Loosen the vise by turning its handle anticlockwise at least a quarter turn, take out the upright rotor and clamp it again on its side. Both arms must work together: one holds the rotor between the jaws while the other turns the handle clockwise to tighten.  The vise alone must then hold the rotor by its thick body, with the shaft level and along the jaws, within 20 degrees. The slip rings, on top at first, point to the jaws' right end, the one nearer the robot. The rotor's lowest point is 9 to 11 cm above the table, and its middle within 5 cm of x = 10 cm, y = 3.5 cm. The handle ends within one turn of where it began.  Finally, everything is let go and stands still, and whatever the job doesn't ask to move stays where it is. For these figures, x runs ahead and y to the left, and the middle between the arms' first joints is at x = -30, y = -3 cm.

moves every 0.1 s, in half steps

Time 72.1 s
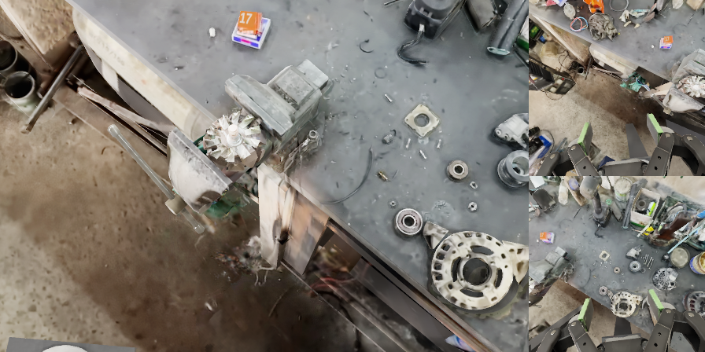C573 R593643306501589546600502493088e571599158 L414645320501588547600503492088e423599170

R483502505496502502500 L504504500500498500500
R464506508494502502500 L510506503497496499500
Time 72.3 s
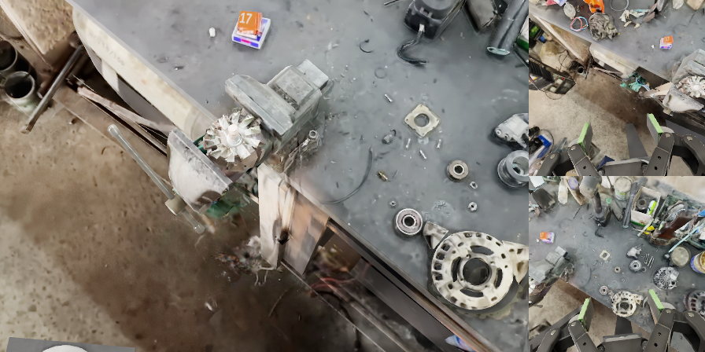C573 R591644307501589545600502493088e571598159 L415645319501589547600503493088e423599170

R436510518490504502500 L522516506495492498500
R422512521487508505500 L530520509494488496500
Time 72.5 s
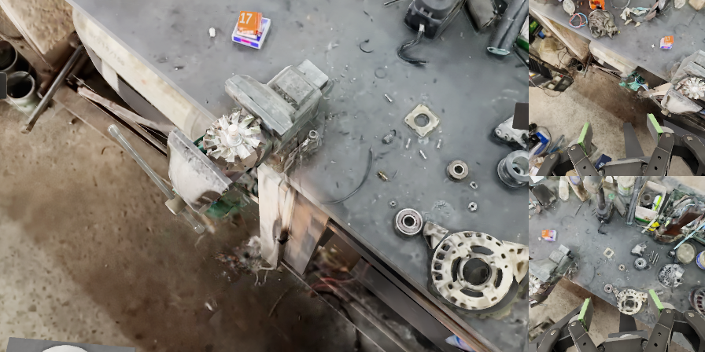C573 R584645308501591542599503491088e571596162 L417647320500589545600502496088e424598171

R398518526481510506493 L538528513492484497493
R383520531477510507493 L541530511490482497493
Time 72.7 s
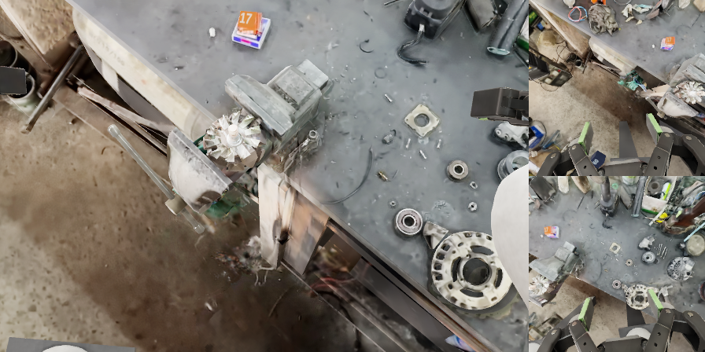C573 R573648311500594535599505487084e571590168 L421650321499591542600500502083e425595174

R373524532475512508490 L547538513488478496491
R377524531476512510500 L549538515489476494500
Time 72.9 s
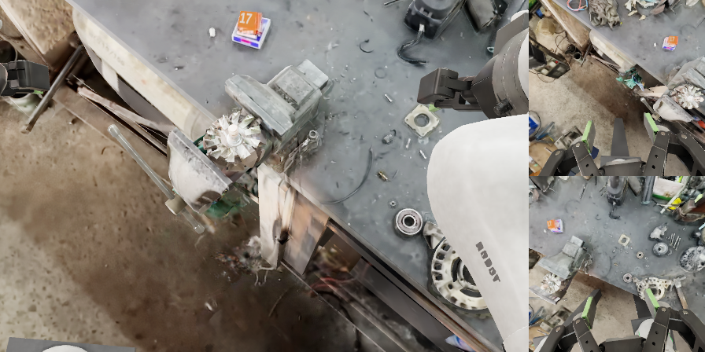C573 R560651314499596526598506482079e571584177 L426654322497593538599499510079e427592177

R380526529475512508492 L548542513487476495492
R378528530473514509500 L549544510487474495495
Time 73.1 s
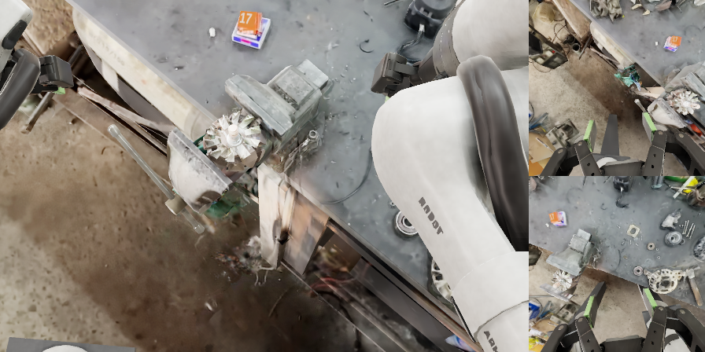C573 R547654317497598517597507477074e570579187 L431659323496594533598497520074e428589182

R378534528471514509492 L549546510485472495490
R379536528471514509500 L547548509484472493495
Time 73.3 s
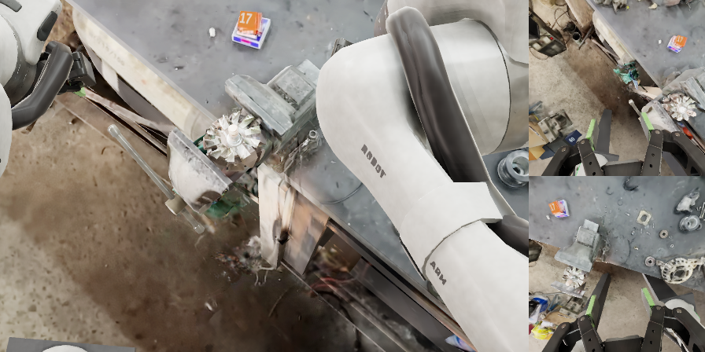C573 R534658319494600507595508471070e569575199 L436664324495596527595496530068e430585187

R385540525471516509491 L542548507484472493490
R389540524470516510495 L538546504484472493495
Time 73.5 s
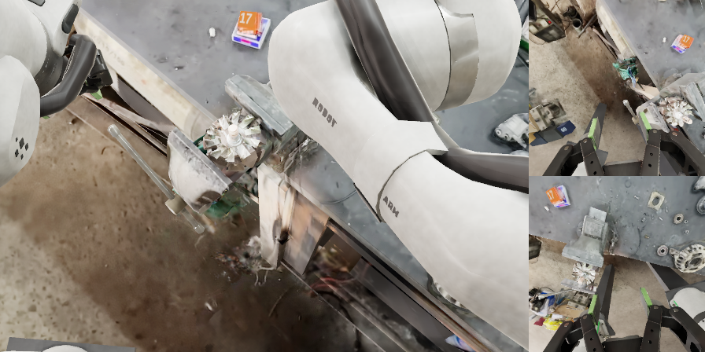C573 R522663321490599497593508464065e567573212 L441669324495598521592496540064e432582193

R401544521468514511491 L537544500485472495490
R407544521470514510500 L532544500485472495494
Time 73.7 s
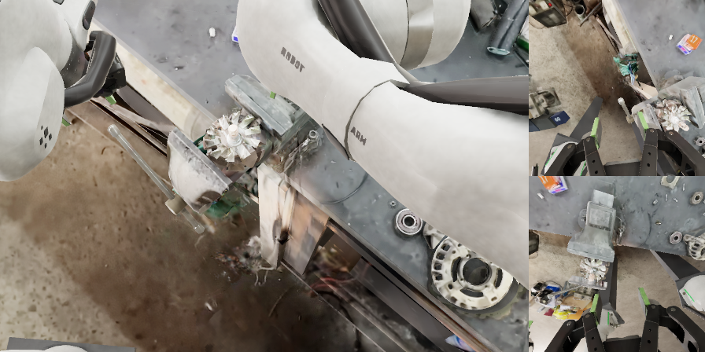C573 R512668323486598486591507458061e566573225 L444674324495599515587497550058e433580198

R415546515470514510490 L525542498487474495491
R422548510470516510494 L523540497487476495500
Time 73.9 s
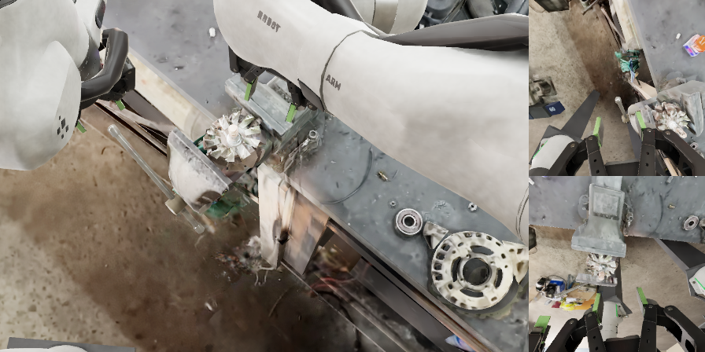C573 R504673324481595476588505453055e566575236 L447678323496599510582497558053e434578203

R439544510471514509492 L517536495489478494493
R449540508477512507500 L517532495490480496500
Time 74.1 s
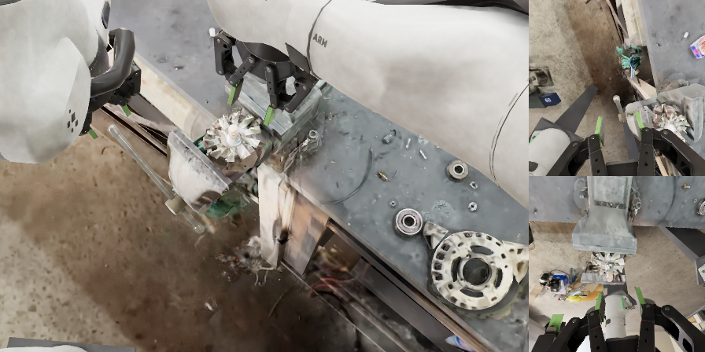C573 R498679325477592468585503448051e565577245 L448682323497600506577498564049e435577206

R463530504481510506495 L511526495491484495495
R470526501483508507500 L509522496492488497500
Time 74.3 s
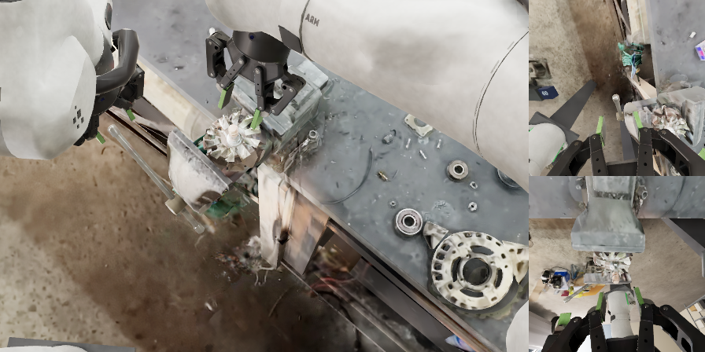C573 R494682325474589463583501445049e565579251 L450685322499600503573499568047e435576209

R481518501487506505500 L506514498495492498500
R486514502491504504500 L504510498497494499500
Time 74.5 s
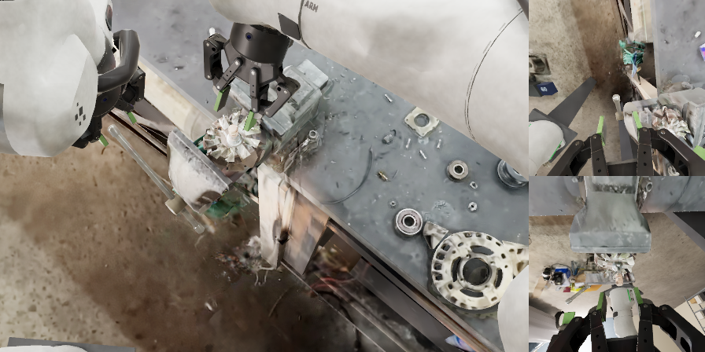C573 R492684325472587459582500443048e564581254 L450686322499600501571500570046e435576210

R492504501 L503504501
R496500502
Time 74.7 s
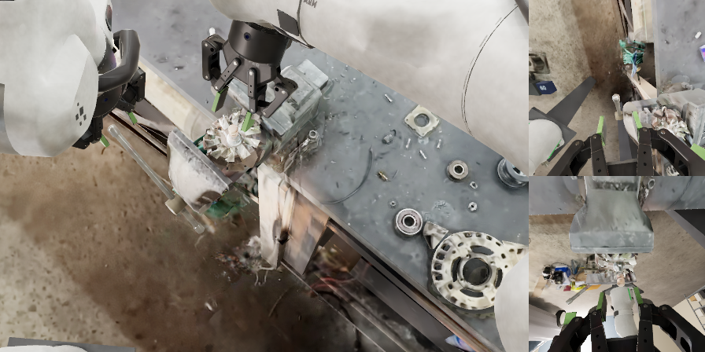C573 R492685325471586459582500443048e564582255 L450686322499600501571500571046e435576211

hold
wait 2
R498510496 L500514500
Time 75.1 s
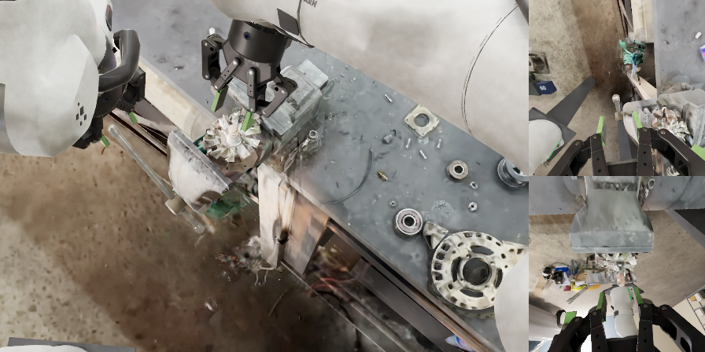C573 R492685325471586458582500443048e564582255 L450687322499600501571500571046e435575211

R496520491 L500524500
R494536490 L500540500
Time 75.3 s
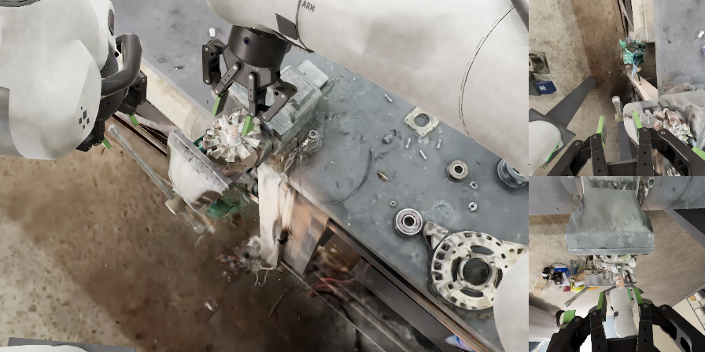C573 R492687324471586458582499443048e564582256 L450690322499600501571500571046e435575213

R491542489 L498546501
R493542492 L498548501
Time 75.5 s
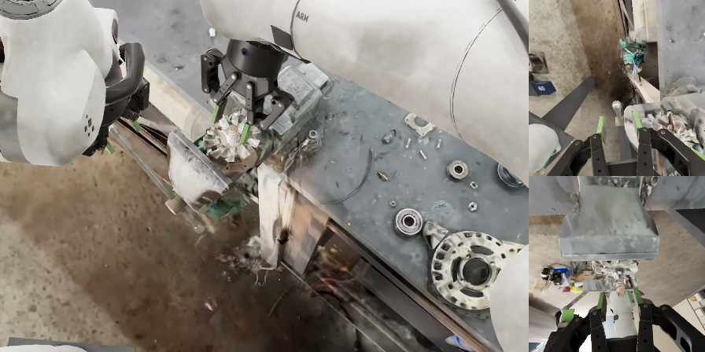C573 R491691323471586458582499443048e564582257 L450695322500600501571500571046e435574216

R493538494 L498546501
R495530498 L500536500
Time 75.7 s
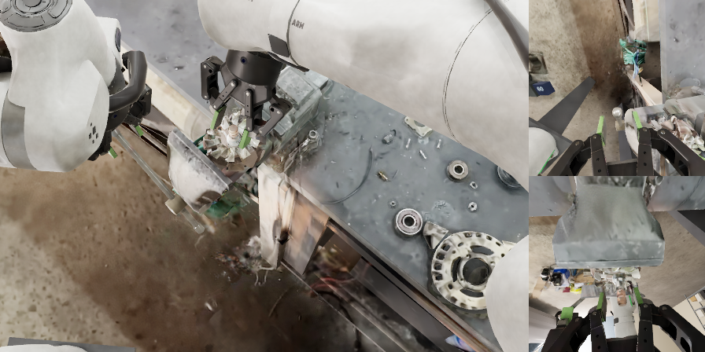C573 R490695322471586458582500443048e563583258 L450699322500600501571500571046e434574219

R497528497 L500530500
R497520499 L498520501
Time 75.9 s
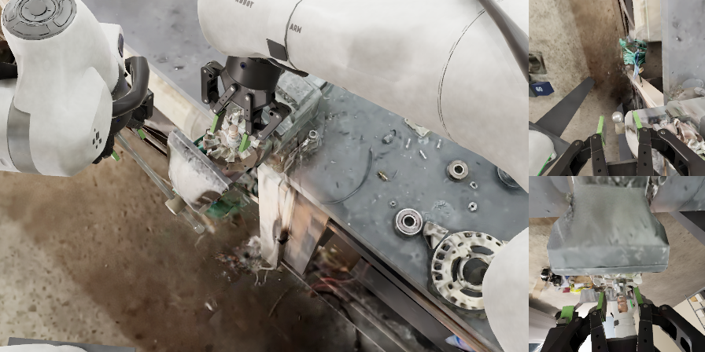C573 R490697322471586458582500443048e563583258 L450702322500600501571500571046e434574221

R498514501 L498516501
R499506503502500499460 L498508501498500501460
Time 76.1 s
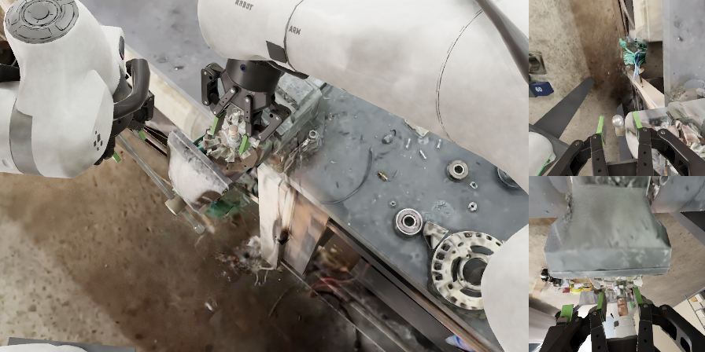C573 R490698322471586458582500443046e563583259 L450703322500600501571500571044e434573222

R499506503502500499460 L498504501498500501460
R500506500502500499460 L498500501500500500460
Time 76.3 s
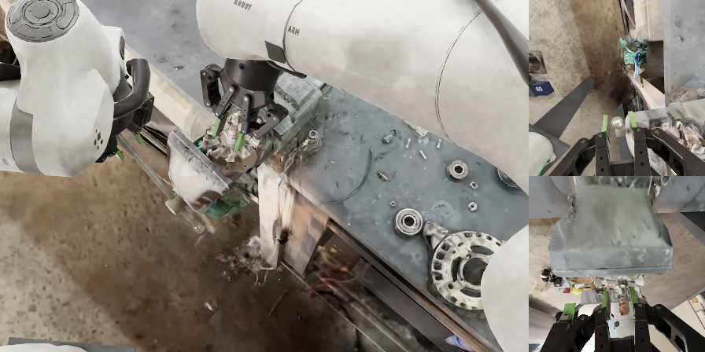C573 R490697322471586459582500443030e563583259 L450703322500600500571500571029e434573223

R502508499500500500465 L499500498500500500467
R504504498500500500475 L499500498500500500476
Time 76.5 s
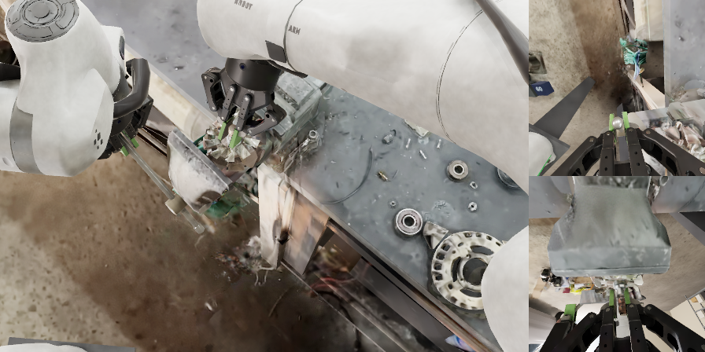C573 R490697322471586459582500443016e563583258 L450703322500600500571500571013e434573223

R502504499500500500485 L499500498500500500485
R502504499500500500485 L500498500500500500489
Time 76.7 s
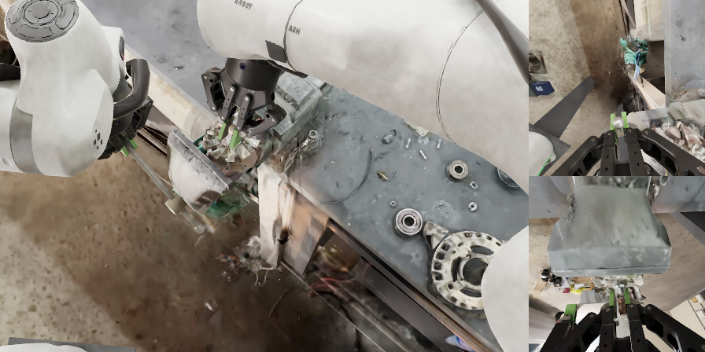C573 R490697322471586459582500443016e563583258 L450703322500600500571500571012e434573223

R502504499500500500485 L500498500500500500489
R502504499 L500498500500500500489
R502504499
R502504499
R502504499
R502504499
R502504499
R502504499
R502504499
R502504499
R502504499
R502504499
R502504499
R502504499
R502504499
R502504499
R502504499
R502504499
R502504499
R502504499 L497508503497500497490
R502504499 L492516507493500492490
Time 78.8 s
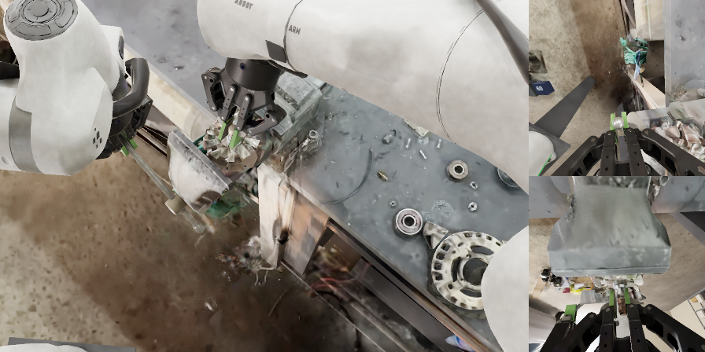C573 R490697322471586459582500443016e563583258 L450703322501600499571500571012e434573224

R501504497 L486530514488500486490
L480544521484500483490
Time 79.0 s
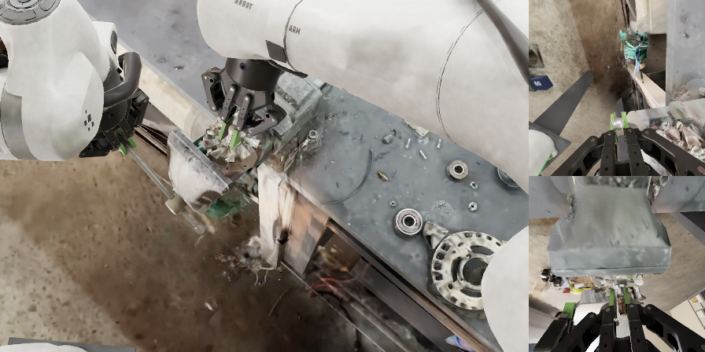C573 R490697322471586459582500443016e563583258 L449706323506600493571500571012e432573230

L477560522480500478490
L477570522477500475490
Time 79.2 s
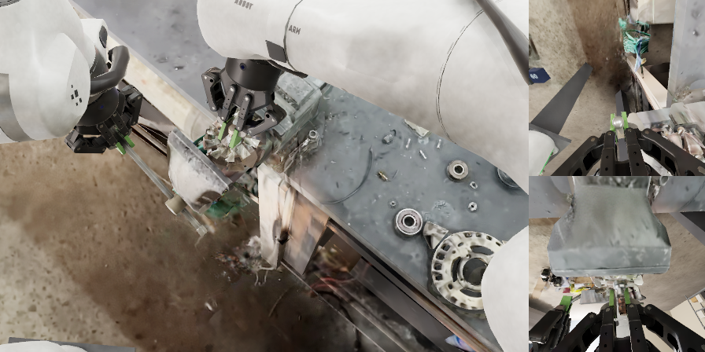C573 R490697322471586459582500443016e563583258 L447711325515598485571500571012e428573241

R499504498 L482576518474500474490
L486578512475500476490
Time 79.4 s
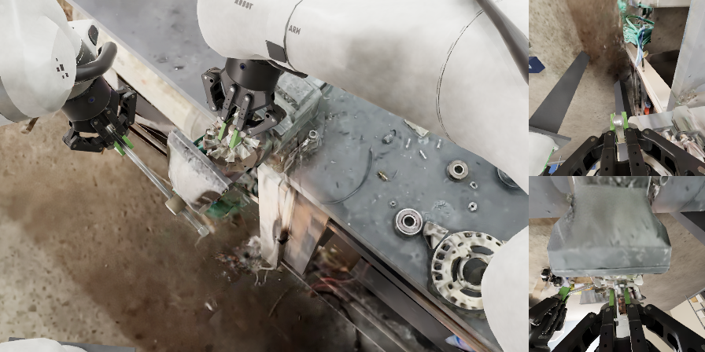C573 R490697322471586459582500443016e563583258 L445717326524594476571500571012e424576253

L492578507477500475490
L496580502477500475490
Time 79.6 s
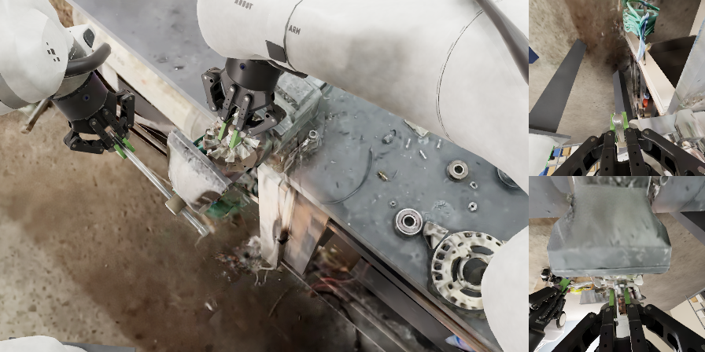C573 R490697322471586459582500443016e563583258 L445724326532589468571500571012e420580264

R499502498 L504580494475500476490
L509580490475500476490
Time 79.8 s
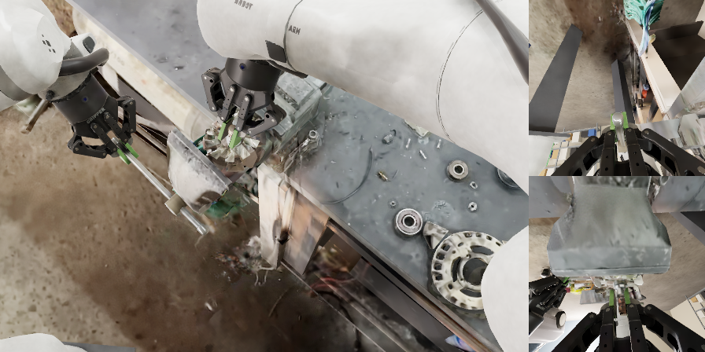C573 R490697322471586459582500443016e563583258 L445730326540582460571500571012e415585274

L515578483474500474490
L520576479474500474490
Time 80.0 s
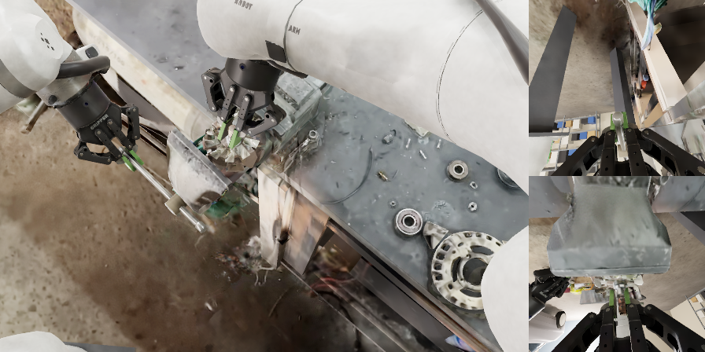C573 R490697322471586459582500443016e563583258 L447737324548574452571500571012e411592283

L525572472474500474490
L530570468477500475490
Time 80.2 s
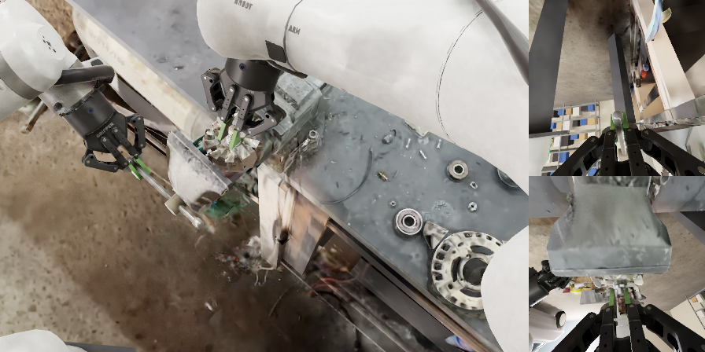C573 R490697322471586458582500443016e563583258 L449742322554564446571500570012e407600290

L536564461475498476490
R499502498 L539560458474498474490
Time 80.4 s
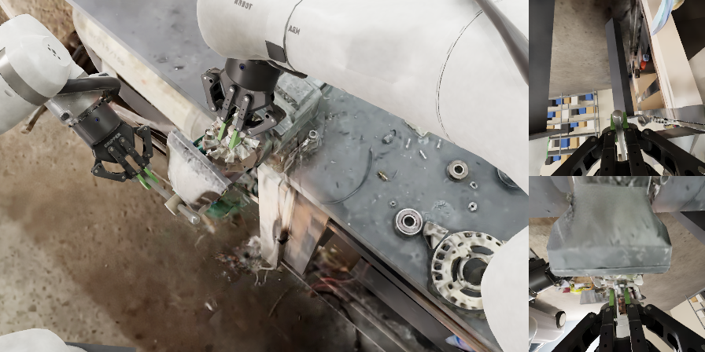C573 R490697322471586458582500443016e563583258 L453748318560554441571500571012e404609296

L544550454474500474490
L547546451474500474490
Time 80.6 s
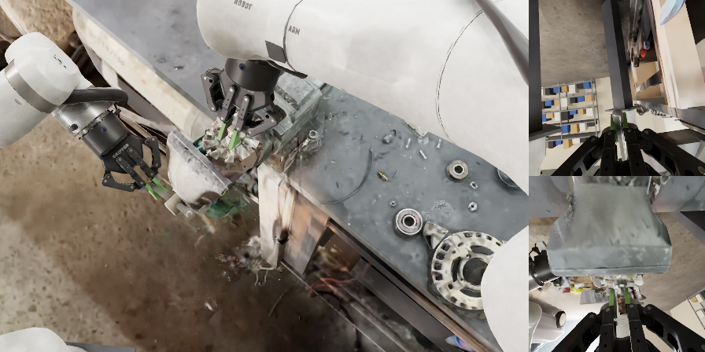C573 R490697322471586458582500443016e563583258 L457751314564542436571500571012e402618301

L550538447474500474490
R499500498 L553530444474500474490
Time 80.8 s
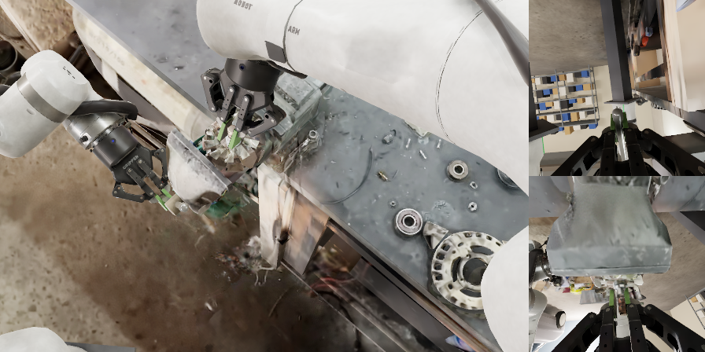C573 R490697322471586458582500443016e563583258 L461754310568530433571500571011e400626304

L559522439475500476490
L563514433478500477490
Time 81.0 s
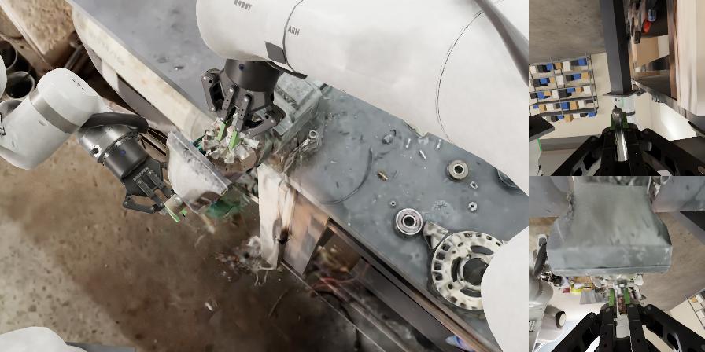C573 R490697322471586459582500443016e563583258 L466755305570518431571500571011e399634306

L568502429478500477490
L568492429478500479490
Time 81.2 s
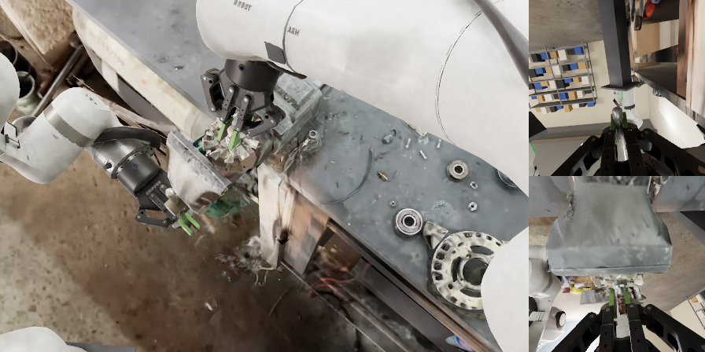C573 R490697322471586459582500443016e563583258 L473755298571507430571500571011e399639307

L556486441482500483490
L542486455488500487490
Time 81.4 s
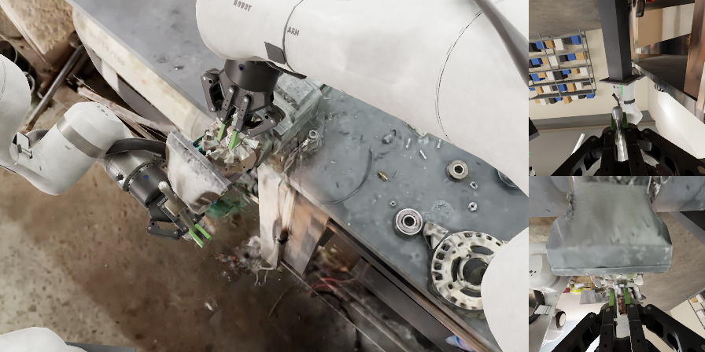C573 R490697322471586459582500443016e563583258 L477753294571500429571500571011e400642308

L522492474493498494490
L513496484
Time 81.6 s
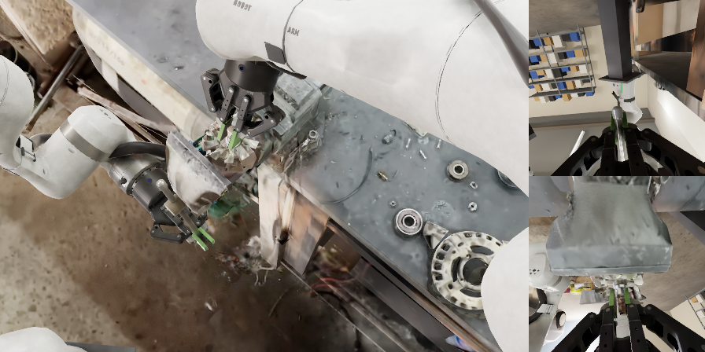C573 R490697322471586459582500443016e563583258 L479753292571498429571500571011e400643308

L508500488
L508500488
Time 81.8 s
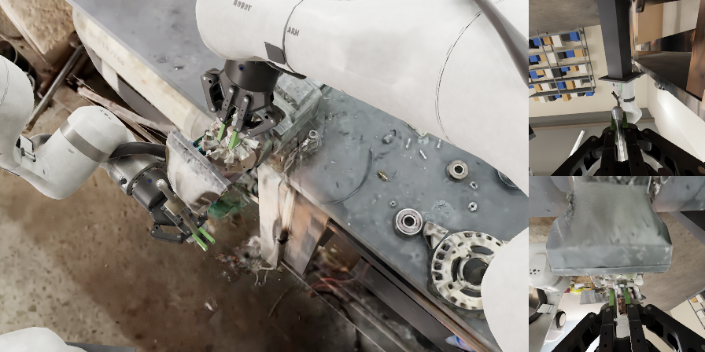C573 R490697322471586459582500443016e563583258 L479753292571498429571500571011e400643308

L509500490
L507502491
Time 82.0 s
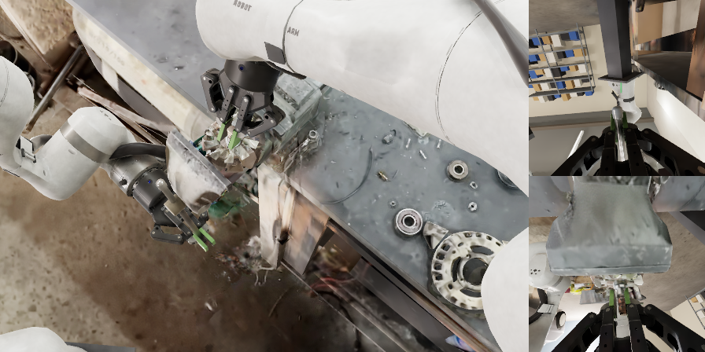C573 R490697322471586459582500443016e563583258 L479752292571497430570500571011e400643308

L505502491
L504502494
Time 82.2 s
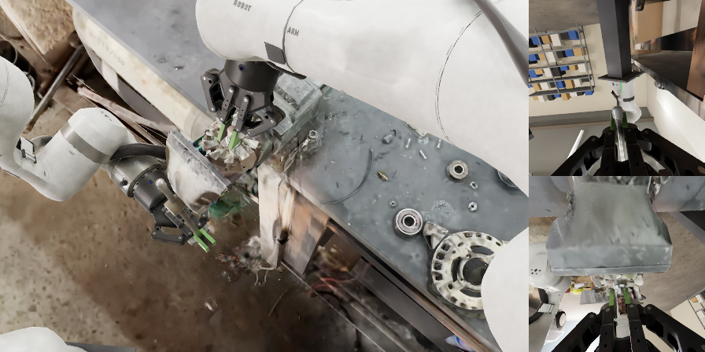C573 R490697322471586459582500443016e563583258 L479752292571497430570500571011e400643308

L502504495
L502504495
L502504495
L502504495
L502504495
L502504495
L502504495
L502504495
L502504495
R498496496 L502504495
R496492495 L502504495
R496486495 L502504495
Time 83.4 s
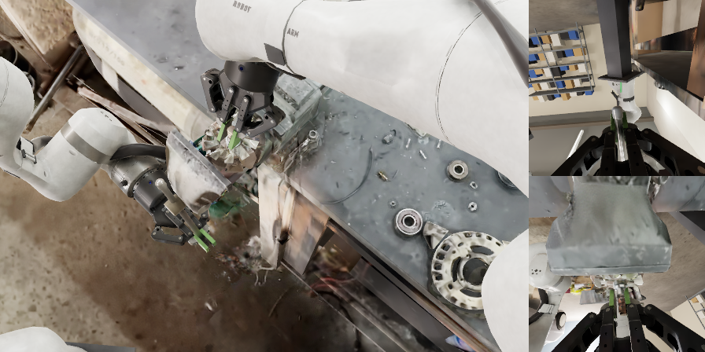C573 R490697322471587459582500443016e563583258 L479752292571497430570500571011e400643308

R495482493 L502504495
R495476493 L502504495
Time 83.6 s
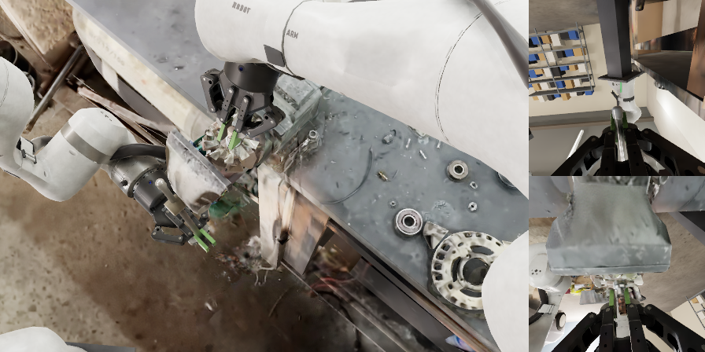C573 R490697322472587459582500443016e563583258 L479752292571497430570500571011e400643308

R493472494 L502504495
R493466494 L502504495
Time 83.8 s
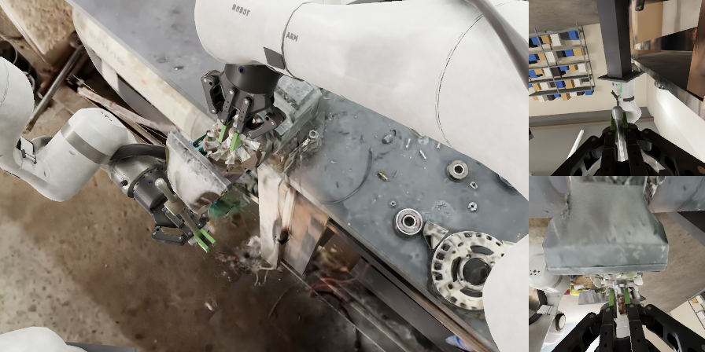C573 R490697321472587459582499443016e563583257 L479752292571497430570500571011e400643308

R490460497 L502504495
R489454500 L502504495
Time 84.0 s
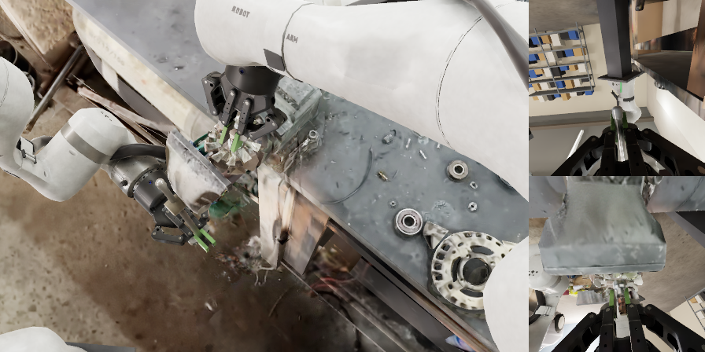C573 R491697321473587459582499443016e563583257 L479752292571497430570500571011e400643308

R500500500500500500490 L502504495
R500500500 L502504495
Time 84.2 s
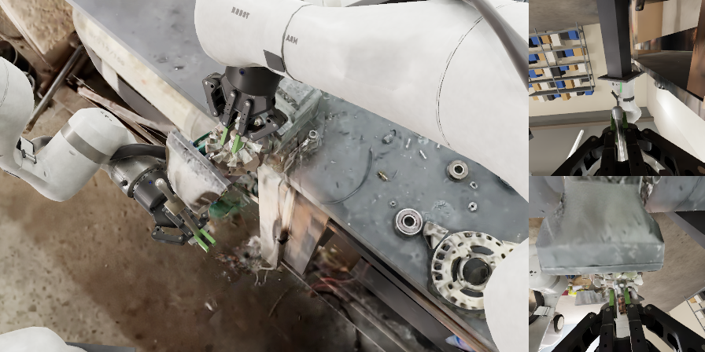C573 R491697320474587459582498443016e563583257 L479752292571497430570500571011e400643308

R497508503 L502504495
R497508503 L502504495
R498504505502500504490 L502504495
R498498505500502506490 L502504495
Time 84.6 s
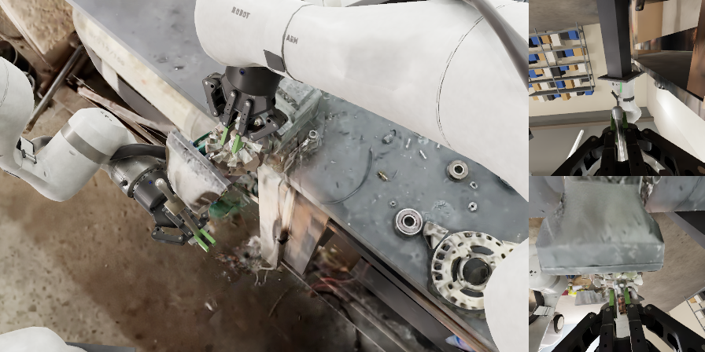C573 R491697320473587459582498443016e563582257 L479752292571497430570500571011e400643308

R496492506500502506490 L502504495
R492488507 L502504495
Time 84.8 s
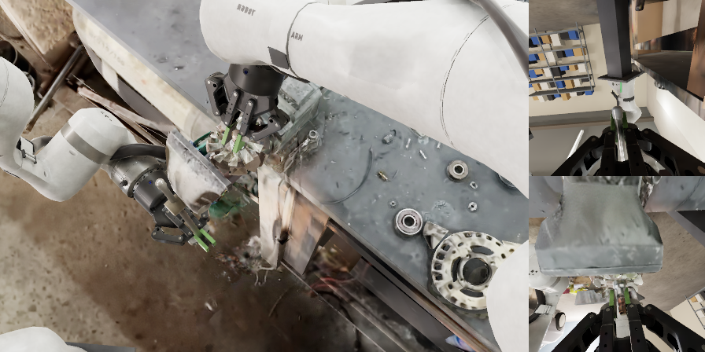C573 R491697320472586458582499443016e563582257 L479752292571497430570500571011e400643308

R490484508 L502504495
R489480509 L502504495
R489478509 L502504495
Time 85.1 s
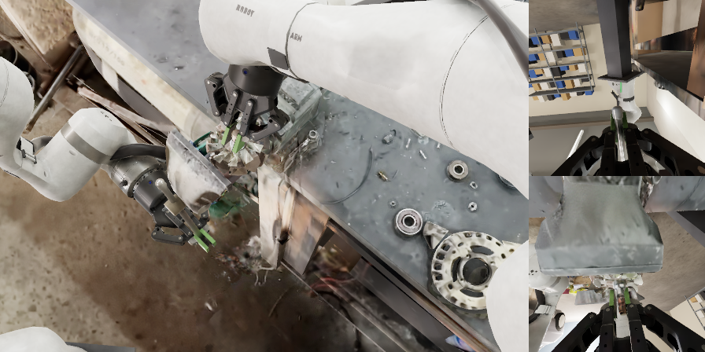C573 R491697320472587459582499443016e563582257 L479752292571497430570500571011e400643308

R489476509 L502504495
R489474509 L502504495
R489474509 L502504495
R489474511 L502504495
R489474511 L502504495
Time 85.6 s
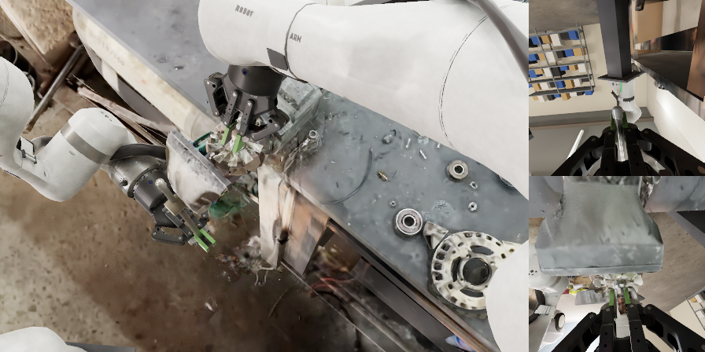C573 R491697321472587459582499443016e563582257 L479752292571497430570500571011e400643308

R489474511 L502504495
R491478506 L502504495
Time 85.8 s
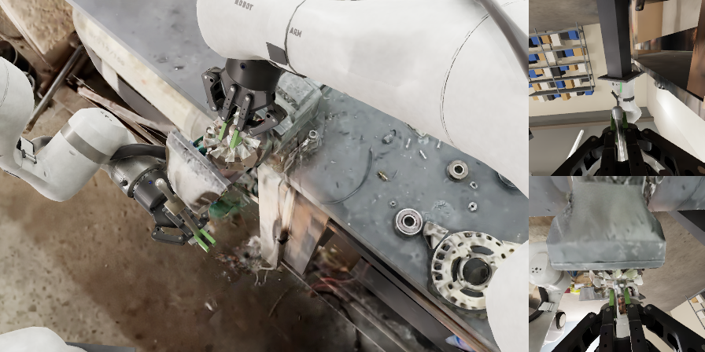C573 R490695322471587459582500443016e563582257 L479752292571497430570500571011e400643308

R496488500 L502504495
R499496498 L502504495
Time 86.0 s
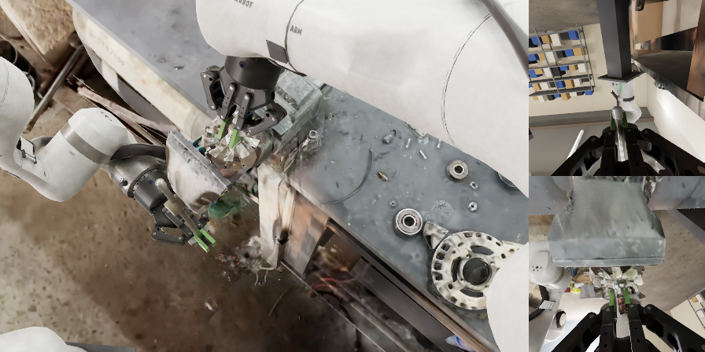C573 R490694321471586459582500443016e563582256 L479752292571497430570500571011e400643308

L502504495
R499496503 L502504495
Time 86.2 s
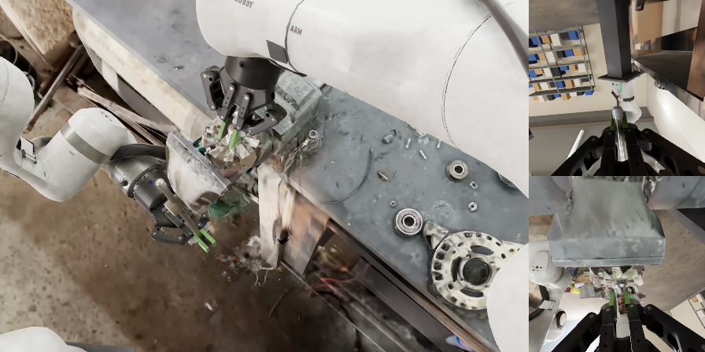C573 R490694321471586459582500443016e563582256 L479752292571497430570500571011e400643308

L502504495
L502504495
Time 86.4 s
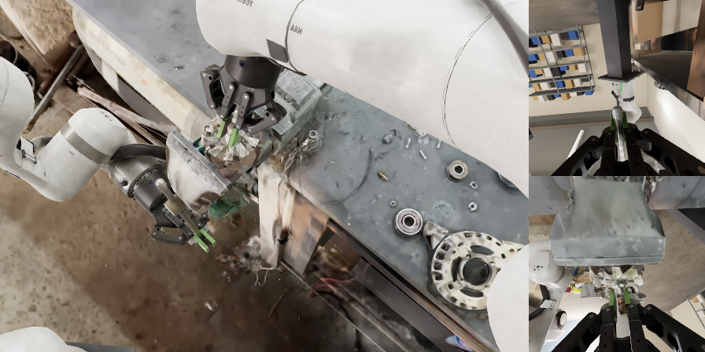C573 R490694322471586459582500443016e563582256 L479752292571497430570500571011e400643308

L502504495
L502504495
L502504495
R500496500 L502504495
R501490502 L502504495
R499484503 L502504495
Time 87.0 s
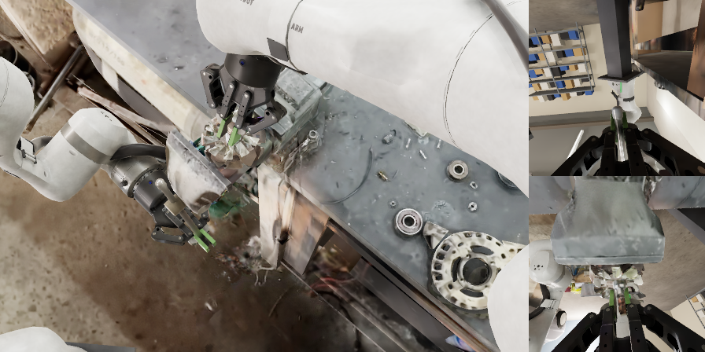C573 R490693322471586459582500443016e563582256 L479752292571497430570500571011e400643308

R500482500 L502504495
R499484498 L502504495
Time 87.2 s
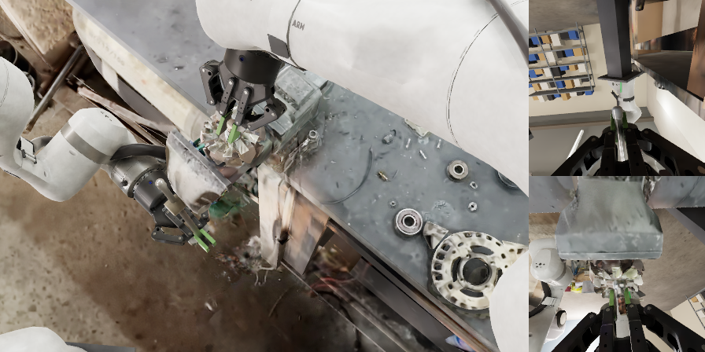C573 R490691322471586459582501443016e564582255 L479752292571497430570500571011e400643308

R499484498 L502504495
R501480502 L502504495
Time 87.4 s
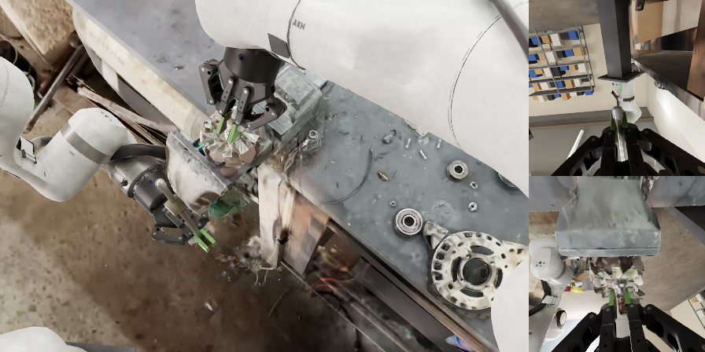C573 R490690322471586459582501443016e564581255 L479752292571497430570500571011e400643308

R501476502 L502504495
R500474500 L502504495
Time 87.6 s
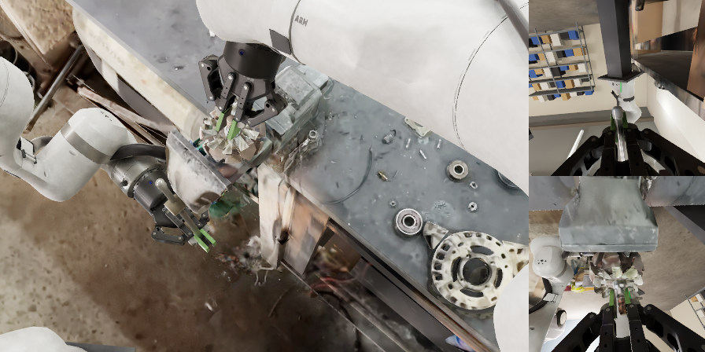C573 R490687322471586459582501443016e564581254 L479752292571497430570500571011e400643308

R500476500 L502504495
R500474500 L502504495
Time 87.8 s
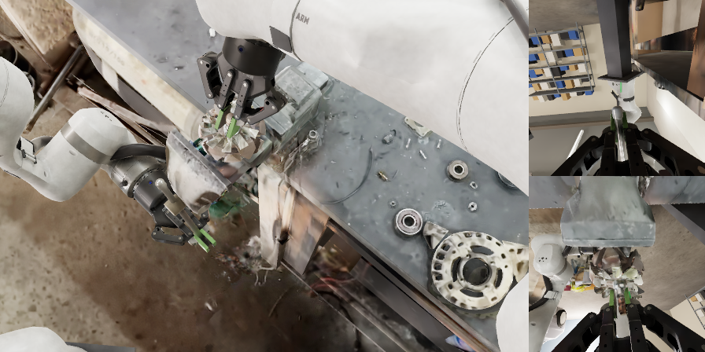C573 R490685322471586459582501443016e564580253 L479752292571497430570500571011e400643308

R501472502 L502504495
R501470502 L502504495
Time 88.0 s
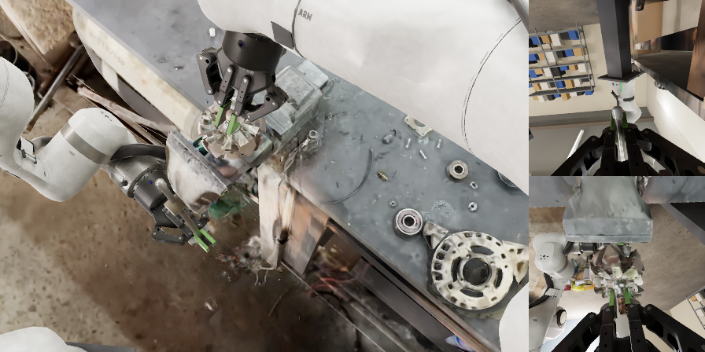C573 R490682322471586459582501443016e564580252 L479752292571497430570500571011e400643308

R500470500 L502504495
R500470500 L502504495
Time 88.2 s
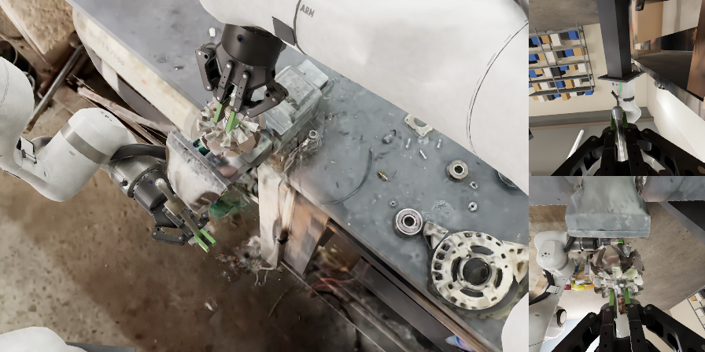C573 R490679322471586459582501443016e564579251 L479752292571497430570500571011e400643308

R501466502 L502504495
R501464502503500503490 L502504495
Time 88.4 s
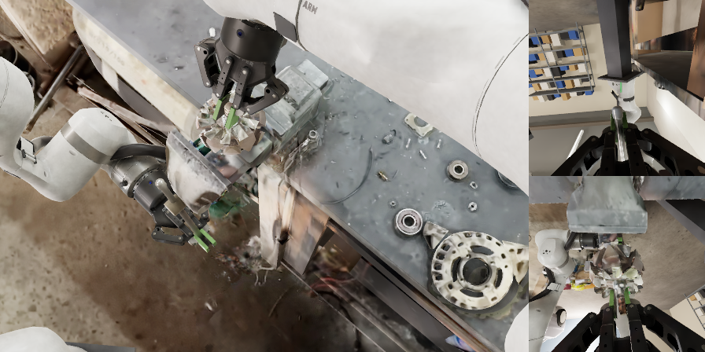C573 R490676322471586459582501443016e564579249 L479752292571497430570500571011e400643308

R503462501507500506490 L502504495
R505466496510502509490 L502504495
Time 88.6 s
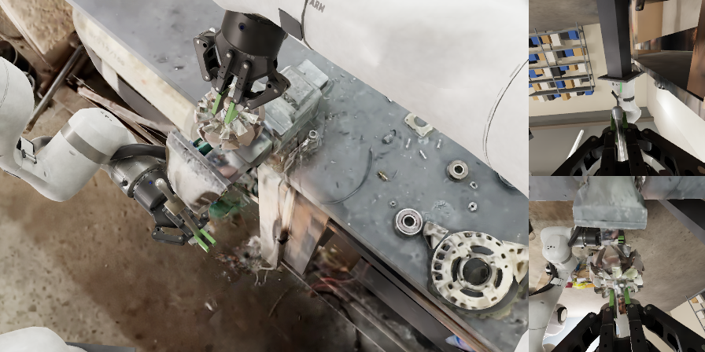C573 R490671321469587461582505443016e565577246 L479752292571497430570500571011e400643308

R507472495512502513490 L502504495
R507480497515502515490 L502504495
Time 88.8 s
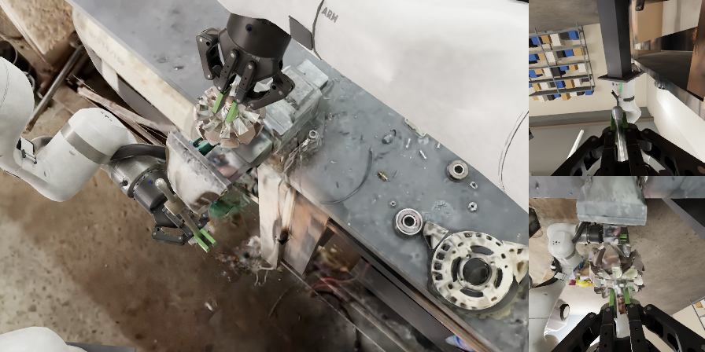C573 R491669321464587465582511444016e565576240 L479752292571497430570500571011e400643308

R509484496518502517490 L502504495
R509488496520502518490 L502504495
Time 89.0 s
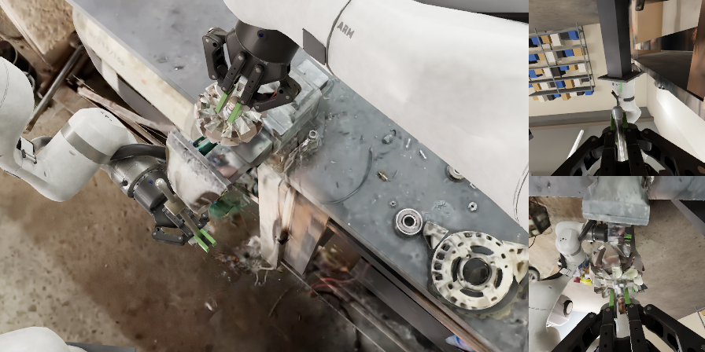C573 R492667320459586471581519445016e566574234 L479752292571497430570500571011e400643308

R509490494522502521490 L502504495
R507498497522502521490 L502504495
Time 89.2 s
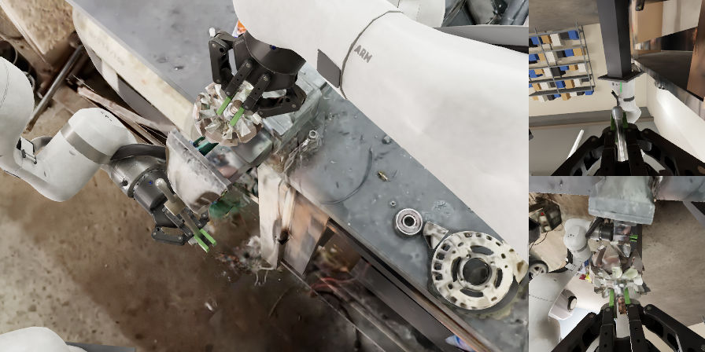C573 R492666319453585477579529446016e566573228 L479752292571497430570500571011e400643308

R510504498522502521490 L502504495
R510506498522502521490 L502504495
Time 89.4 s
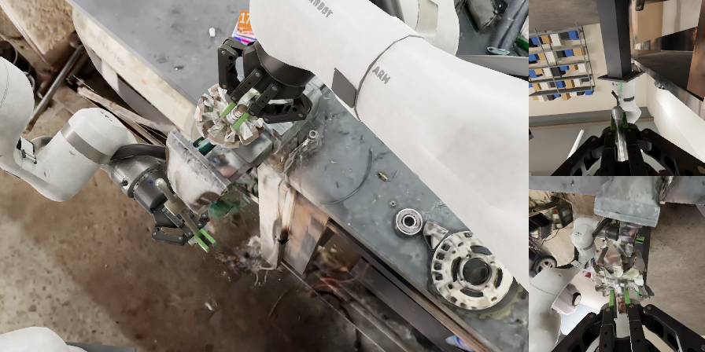C573 R493667318447583483577539449016e567573222 L479752292571497430570500571011e400643308

R510504498522502521490 L502504495
R507500501522502521490 L502504495
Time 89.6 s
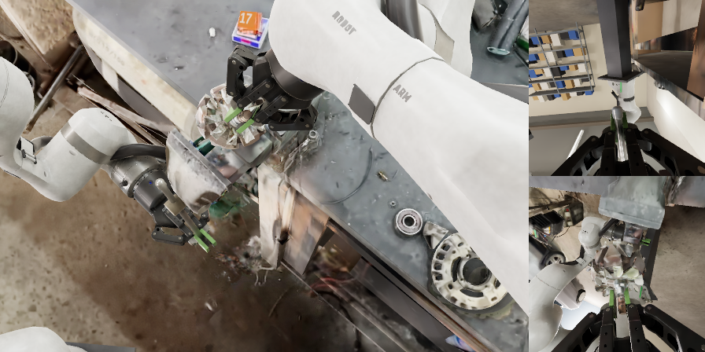C573 R494668317441580489573548452016e567573218 L479752292571497430570500571011e400643308

R506502500522502521490 L502504495
R507506501522502521490 L502504495
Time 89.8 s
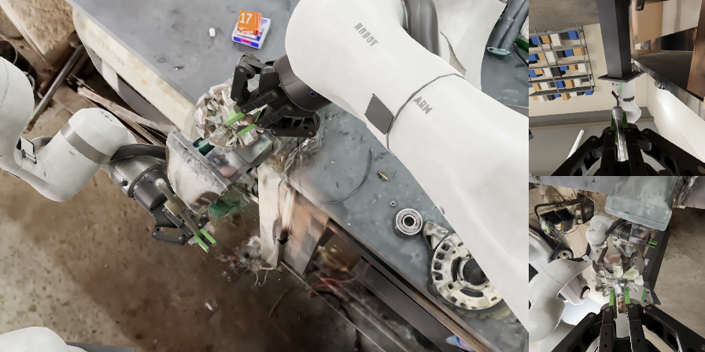C573 R494668316435575494570557456016e568573214 L479752292571497430570500571011e400643308

R511510500522504521490 L502504495
R509510501522504521490 L502504495
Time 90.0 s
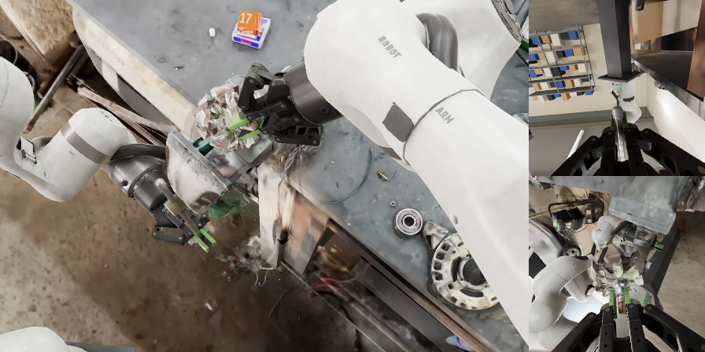C573 R495670316429571500565565460016e569573211 L479752292571497430570500571011e400643308

R509508501522502521490 L502504495
R507510501522502521490 L502504495
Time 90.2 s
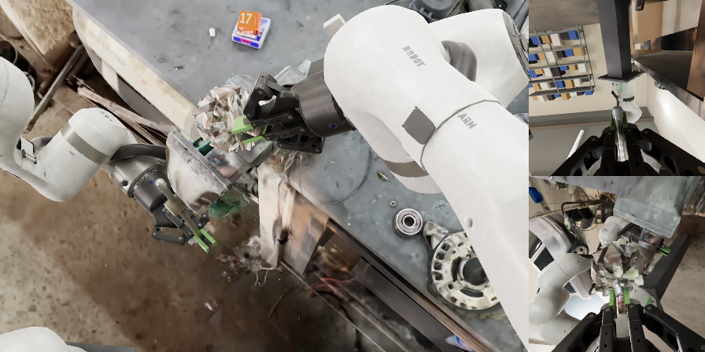C573 R496671315424565504560572466016e569573210 L479752292571497430570500571011e400643308

R508510503522502521490 L502504495
R510512503522504521490 L502504495
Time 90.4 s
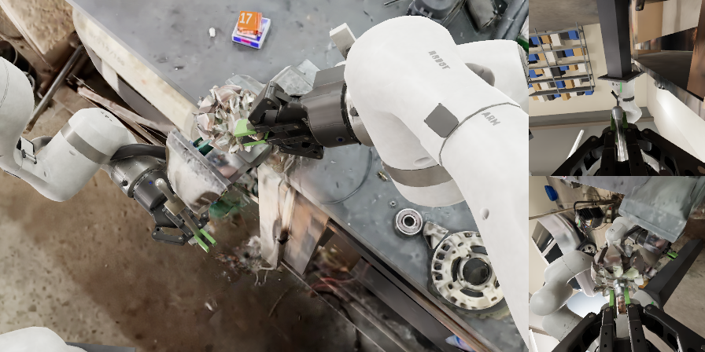C573 R496673315419558509554579471016e570573210 L479752292571497430570500571011e400643308

R509512501522504521490 L502504495
R507516501522502523490 L502504495
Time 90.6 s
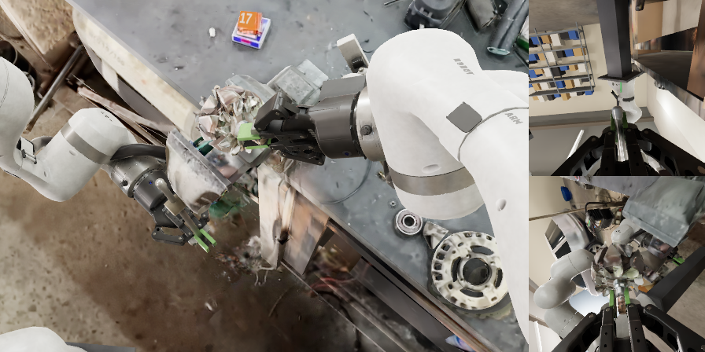C573 R497675314415551514548585478016e571573210 L479752292571497430570500571011e400643308

R507518501522502523490 L502504495
R507522501523502525490 L502504495
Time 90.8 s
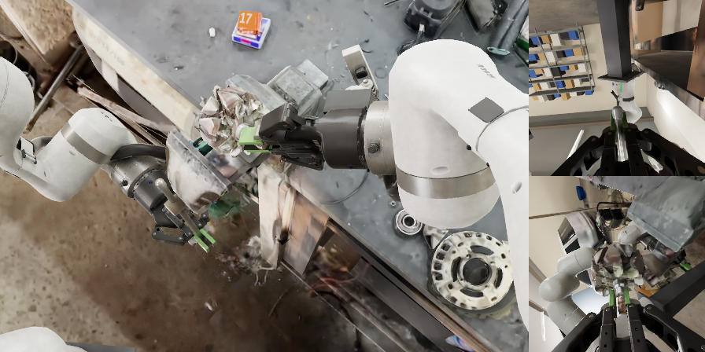C573 R497677314411543518540590485016e571572213 L479752292571497430570500571011e400643308

R507524501523502525490 L502504495
R506522500523502525490 L502504495
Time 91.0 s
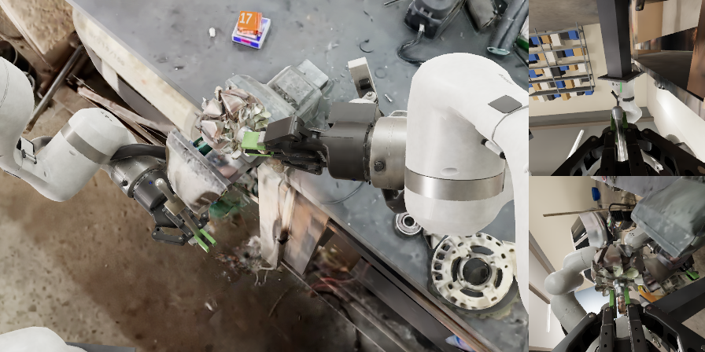C573 R497679314408533521532594493016e571572218 L479752292571497430570500571011e400643308

R505524502523502525490 L500504496
R505522502522502523490 L500504496
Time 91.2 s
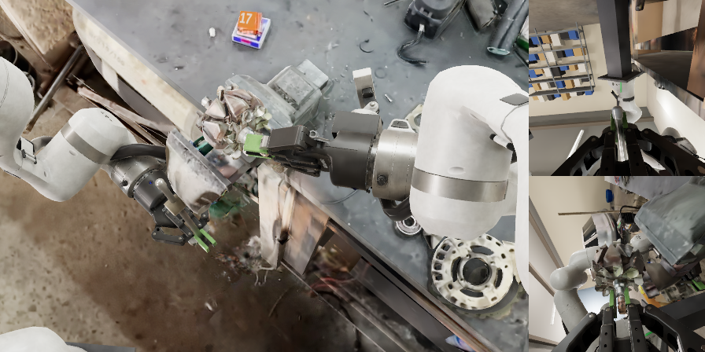C573 R498681314406523525524597501016e571573225 L479752292571497430570500571011e400643308

R504522498520500522490 L502504495
R503520497516500519490 L502504495
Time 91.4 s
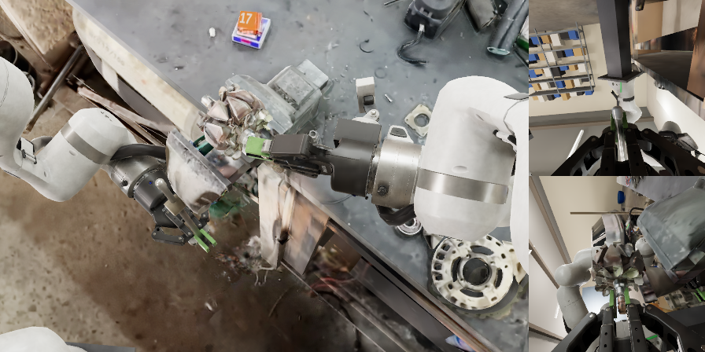C573 R498684315405515526517598508016e571573233 L479752292571497430570500571011e400643308

R500514496514500518490 L500504496
R500508496506498510490 L500504496
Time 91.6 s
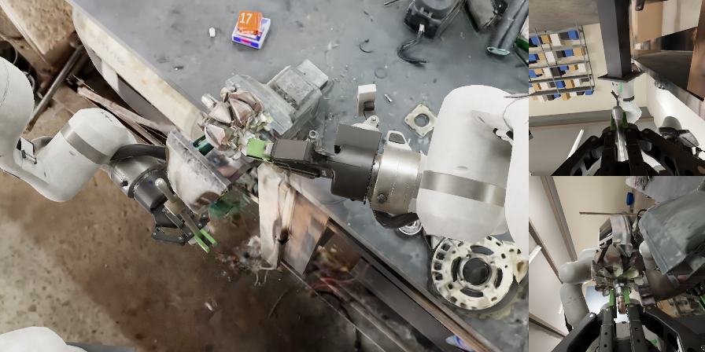C573 R498685315404509527512598513016e571575238 L479752292571497430570500571011e399643308

R500502494 L500504496
R501496491 L500504496
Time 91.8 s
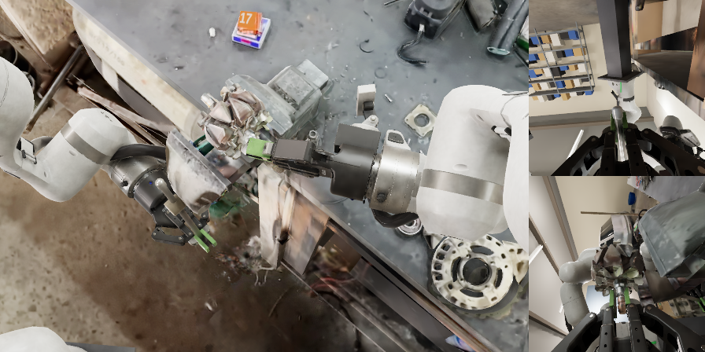C573 R498686315404508527512598513016e571575240 L479752292571497430570500571011e399643308

R501496491 L500504496
R500498489 L500504496
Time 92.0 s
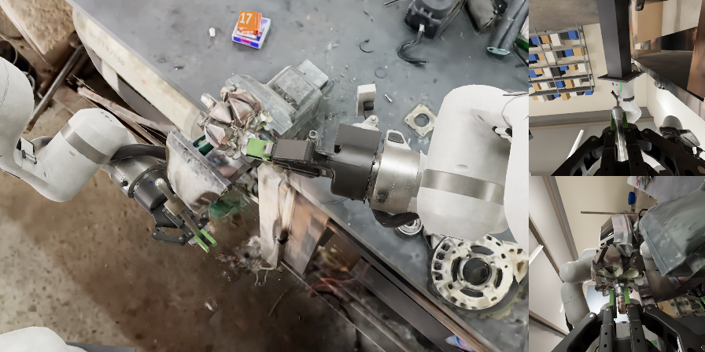C573 R498685315404508526512598513016e571575240 L479752292571497430570500571011e399643308

R501500493 L500504496
L500504496
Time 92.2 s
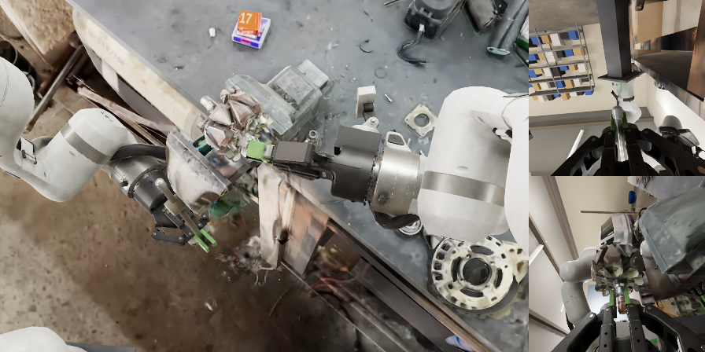C573 R498685314404508526511599513016e571575239 L479752292571497430570500571011e399643308

L500504496
L500504496
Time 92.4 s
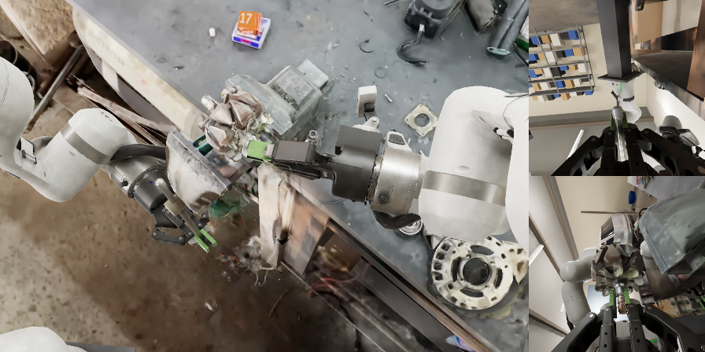C573 R498685314404508526511599512016e571575240 L479752292571497430570500571011e399643308

L500504496
L500504496
L500504496
L500504496
R499510498 L500504496
R500522496503500501490 L500504496
R500536496503498503490 L500504496
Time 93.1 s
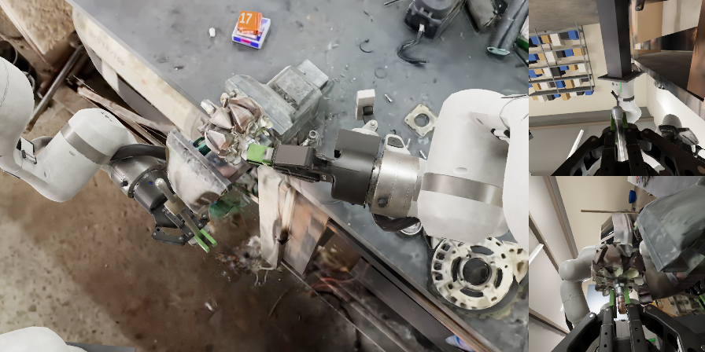C573 R498688313404507526511599513016e571576243 L479752292571497430570500571011e399643308

R500540500 L500504496
R500536504 L500504496
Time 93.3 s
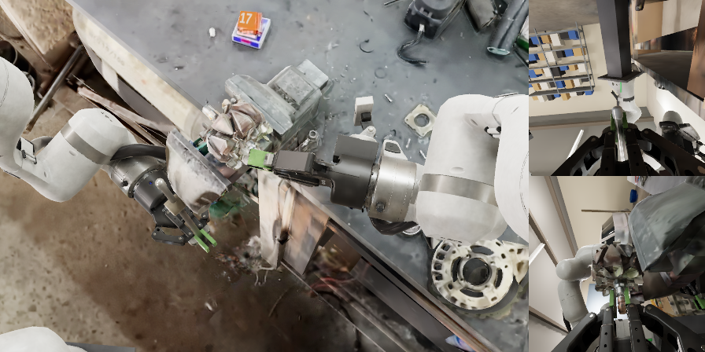C573 R498692313403506525510599513016e571578248 L479752292571497430570500571011e399643308

R498528501 L500504496
R498522496 L500504496
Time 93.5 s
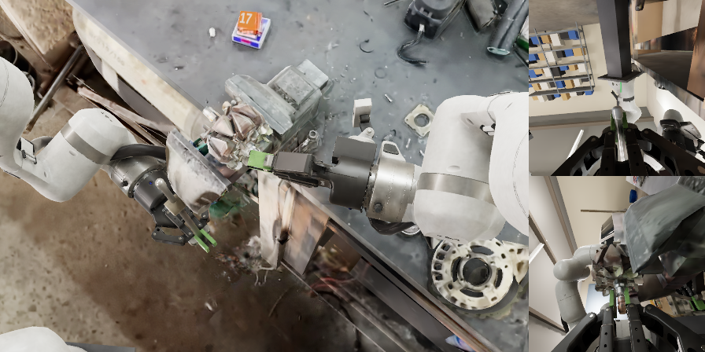C573 R498695314403506525510599514016e571579252 L479752291571497430570500571011e399643308

R498524496 L500504496
R500522500 L500504496
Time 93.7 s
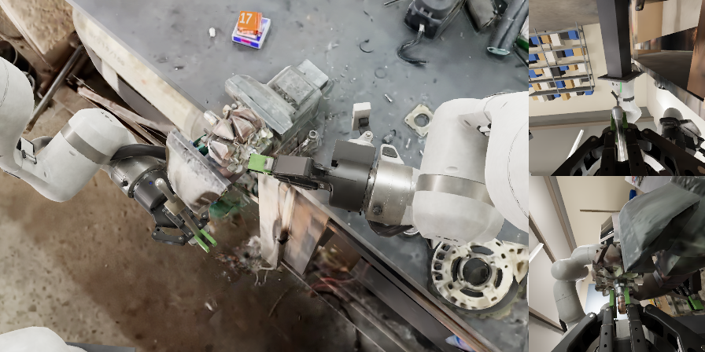C573 R498697313403507525510599514016e571580254 L479752291571497430570500571011e399643308

R498518501 L500504496
R499516498 L500504496
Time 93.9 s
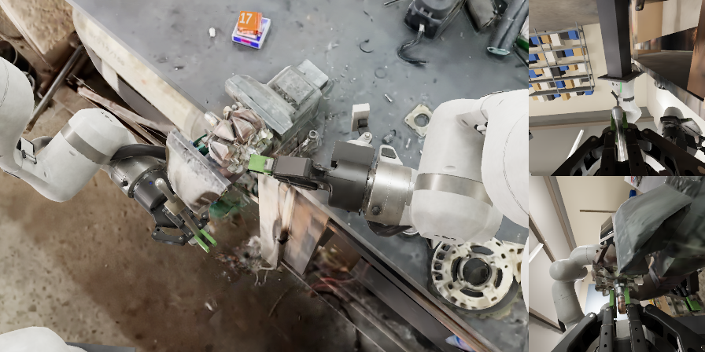C573 R498699314403506525510599514016e570581256 L479752291571497430570500571011e399643308

R498514496 L500504496
R498514496 L500504496
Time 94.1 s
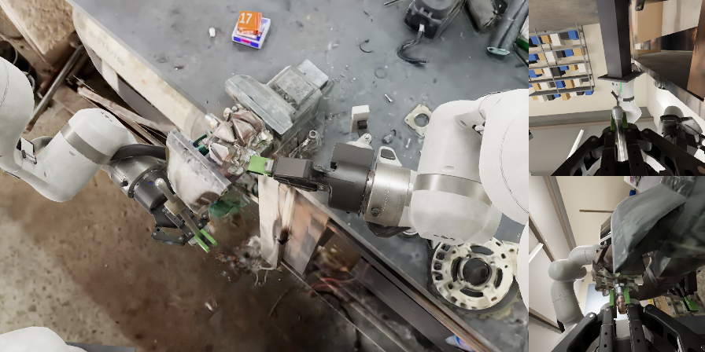C573 R498700314403506525510599514016e570582258 L479752291571497430570500571011e399643308

R498512496 L500504496
R498508496 L500504496
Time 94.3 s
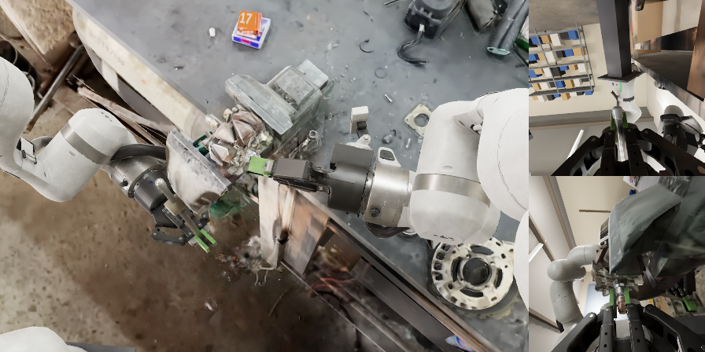C573 R498701314403506525510599514016e570583259 L479752291571497430570500571011e399643308

R498506496 L500504496
R498502496 L500504496
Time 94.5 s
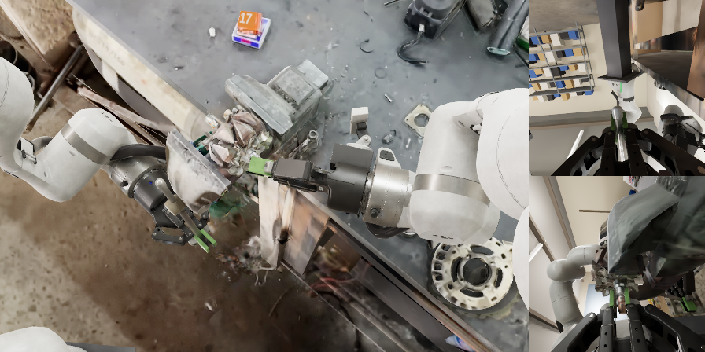C573 R498701314403506525510599514016e570583259 L479752291571497430570500571011e399643308

R498502496 L500504496
R498502496 L500504496
R498502494 L500504496
R500502496 L500504496
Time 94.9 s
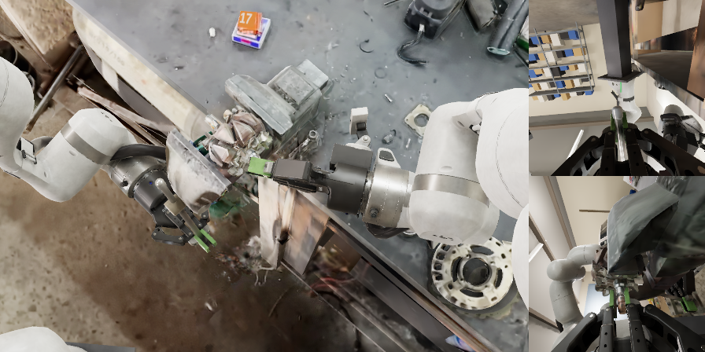C573 R498701314403506525510599514016e570583259 L479752291571497430570500571011e399643308

L500504496
L500504496
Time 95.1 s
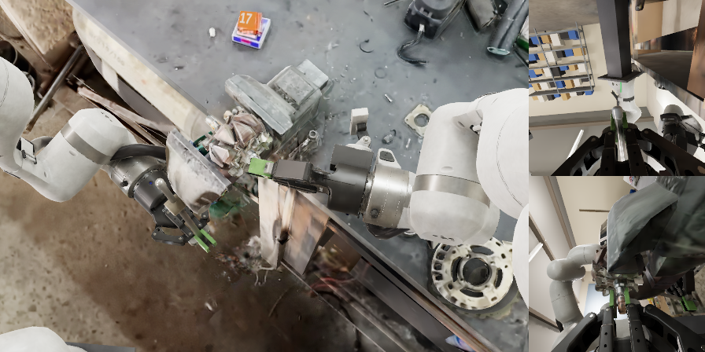C573 R498701314403506525510599514016e570583259 L479752291571497430570500571011e399643308

L500504496
L500504496
L500504496
L500504496
L500504496
L500504496
L493510505503500503490
L486514512507500506490
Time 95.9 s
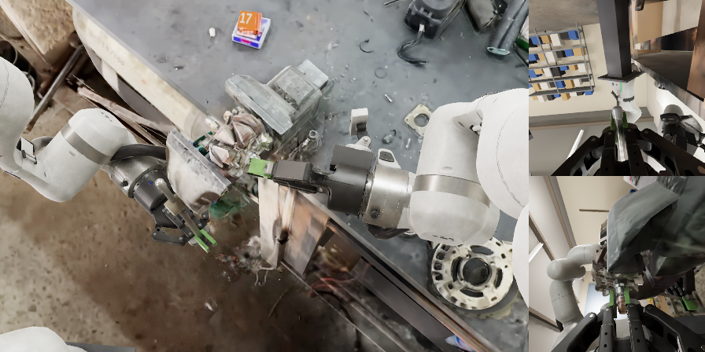C573 R498701313403506525510599514016e570583260 L479752292571497430570500571011e399643308

L468522528513500510490
L454526545517500515490
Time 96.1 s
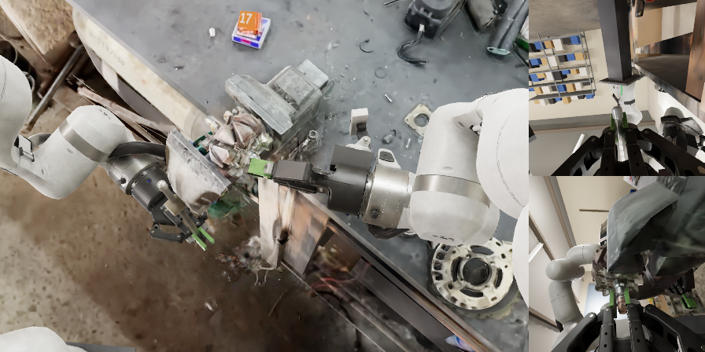C573 R498701313403506525510599514016e570583260 L477754294571503430571500571011e400641308

L437520562519500520490
L428516568522500521490
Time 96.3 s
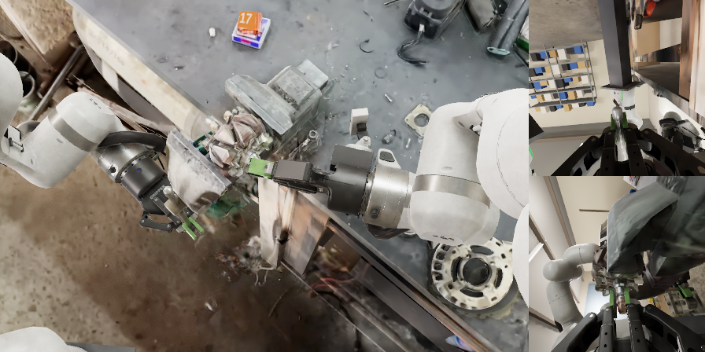C573 R498701313403506525510599514016e570583260 L471756299570512430571500571011e400637307

L430504567525500524490
L437496562526500526490
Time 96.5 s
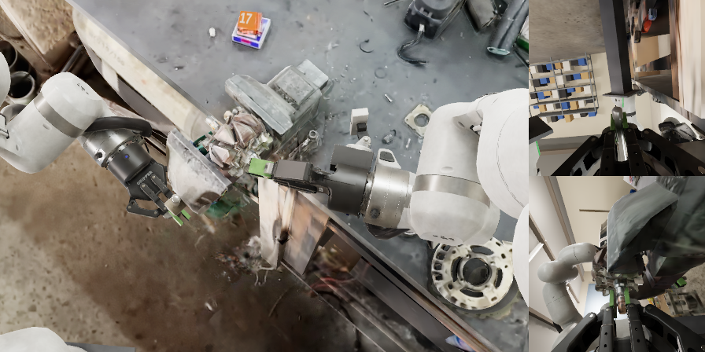C573 R498701313403506525510599514016e570583260 L465756306569524431571500571011e400630305

L443486556527500528490
L444478553527500528490
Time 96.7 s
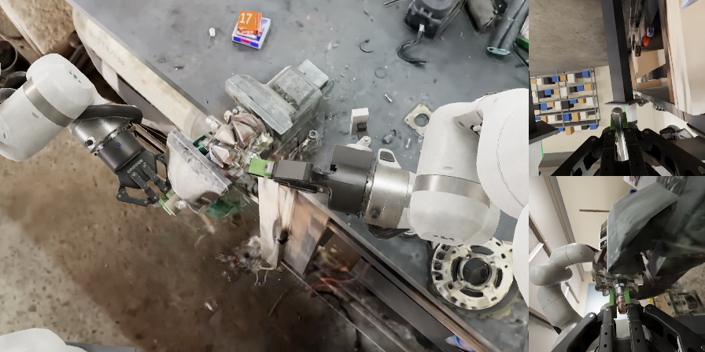C573 R498701313403506525510599514016e571583260 L461754310565537434571500570011e402622303

L448470552528498527490
L449464549528498527490
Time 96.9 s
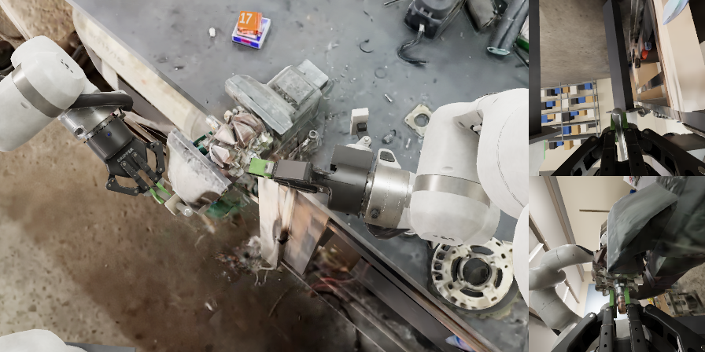C573 R498701314403506525510599514016e571583260 L456751315561549438571500570011e404613299

L454456545528498527490
L455450544526500526490
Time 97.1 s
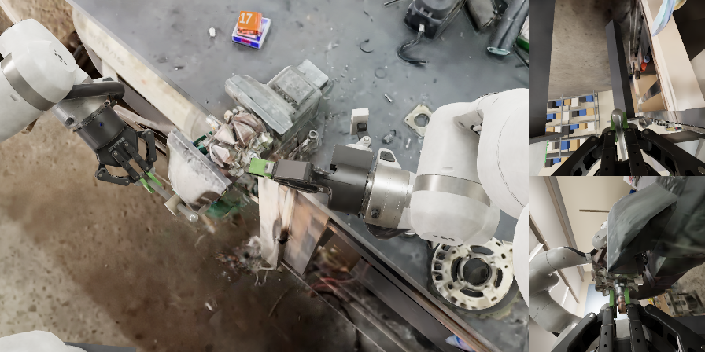C573 R498701314403506525510599514016e571583260 L452747319556561444571500570011e407604294

L461444537526500526490
L464440534526498526490
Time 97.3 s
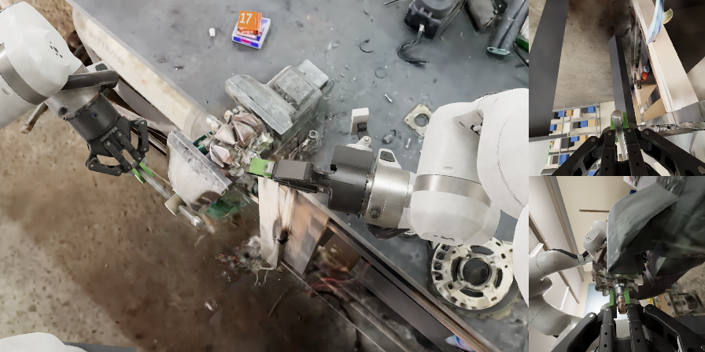C573 R498701314403506525510599514016e571583260 L449742322550570449571500570011e411596287

L471436529528498527490
L476432525528500527490
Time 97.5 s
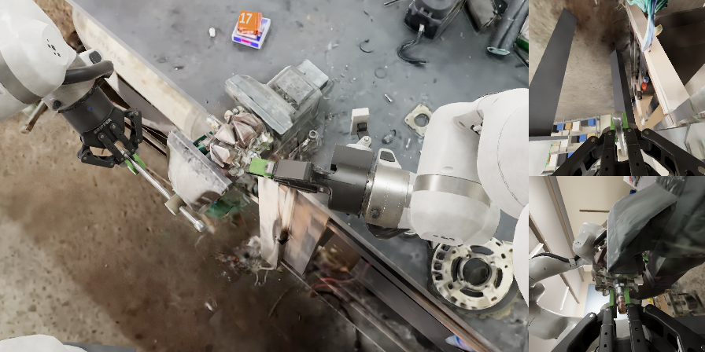C573 R498701314403506525510599514016e571583260 L447736324543580457571500570012e415589279

L482430518526500526490
L486426514526498526490
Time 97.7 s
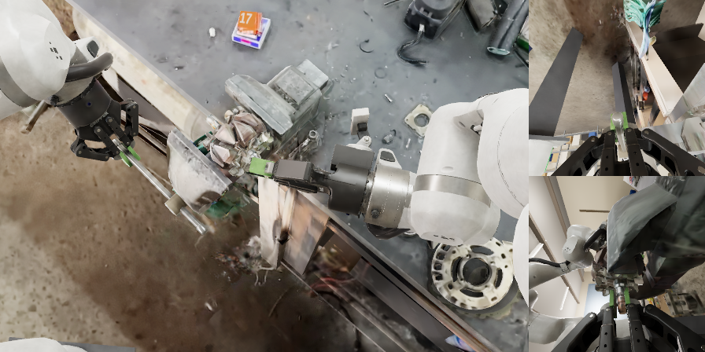C573 R498701314403506525510599514016e571583260 L445729326535587465571500570012e419582270

L492426507526498526490
L497426503528500527490
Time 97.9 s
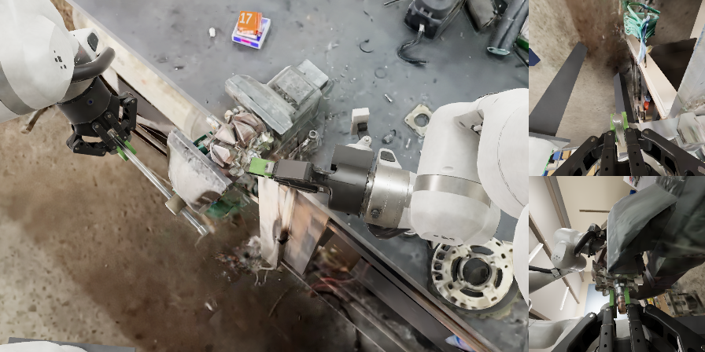C573 R499701314403506525510599514016e571583260 L445722326526593473571500570012e423577259

R497500497 L503428497528500525490
R497500497 L508428493526498526490
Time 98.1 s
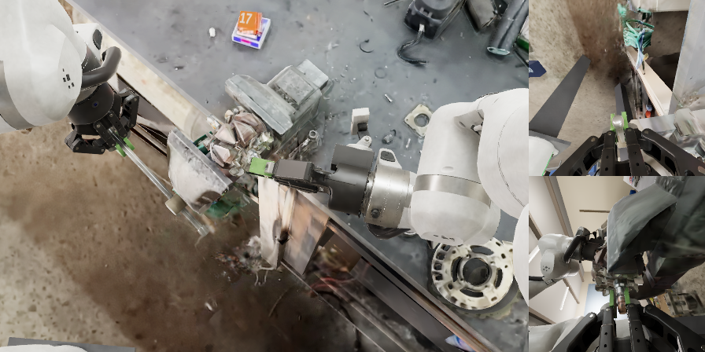C573 R499701314403506525510599514016e571583260 L446716326517597483571500570012e426574247

R497500497 L515430485526498526490
R497500497 L518432482526500526490
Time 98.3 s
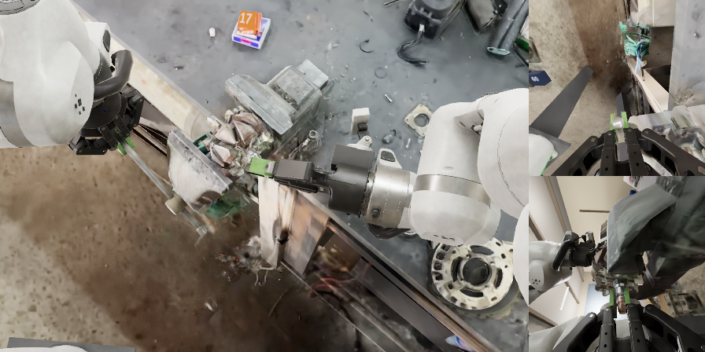C573 R499701314403506525510599514016e571583260 L448709324508599492571500570012e429573235

R497500497 L523440478522500521490
R497500497 L526446474518498517490
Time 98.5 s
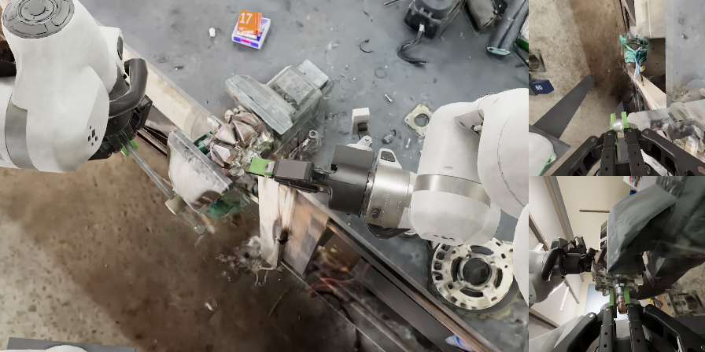C573 R499701314404506525510599514016e571583260 L450704321500600500571500570012e432573224

R497500497 L530454473512498513490
R497500497 L531458470510500509490
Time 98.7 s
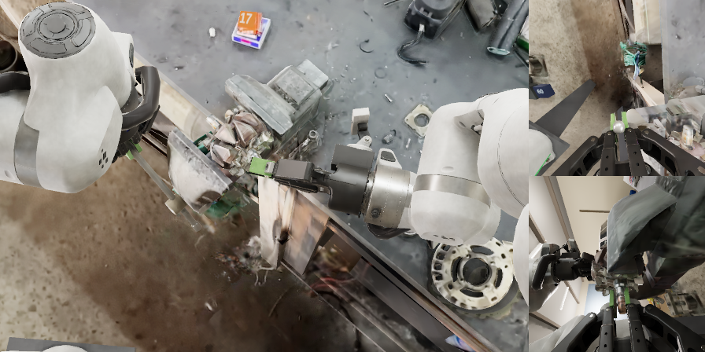C573 R499701314404506526510599514016e571583260 L453700319496600504571500571012e433574216

R497500497 L529466471507500506490
R497500497 L526472474504500505490
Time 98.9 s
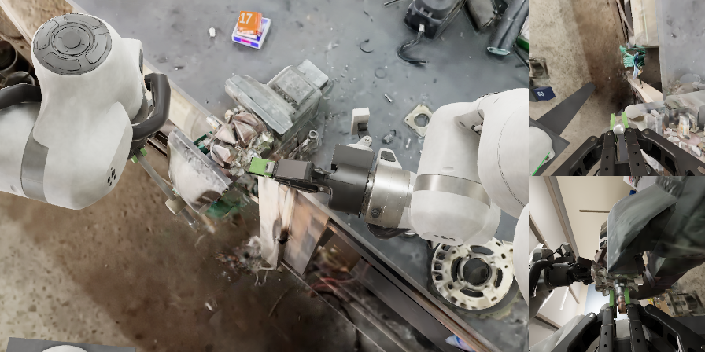C573 R499701314404506526510599514016e571583260 L455697316493600507571500570012e433575210

R497500497 L523480478502500504490
R497500497 L518484482
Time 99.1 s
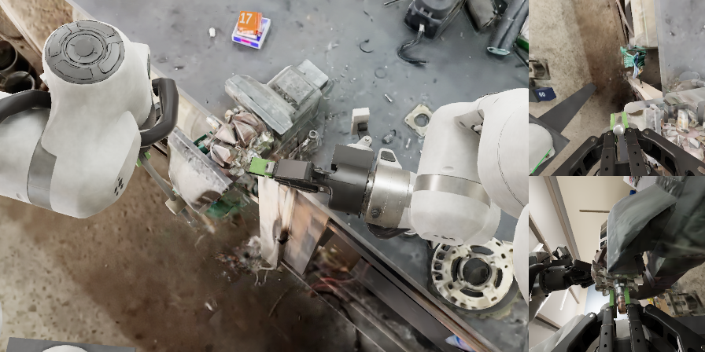C573 R499701314404506526510599514016e571583260 L457696315492599508571500570012e433576208

R497500497 L513488488
R497500497 L510492492
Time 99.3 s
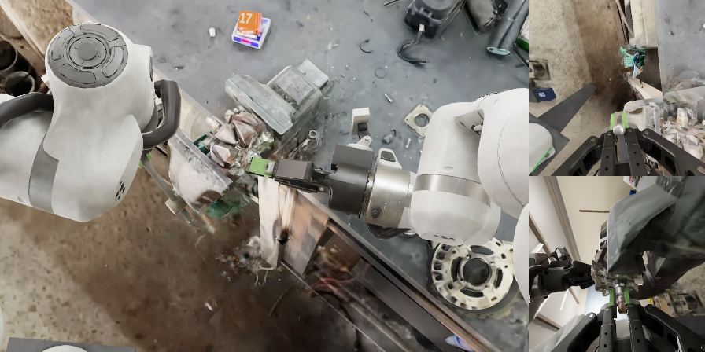C573 R499701314404506526510599514016e571583260 L457696315492599508571500570012e433576207

R497500497 L508492493
R497500497 L509492494
R497500497 L507492495
R497500497 L507494495
R497500497 L507494495
R497500497 L507494495
R497500497 L507494495
R497500497 L507494495
R497500497 L507494495
R497500497 L507494495
R497500497 L507494495
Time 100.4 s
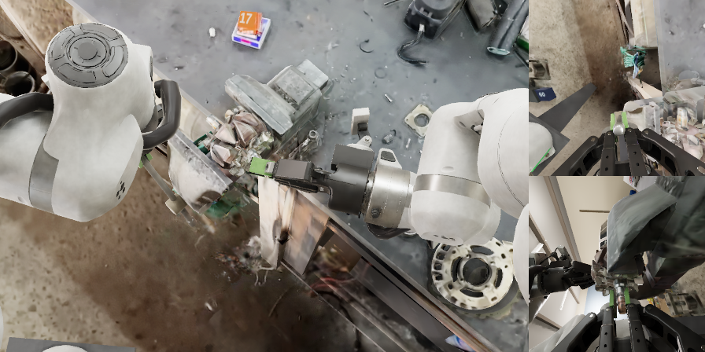C573 R499701314404506526510599514016e571583260 L457696314492599508571500570012e433576207

R501514502 L507494495500500500540
R504528505 L507494495500500500540
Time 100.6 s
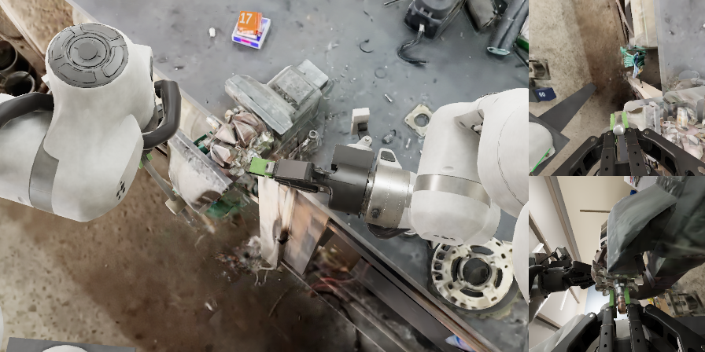C573 R499701314403505525509599514017e571584260 L457696314491599508571501570016e433577206

R504528505 L507488495500500500540
R504528505 L506482504502500499540
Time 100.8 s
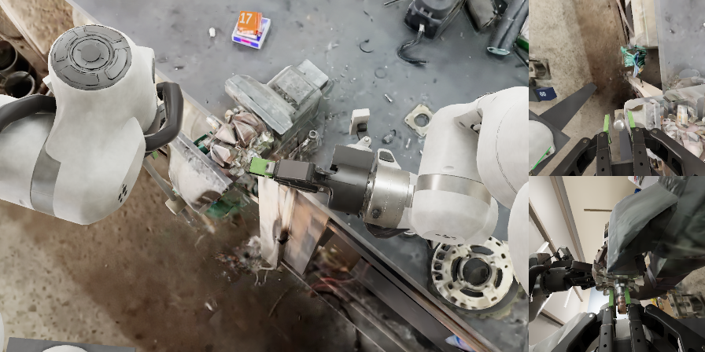C573 R499701314403502525506599515018e571585263 L458695313491599508571501571034e433577205

R504528505499500492490 L503468501499500498540
R504528505499500492490 L503454503501500497540
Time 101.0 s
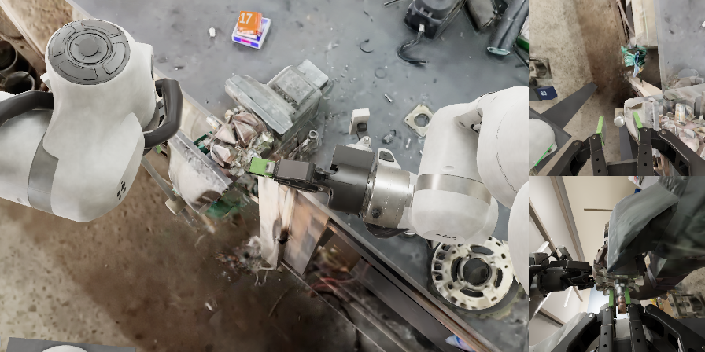C573 R499701314403502524506599516018e571585263 L458692313492599508571500571052e433578203

R503522503499502492540 L500438506502500499540
R501518502497502493540 L499436507500500500532
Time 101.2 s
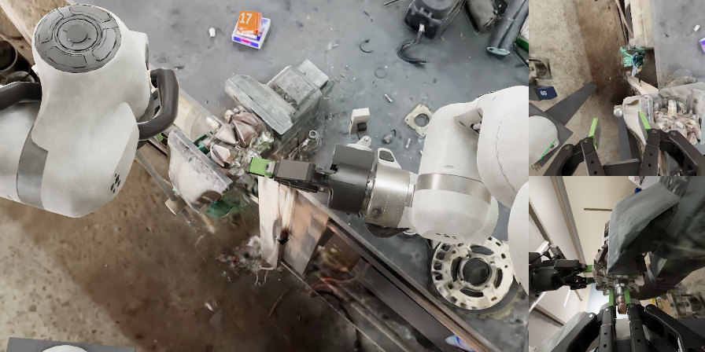C573 R498701314403502524506598516022e571585262 L458686314492599508571500571069e433579200

R506512500497502493540 L491438515500500500523
R512514497494502491540 L482442520500500500514
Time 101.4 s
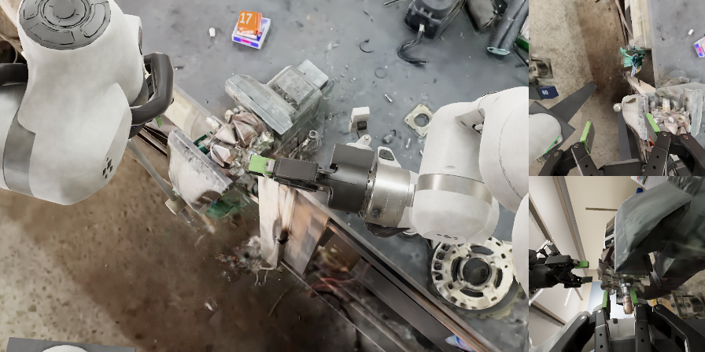C573 R498699313403501524505598517040e571584261 L457680315492599508570500571085e432579198

R532518493496502491540 L480456521500502500505
R549518487496502491540 L482462520
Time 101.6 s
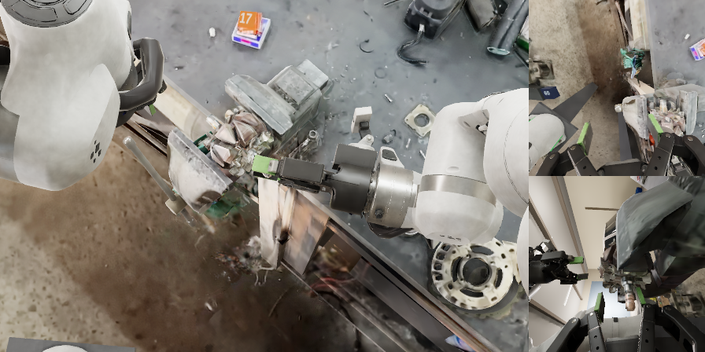C573 R500698312403502524506598517059e572583259 L455676317492599508571500571088e432579198

R571514484495504493534 L486474519
R577510482495502493525 L489482515
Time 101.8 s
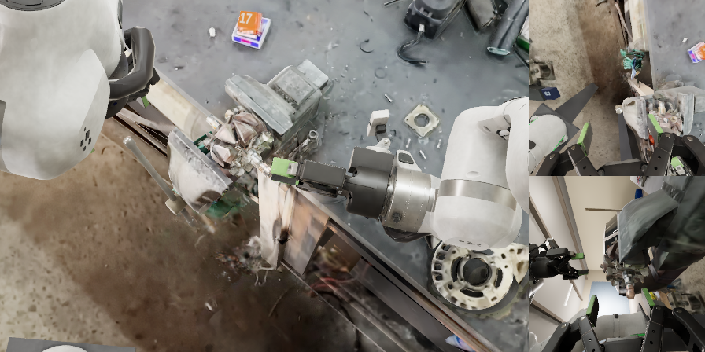C573 R507697311403502524506598516077e574581257 L453673318492599508571500571088e432579199

R577500482495502493516 L497492510
R572490486494502491507 L500496506
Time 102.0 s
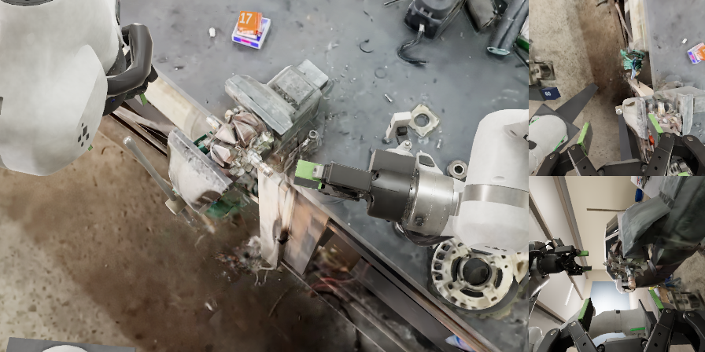C573 R513694309403502524506598516088e577580253 L453673318492599508571500571088e432579199

R554490489496502491500 L502496504
R540496492496502491500 L502496504
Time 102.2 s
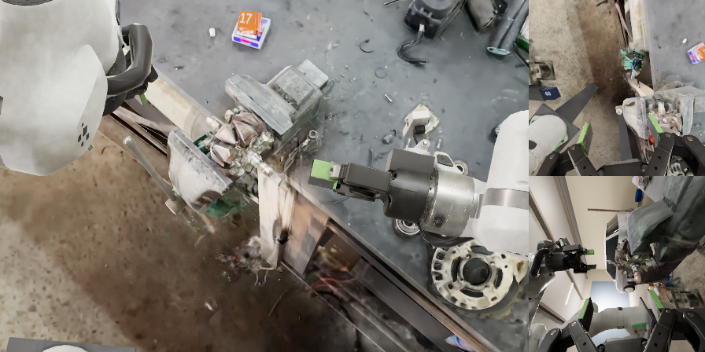C573 R518690308403502524506598517088e578577247 L453673318492599508571500571088e432579199

R521514498495502493500 L502496504
R515524500495502493500 L500498504
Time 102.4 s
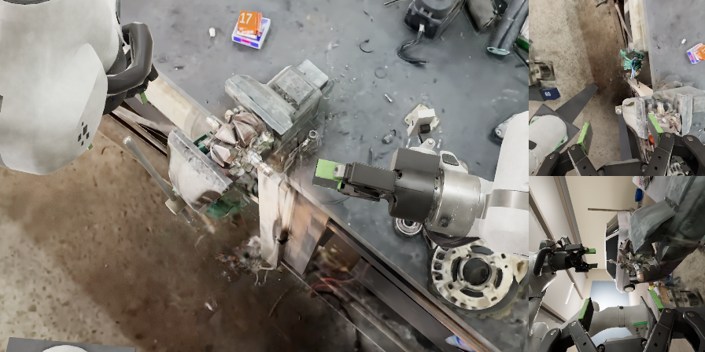C573 R518689307403502524506598517088e578577246 L453673319492599508571500570088e432579199

R512528502495502493500
R512528504497504493500
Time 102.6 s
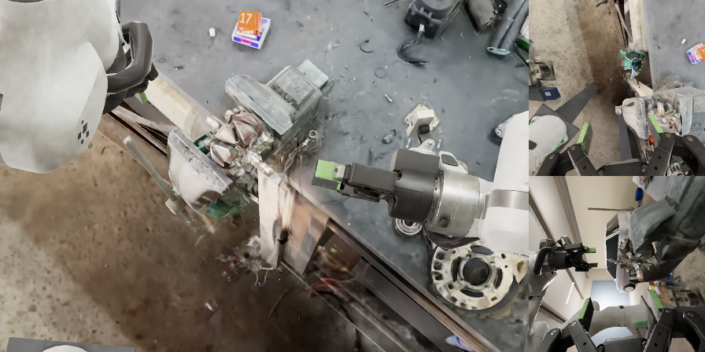C573 R518689307403502523506598517088e578577246 L453673319492599508571500570088e432579199

R512526504497504493500
R512526502495504493500
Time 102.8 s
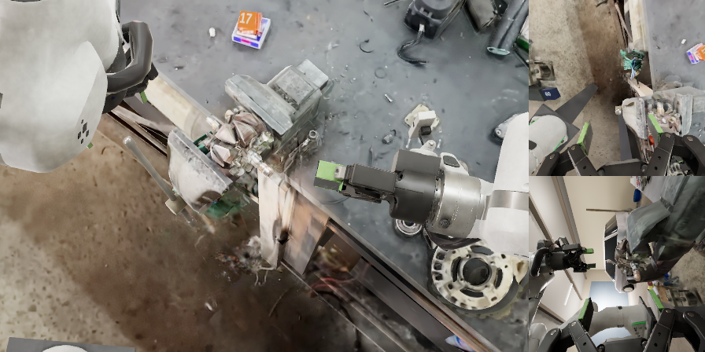C573 R519691307403504524508598516088e578577246 L453673319492599508571500570088e432579199

R505516502
R503510503
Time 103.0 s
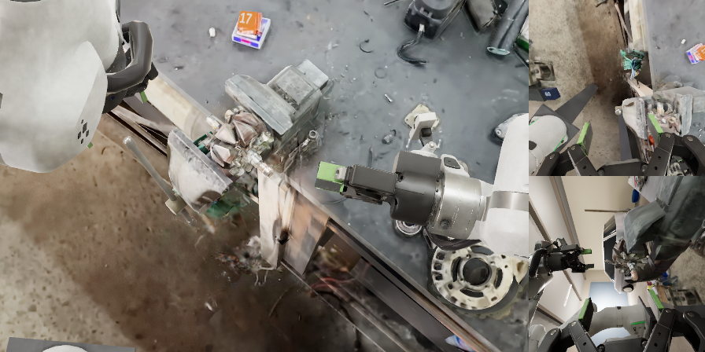C573 R520692308403504525508599515088e579577247 L453673319492599508571500570088e432579199

R503506503
R500504500
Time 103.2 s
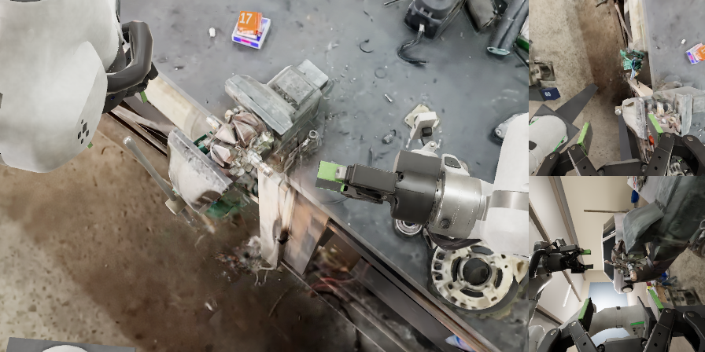C573 R520692308403505525509599515088e579577247 L453673319492599508571500570088e432579199

hold
hold
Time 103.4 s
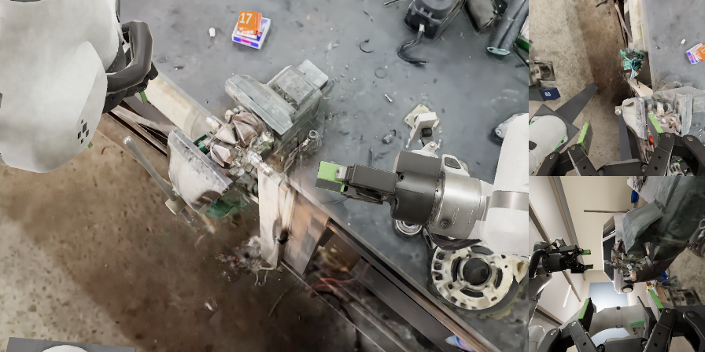C573 R520692308403505525509599515088e579577247 L453673319492599508571500570088e432579199

hold
hold
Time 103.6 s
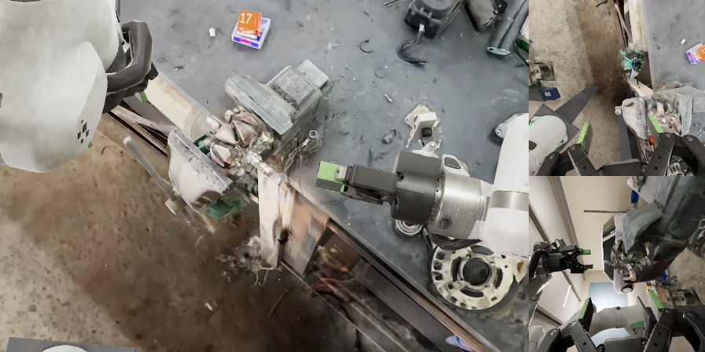C573 R520692308403505525509599514088e579577247 L453673319492599508571500570088e432579199

hold
hold
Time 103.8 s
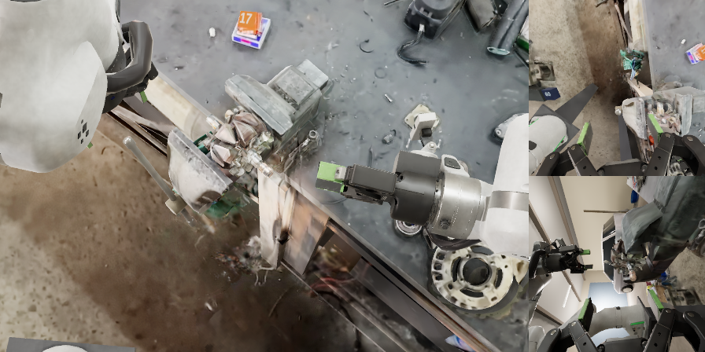C573 R520692308403505525509599514088e579577247 L453673319492599508571500570088e432579199

hold
hold
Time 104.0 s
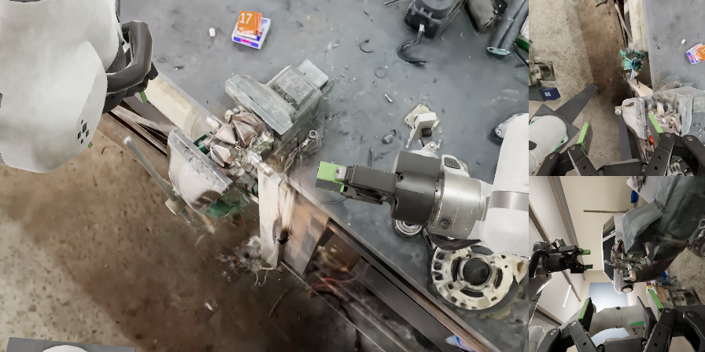C573 R520692308403505525509599514088e579577247 L453673319492599508571500570088e432579199

hold
hold
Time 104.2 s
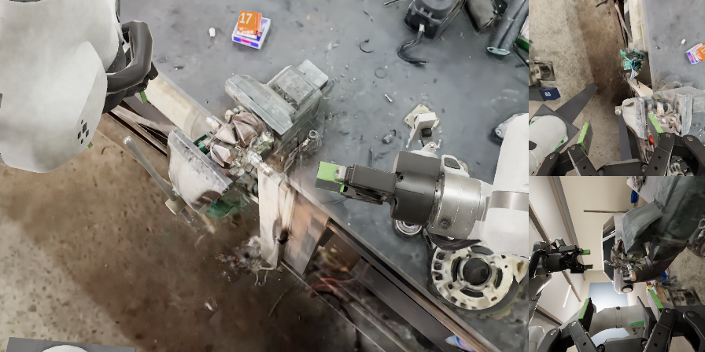C573 R520692308403505525509599514088e578577247 L453673319492599508571500570088e432579199

hold
hold
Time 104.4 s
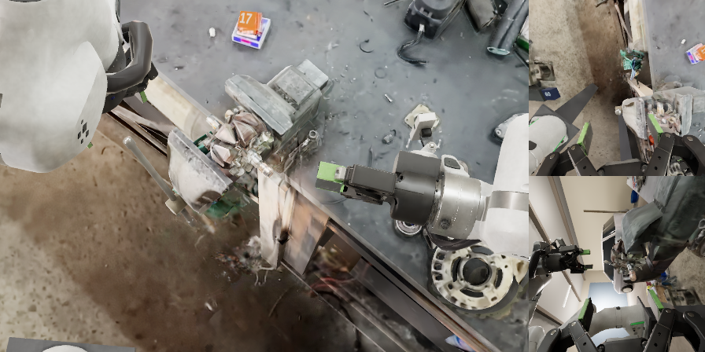C573 R520692308403505525509599514088e578577247 L453673319492599508571500570088e432579199

done
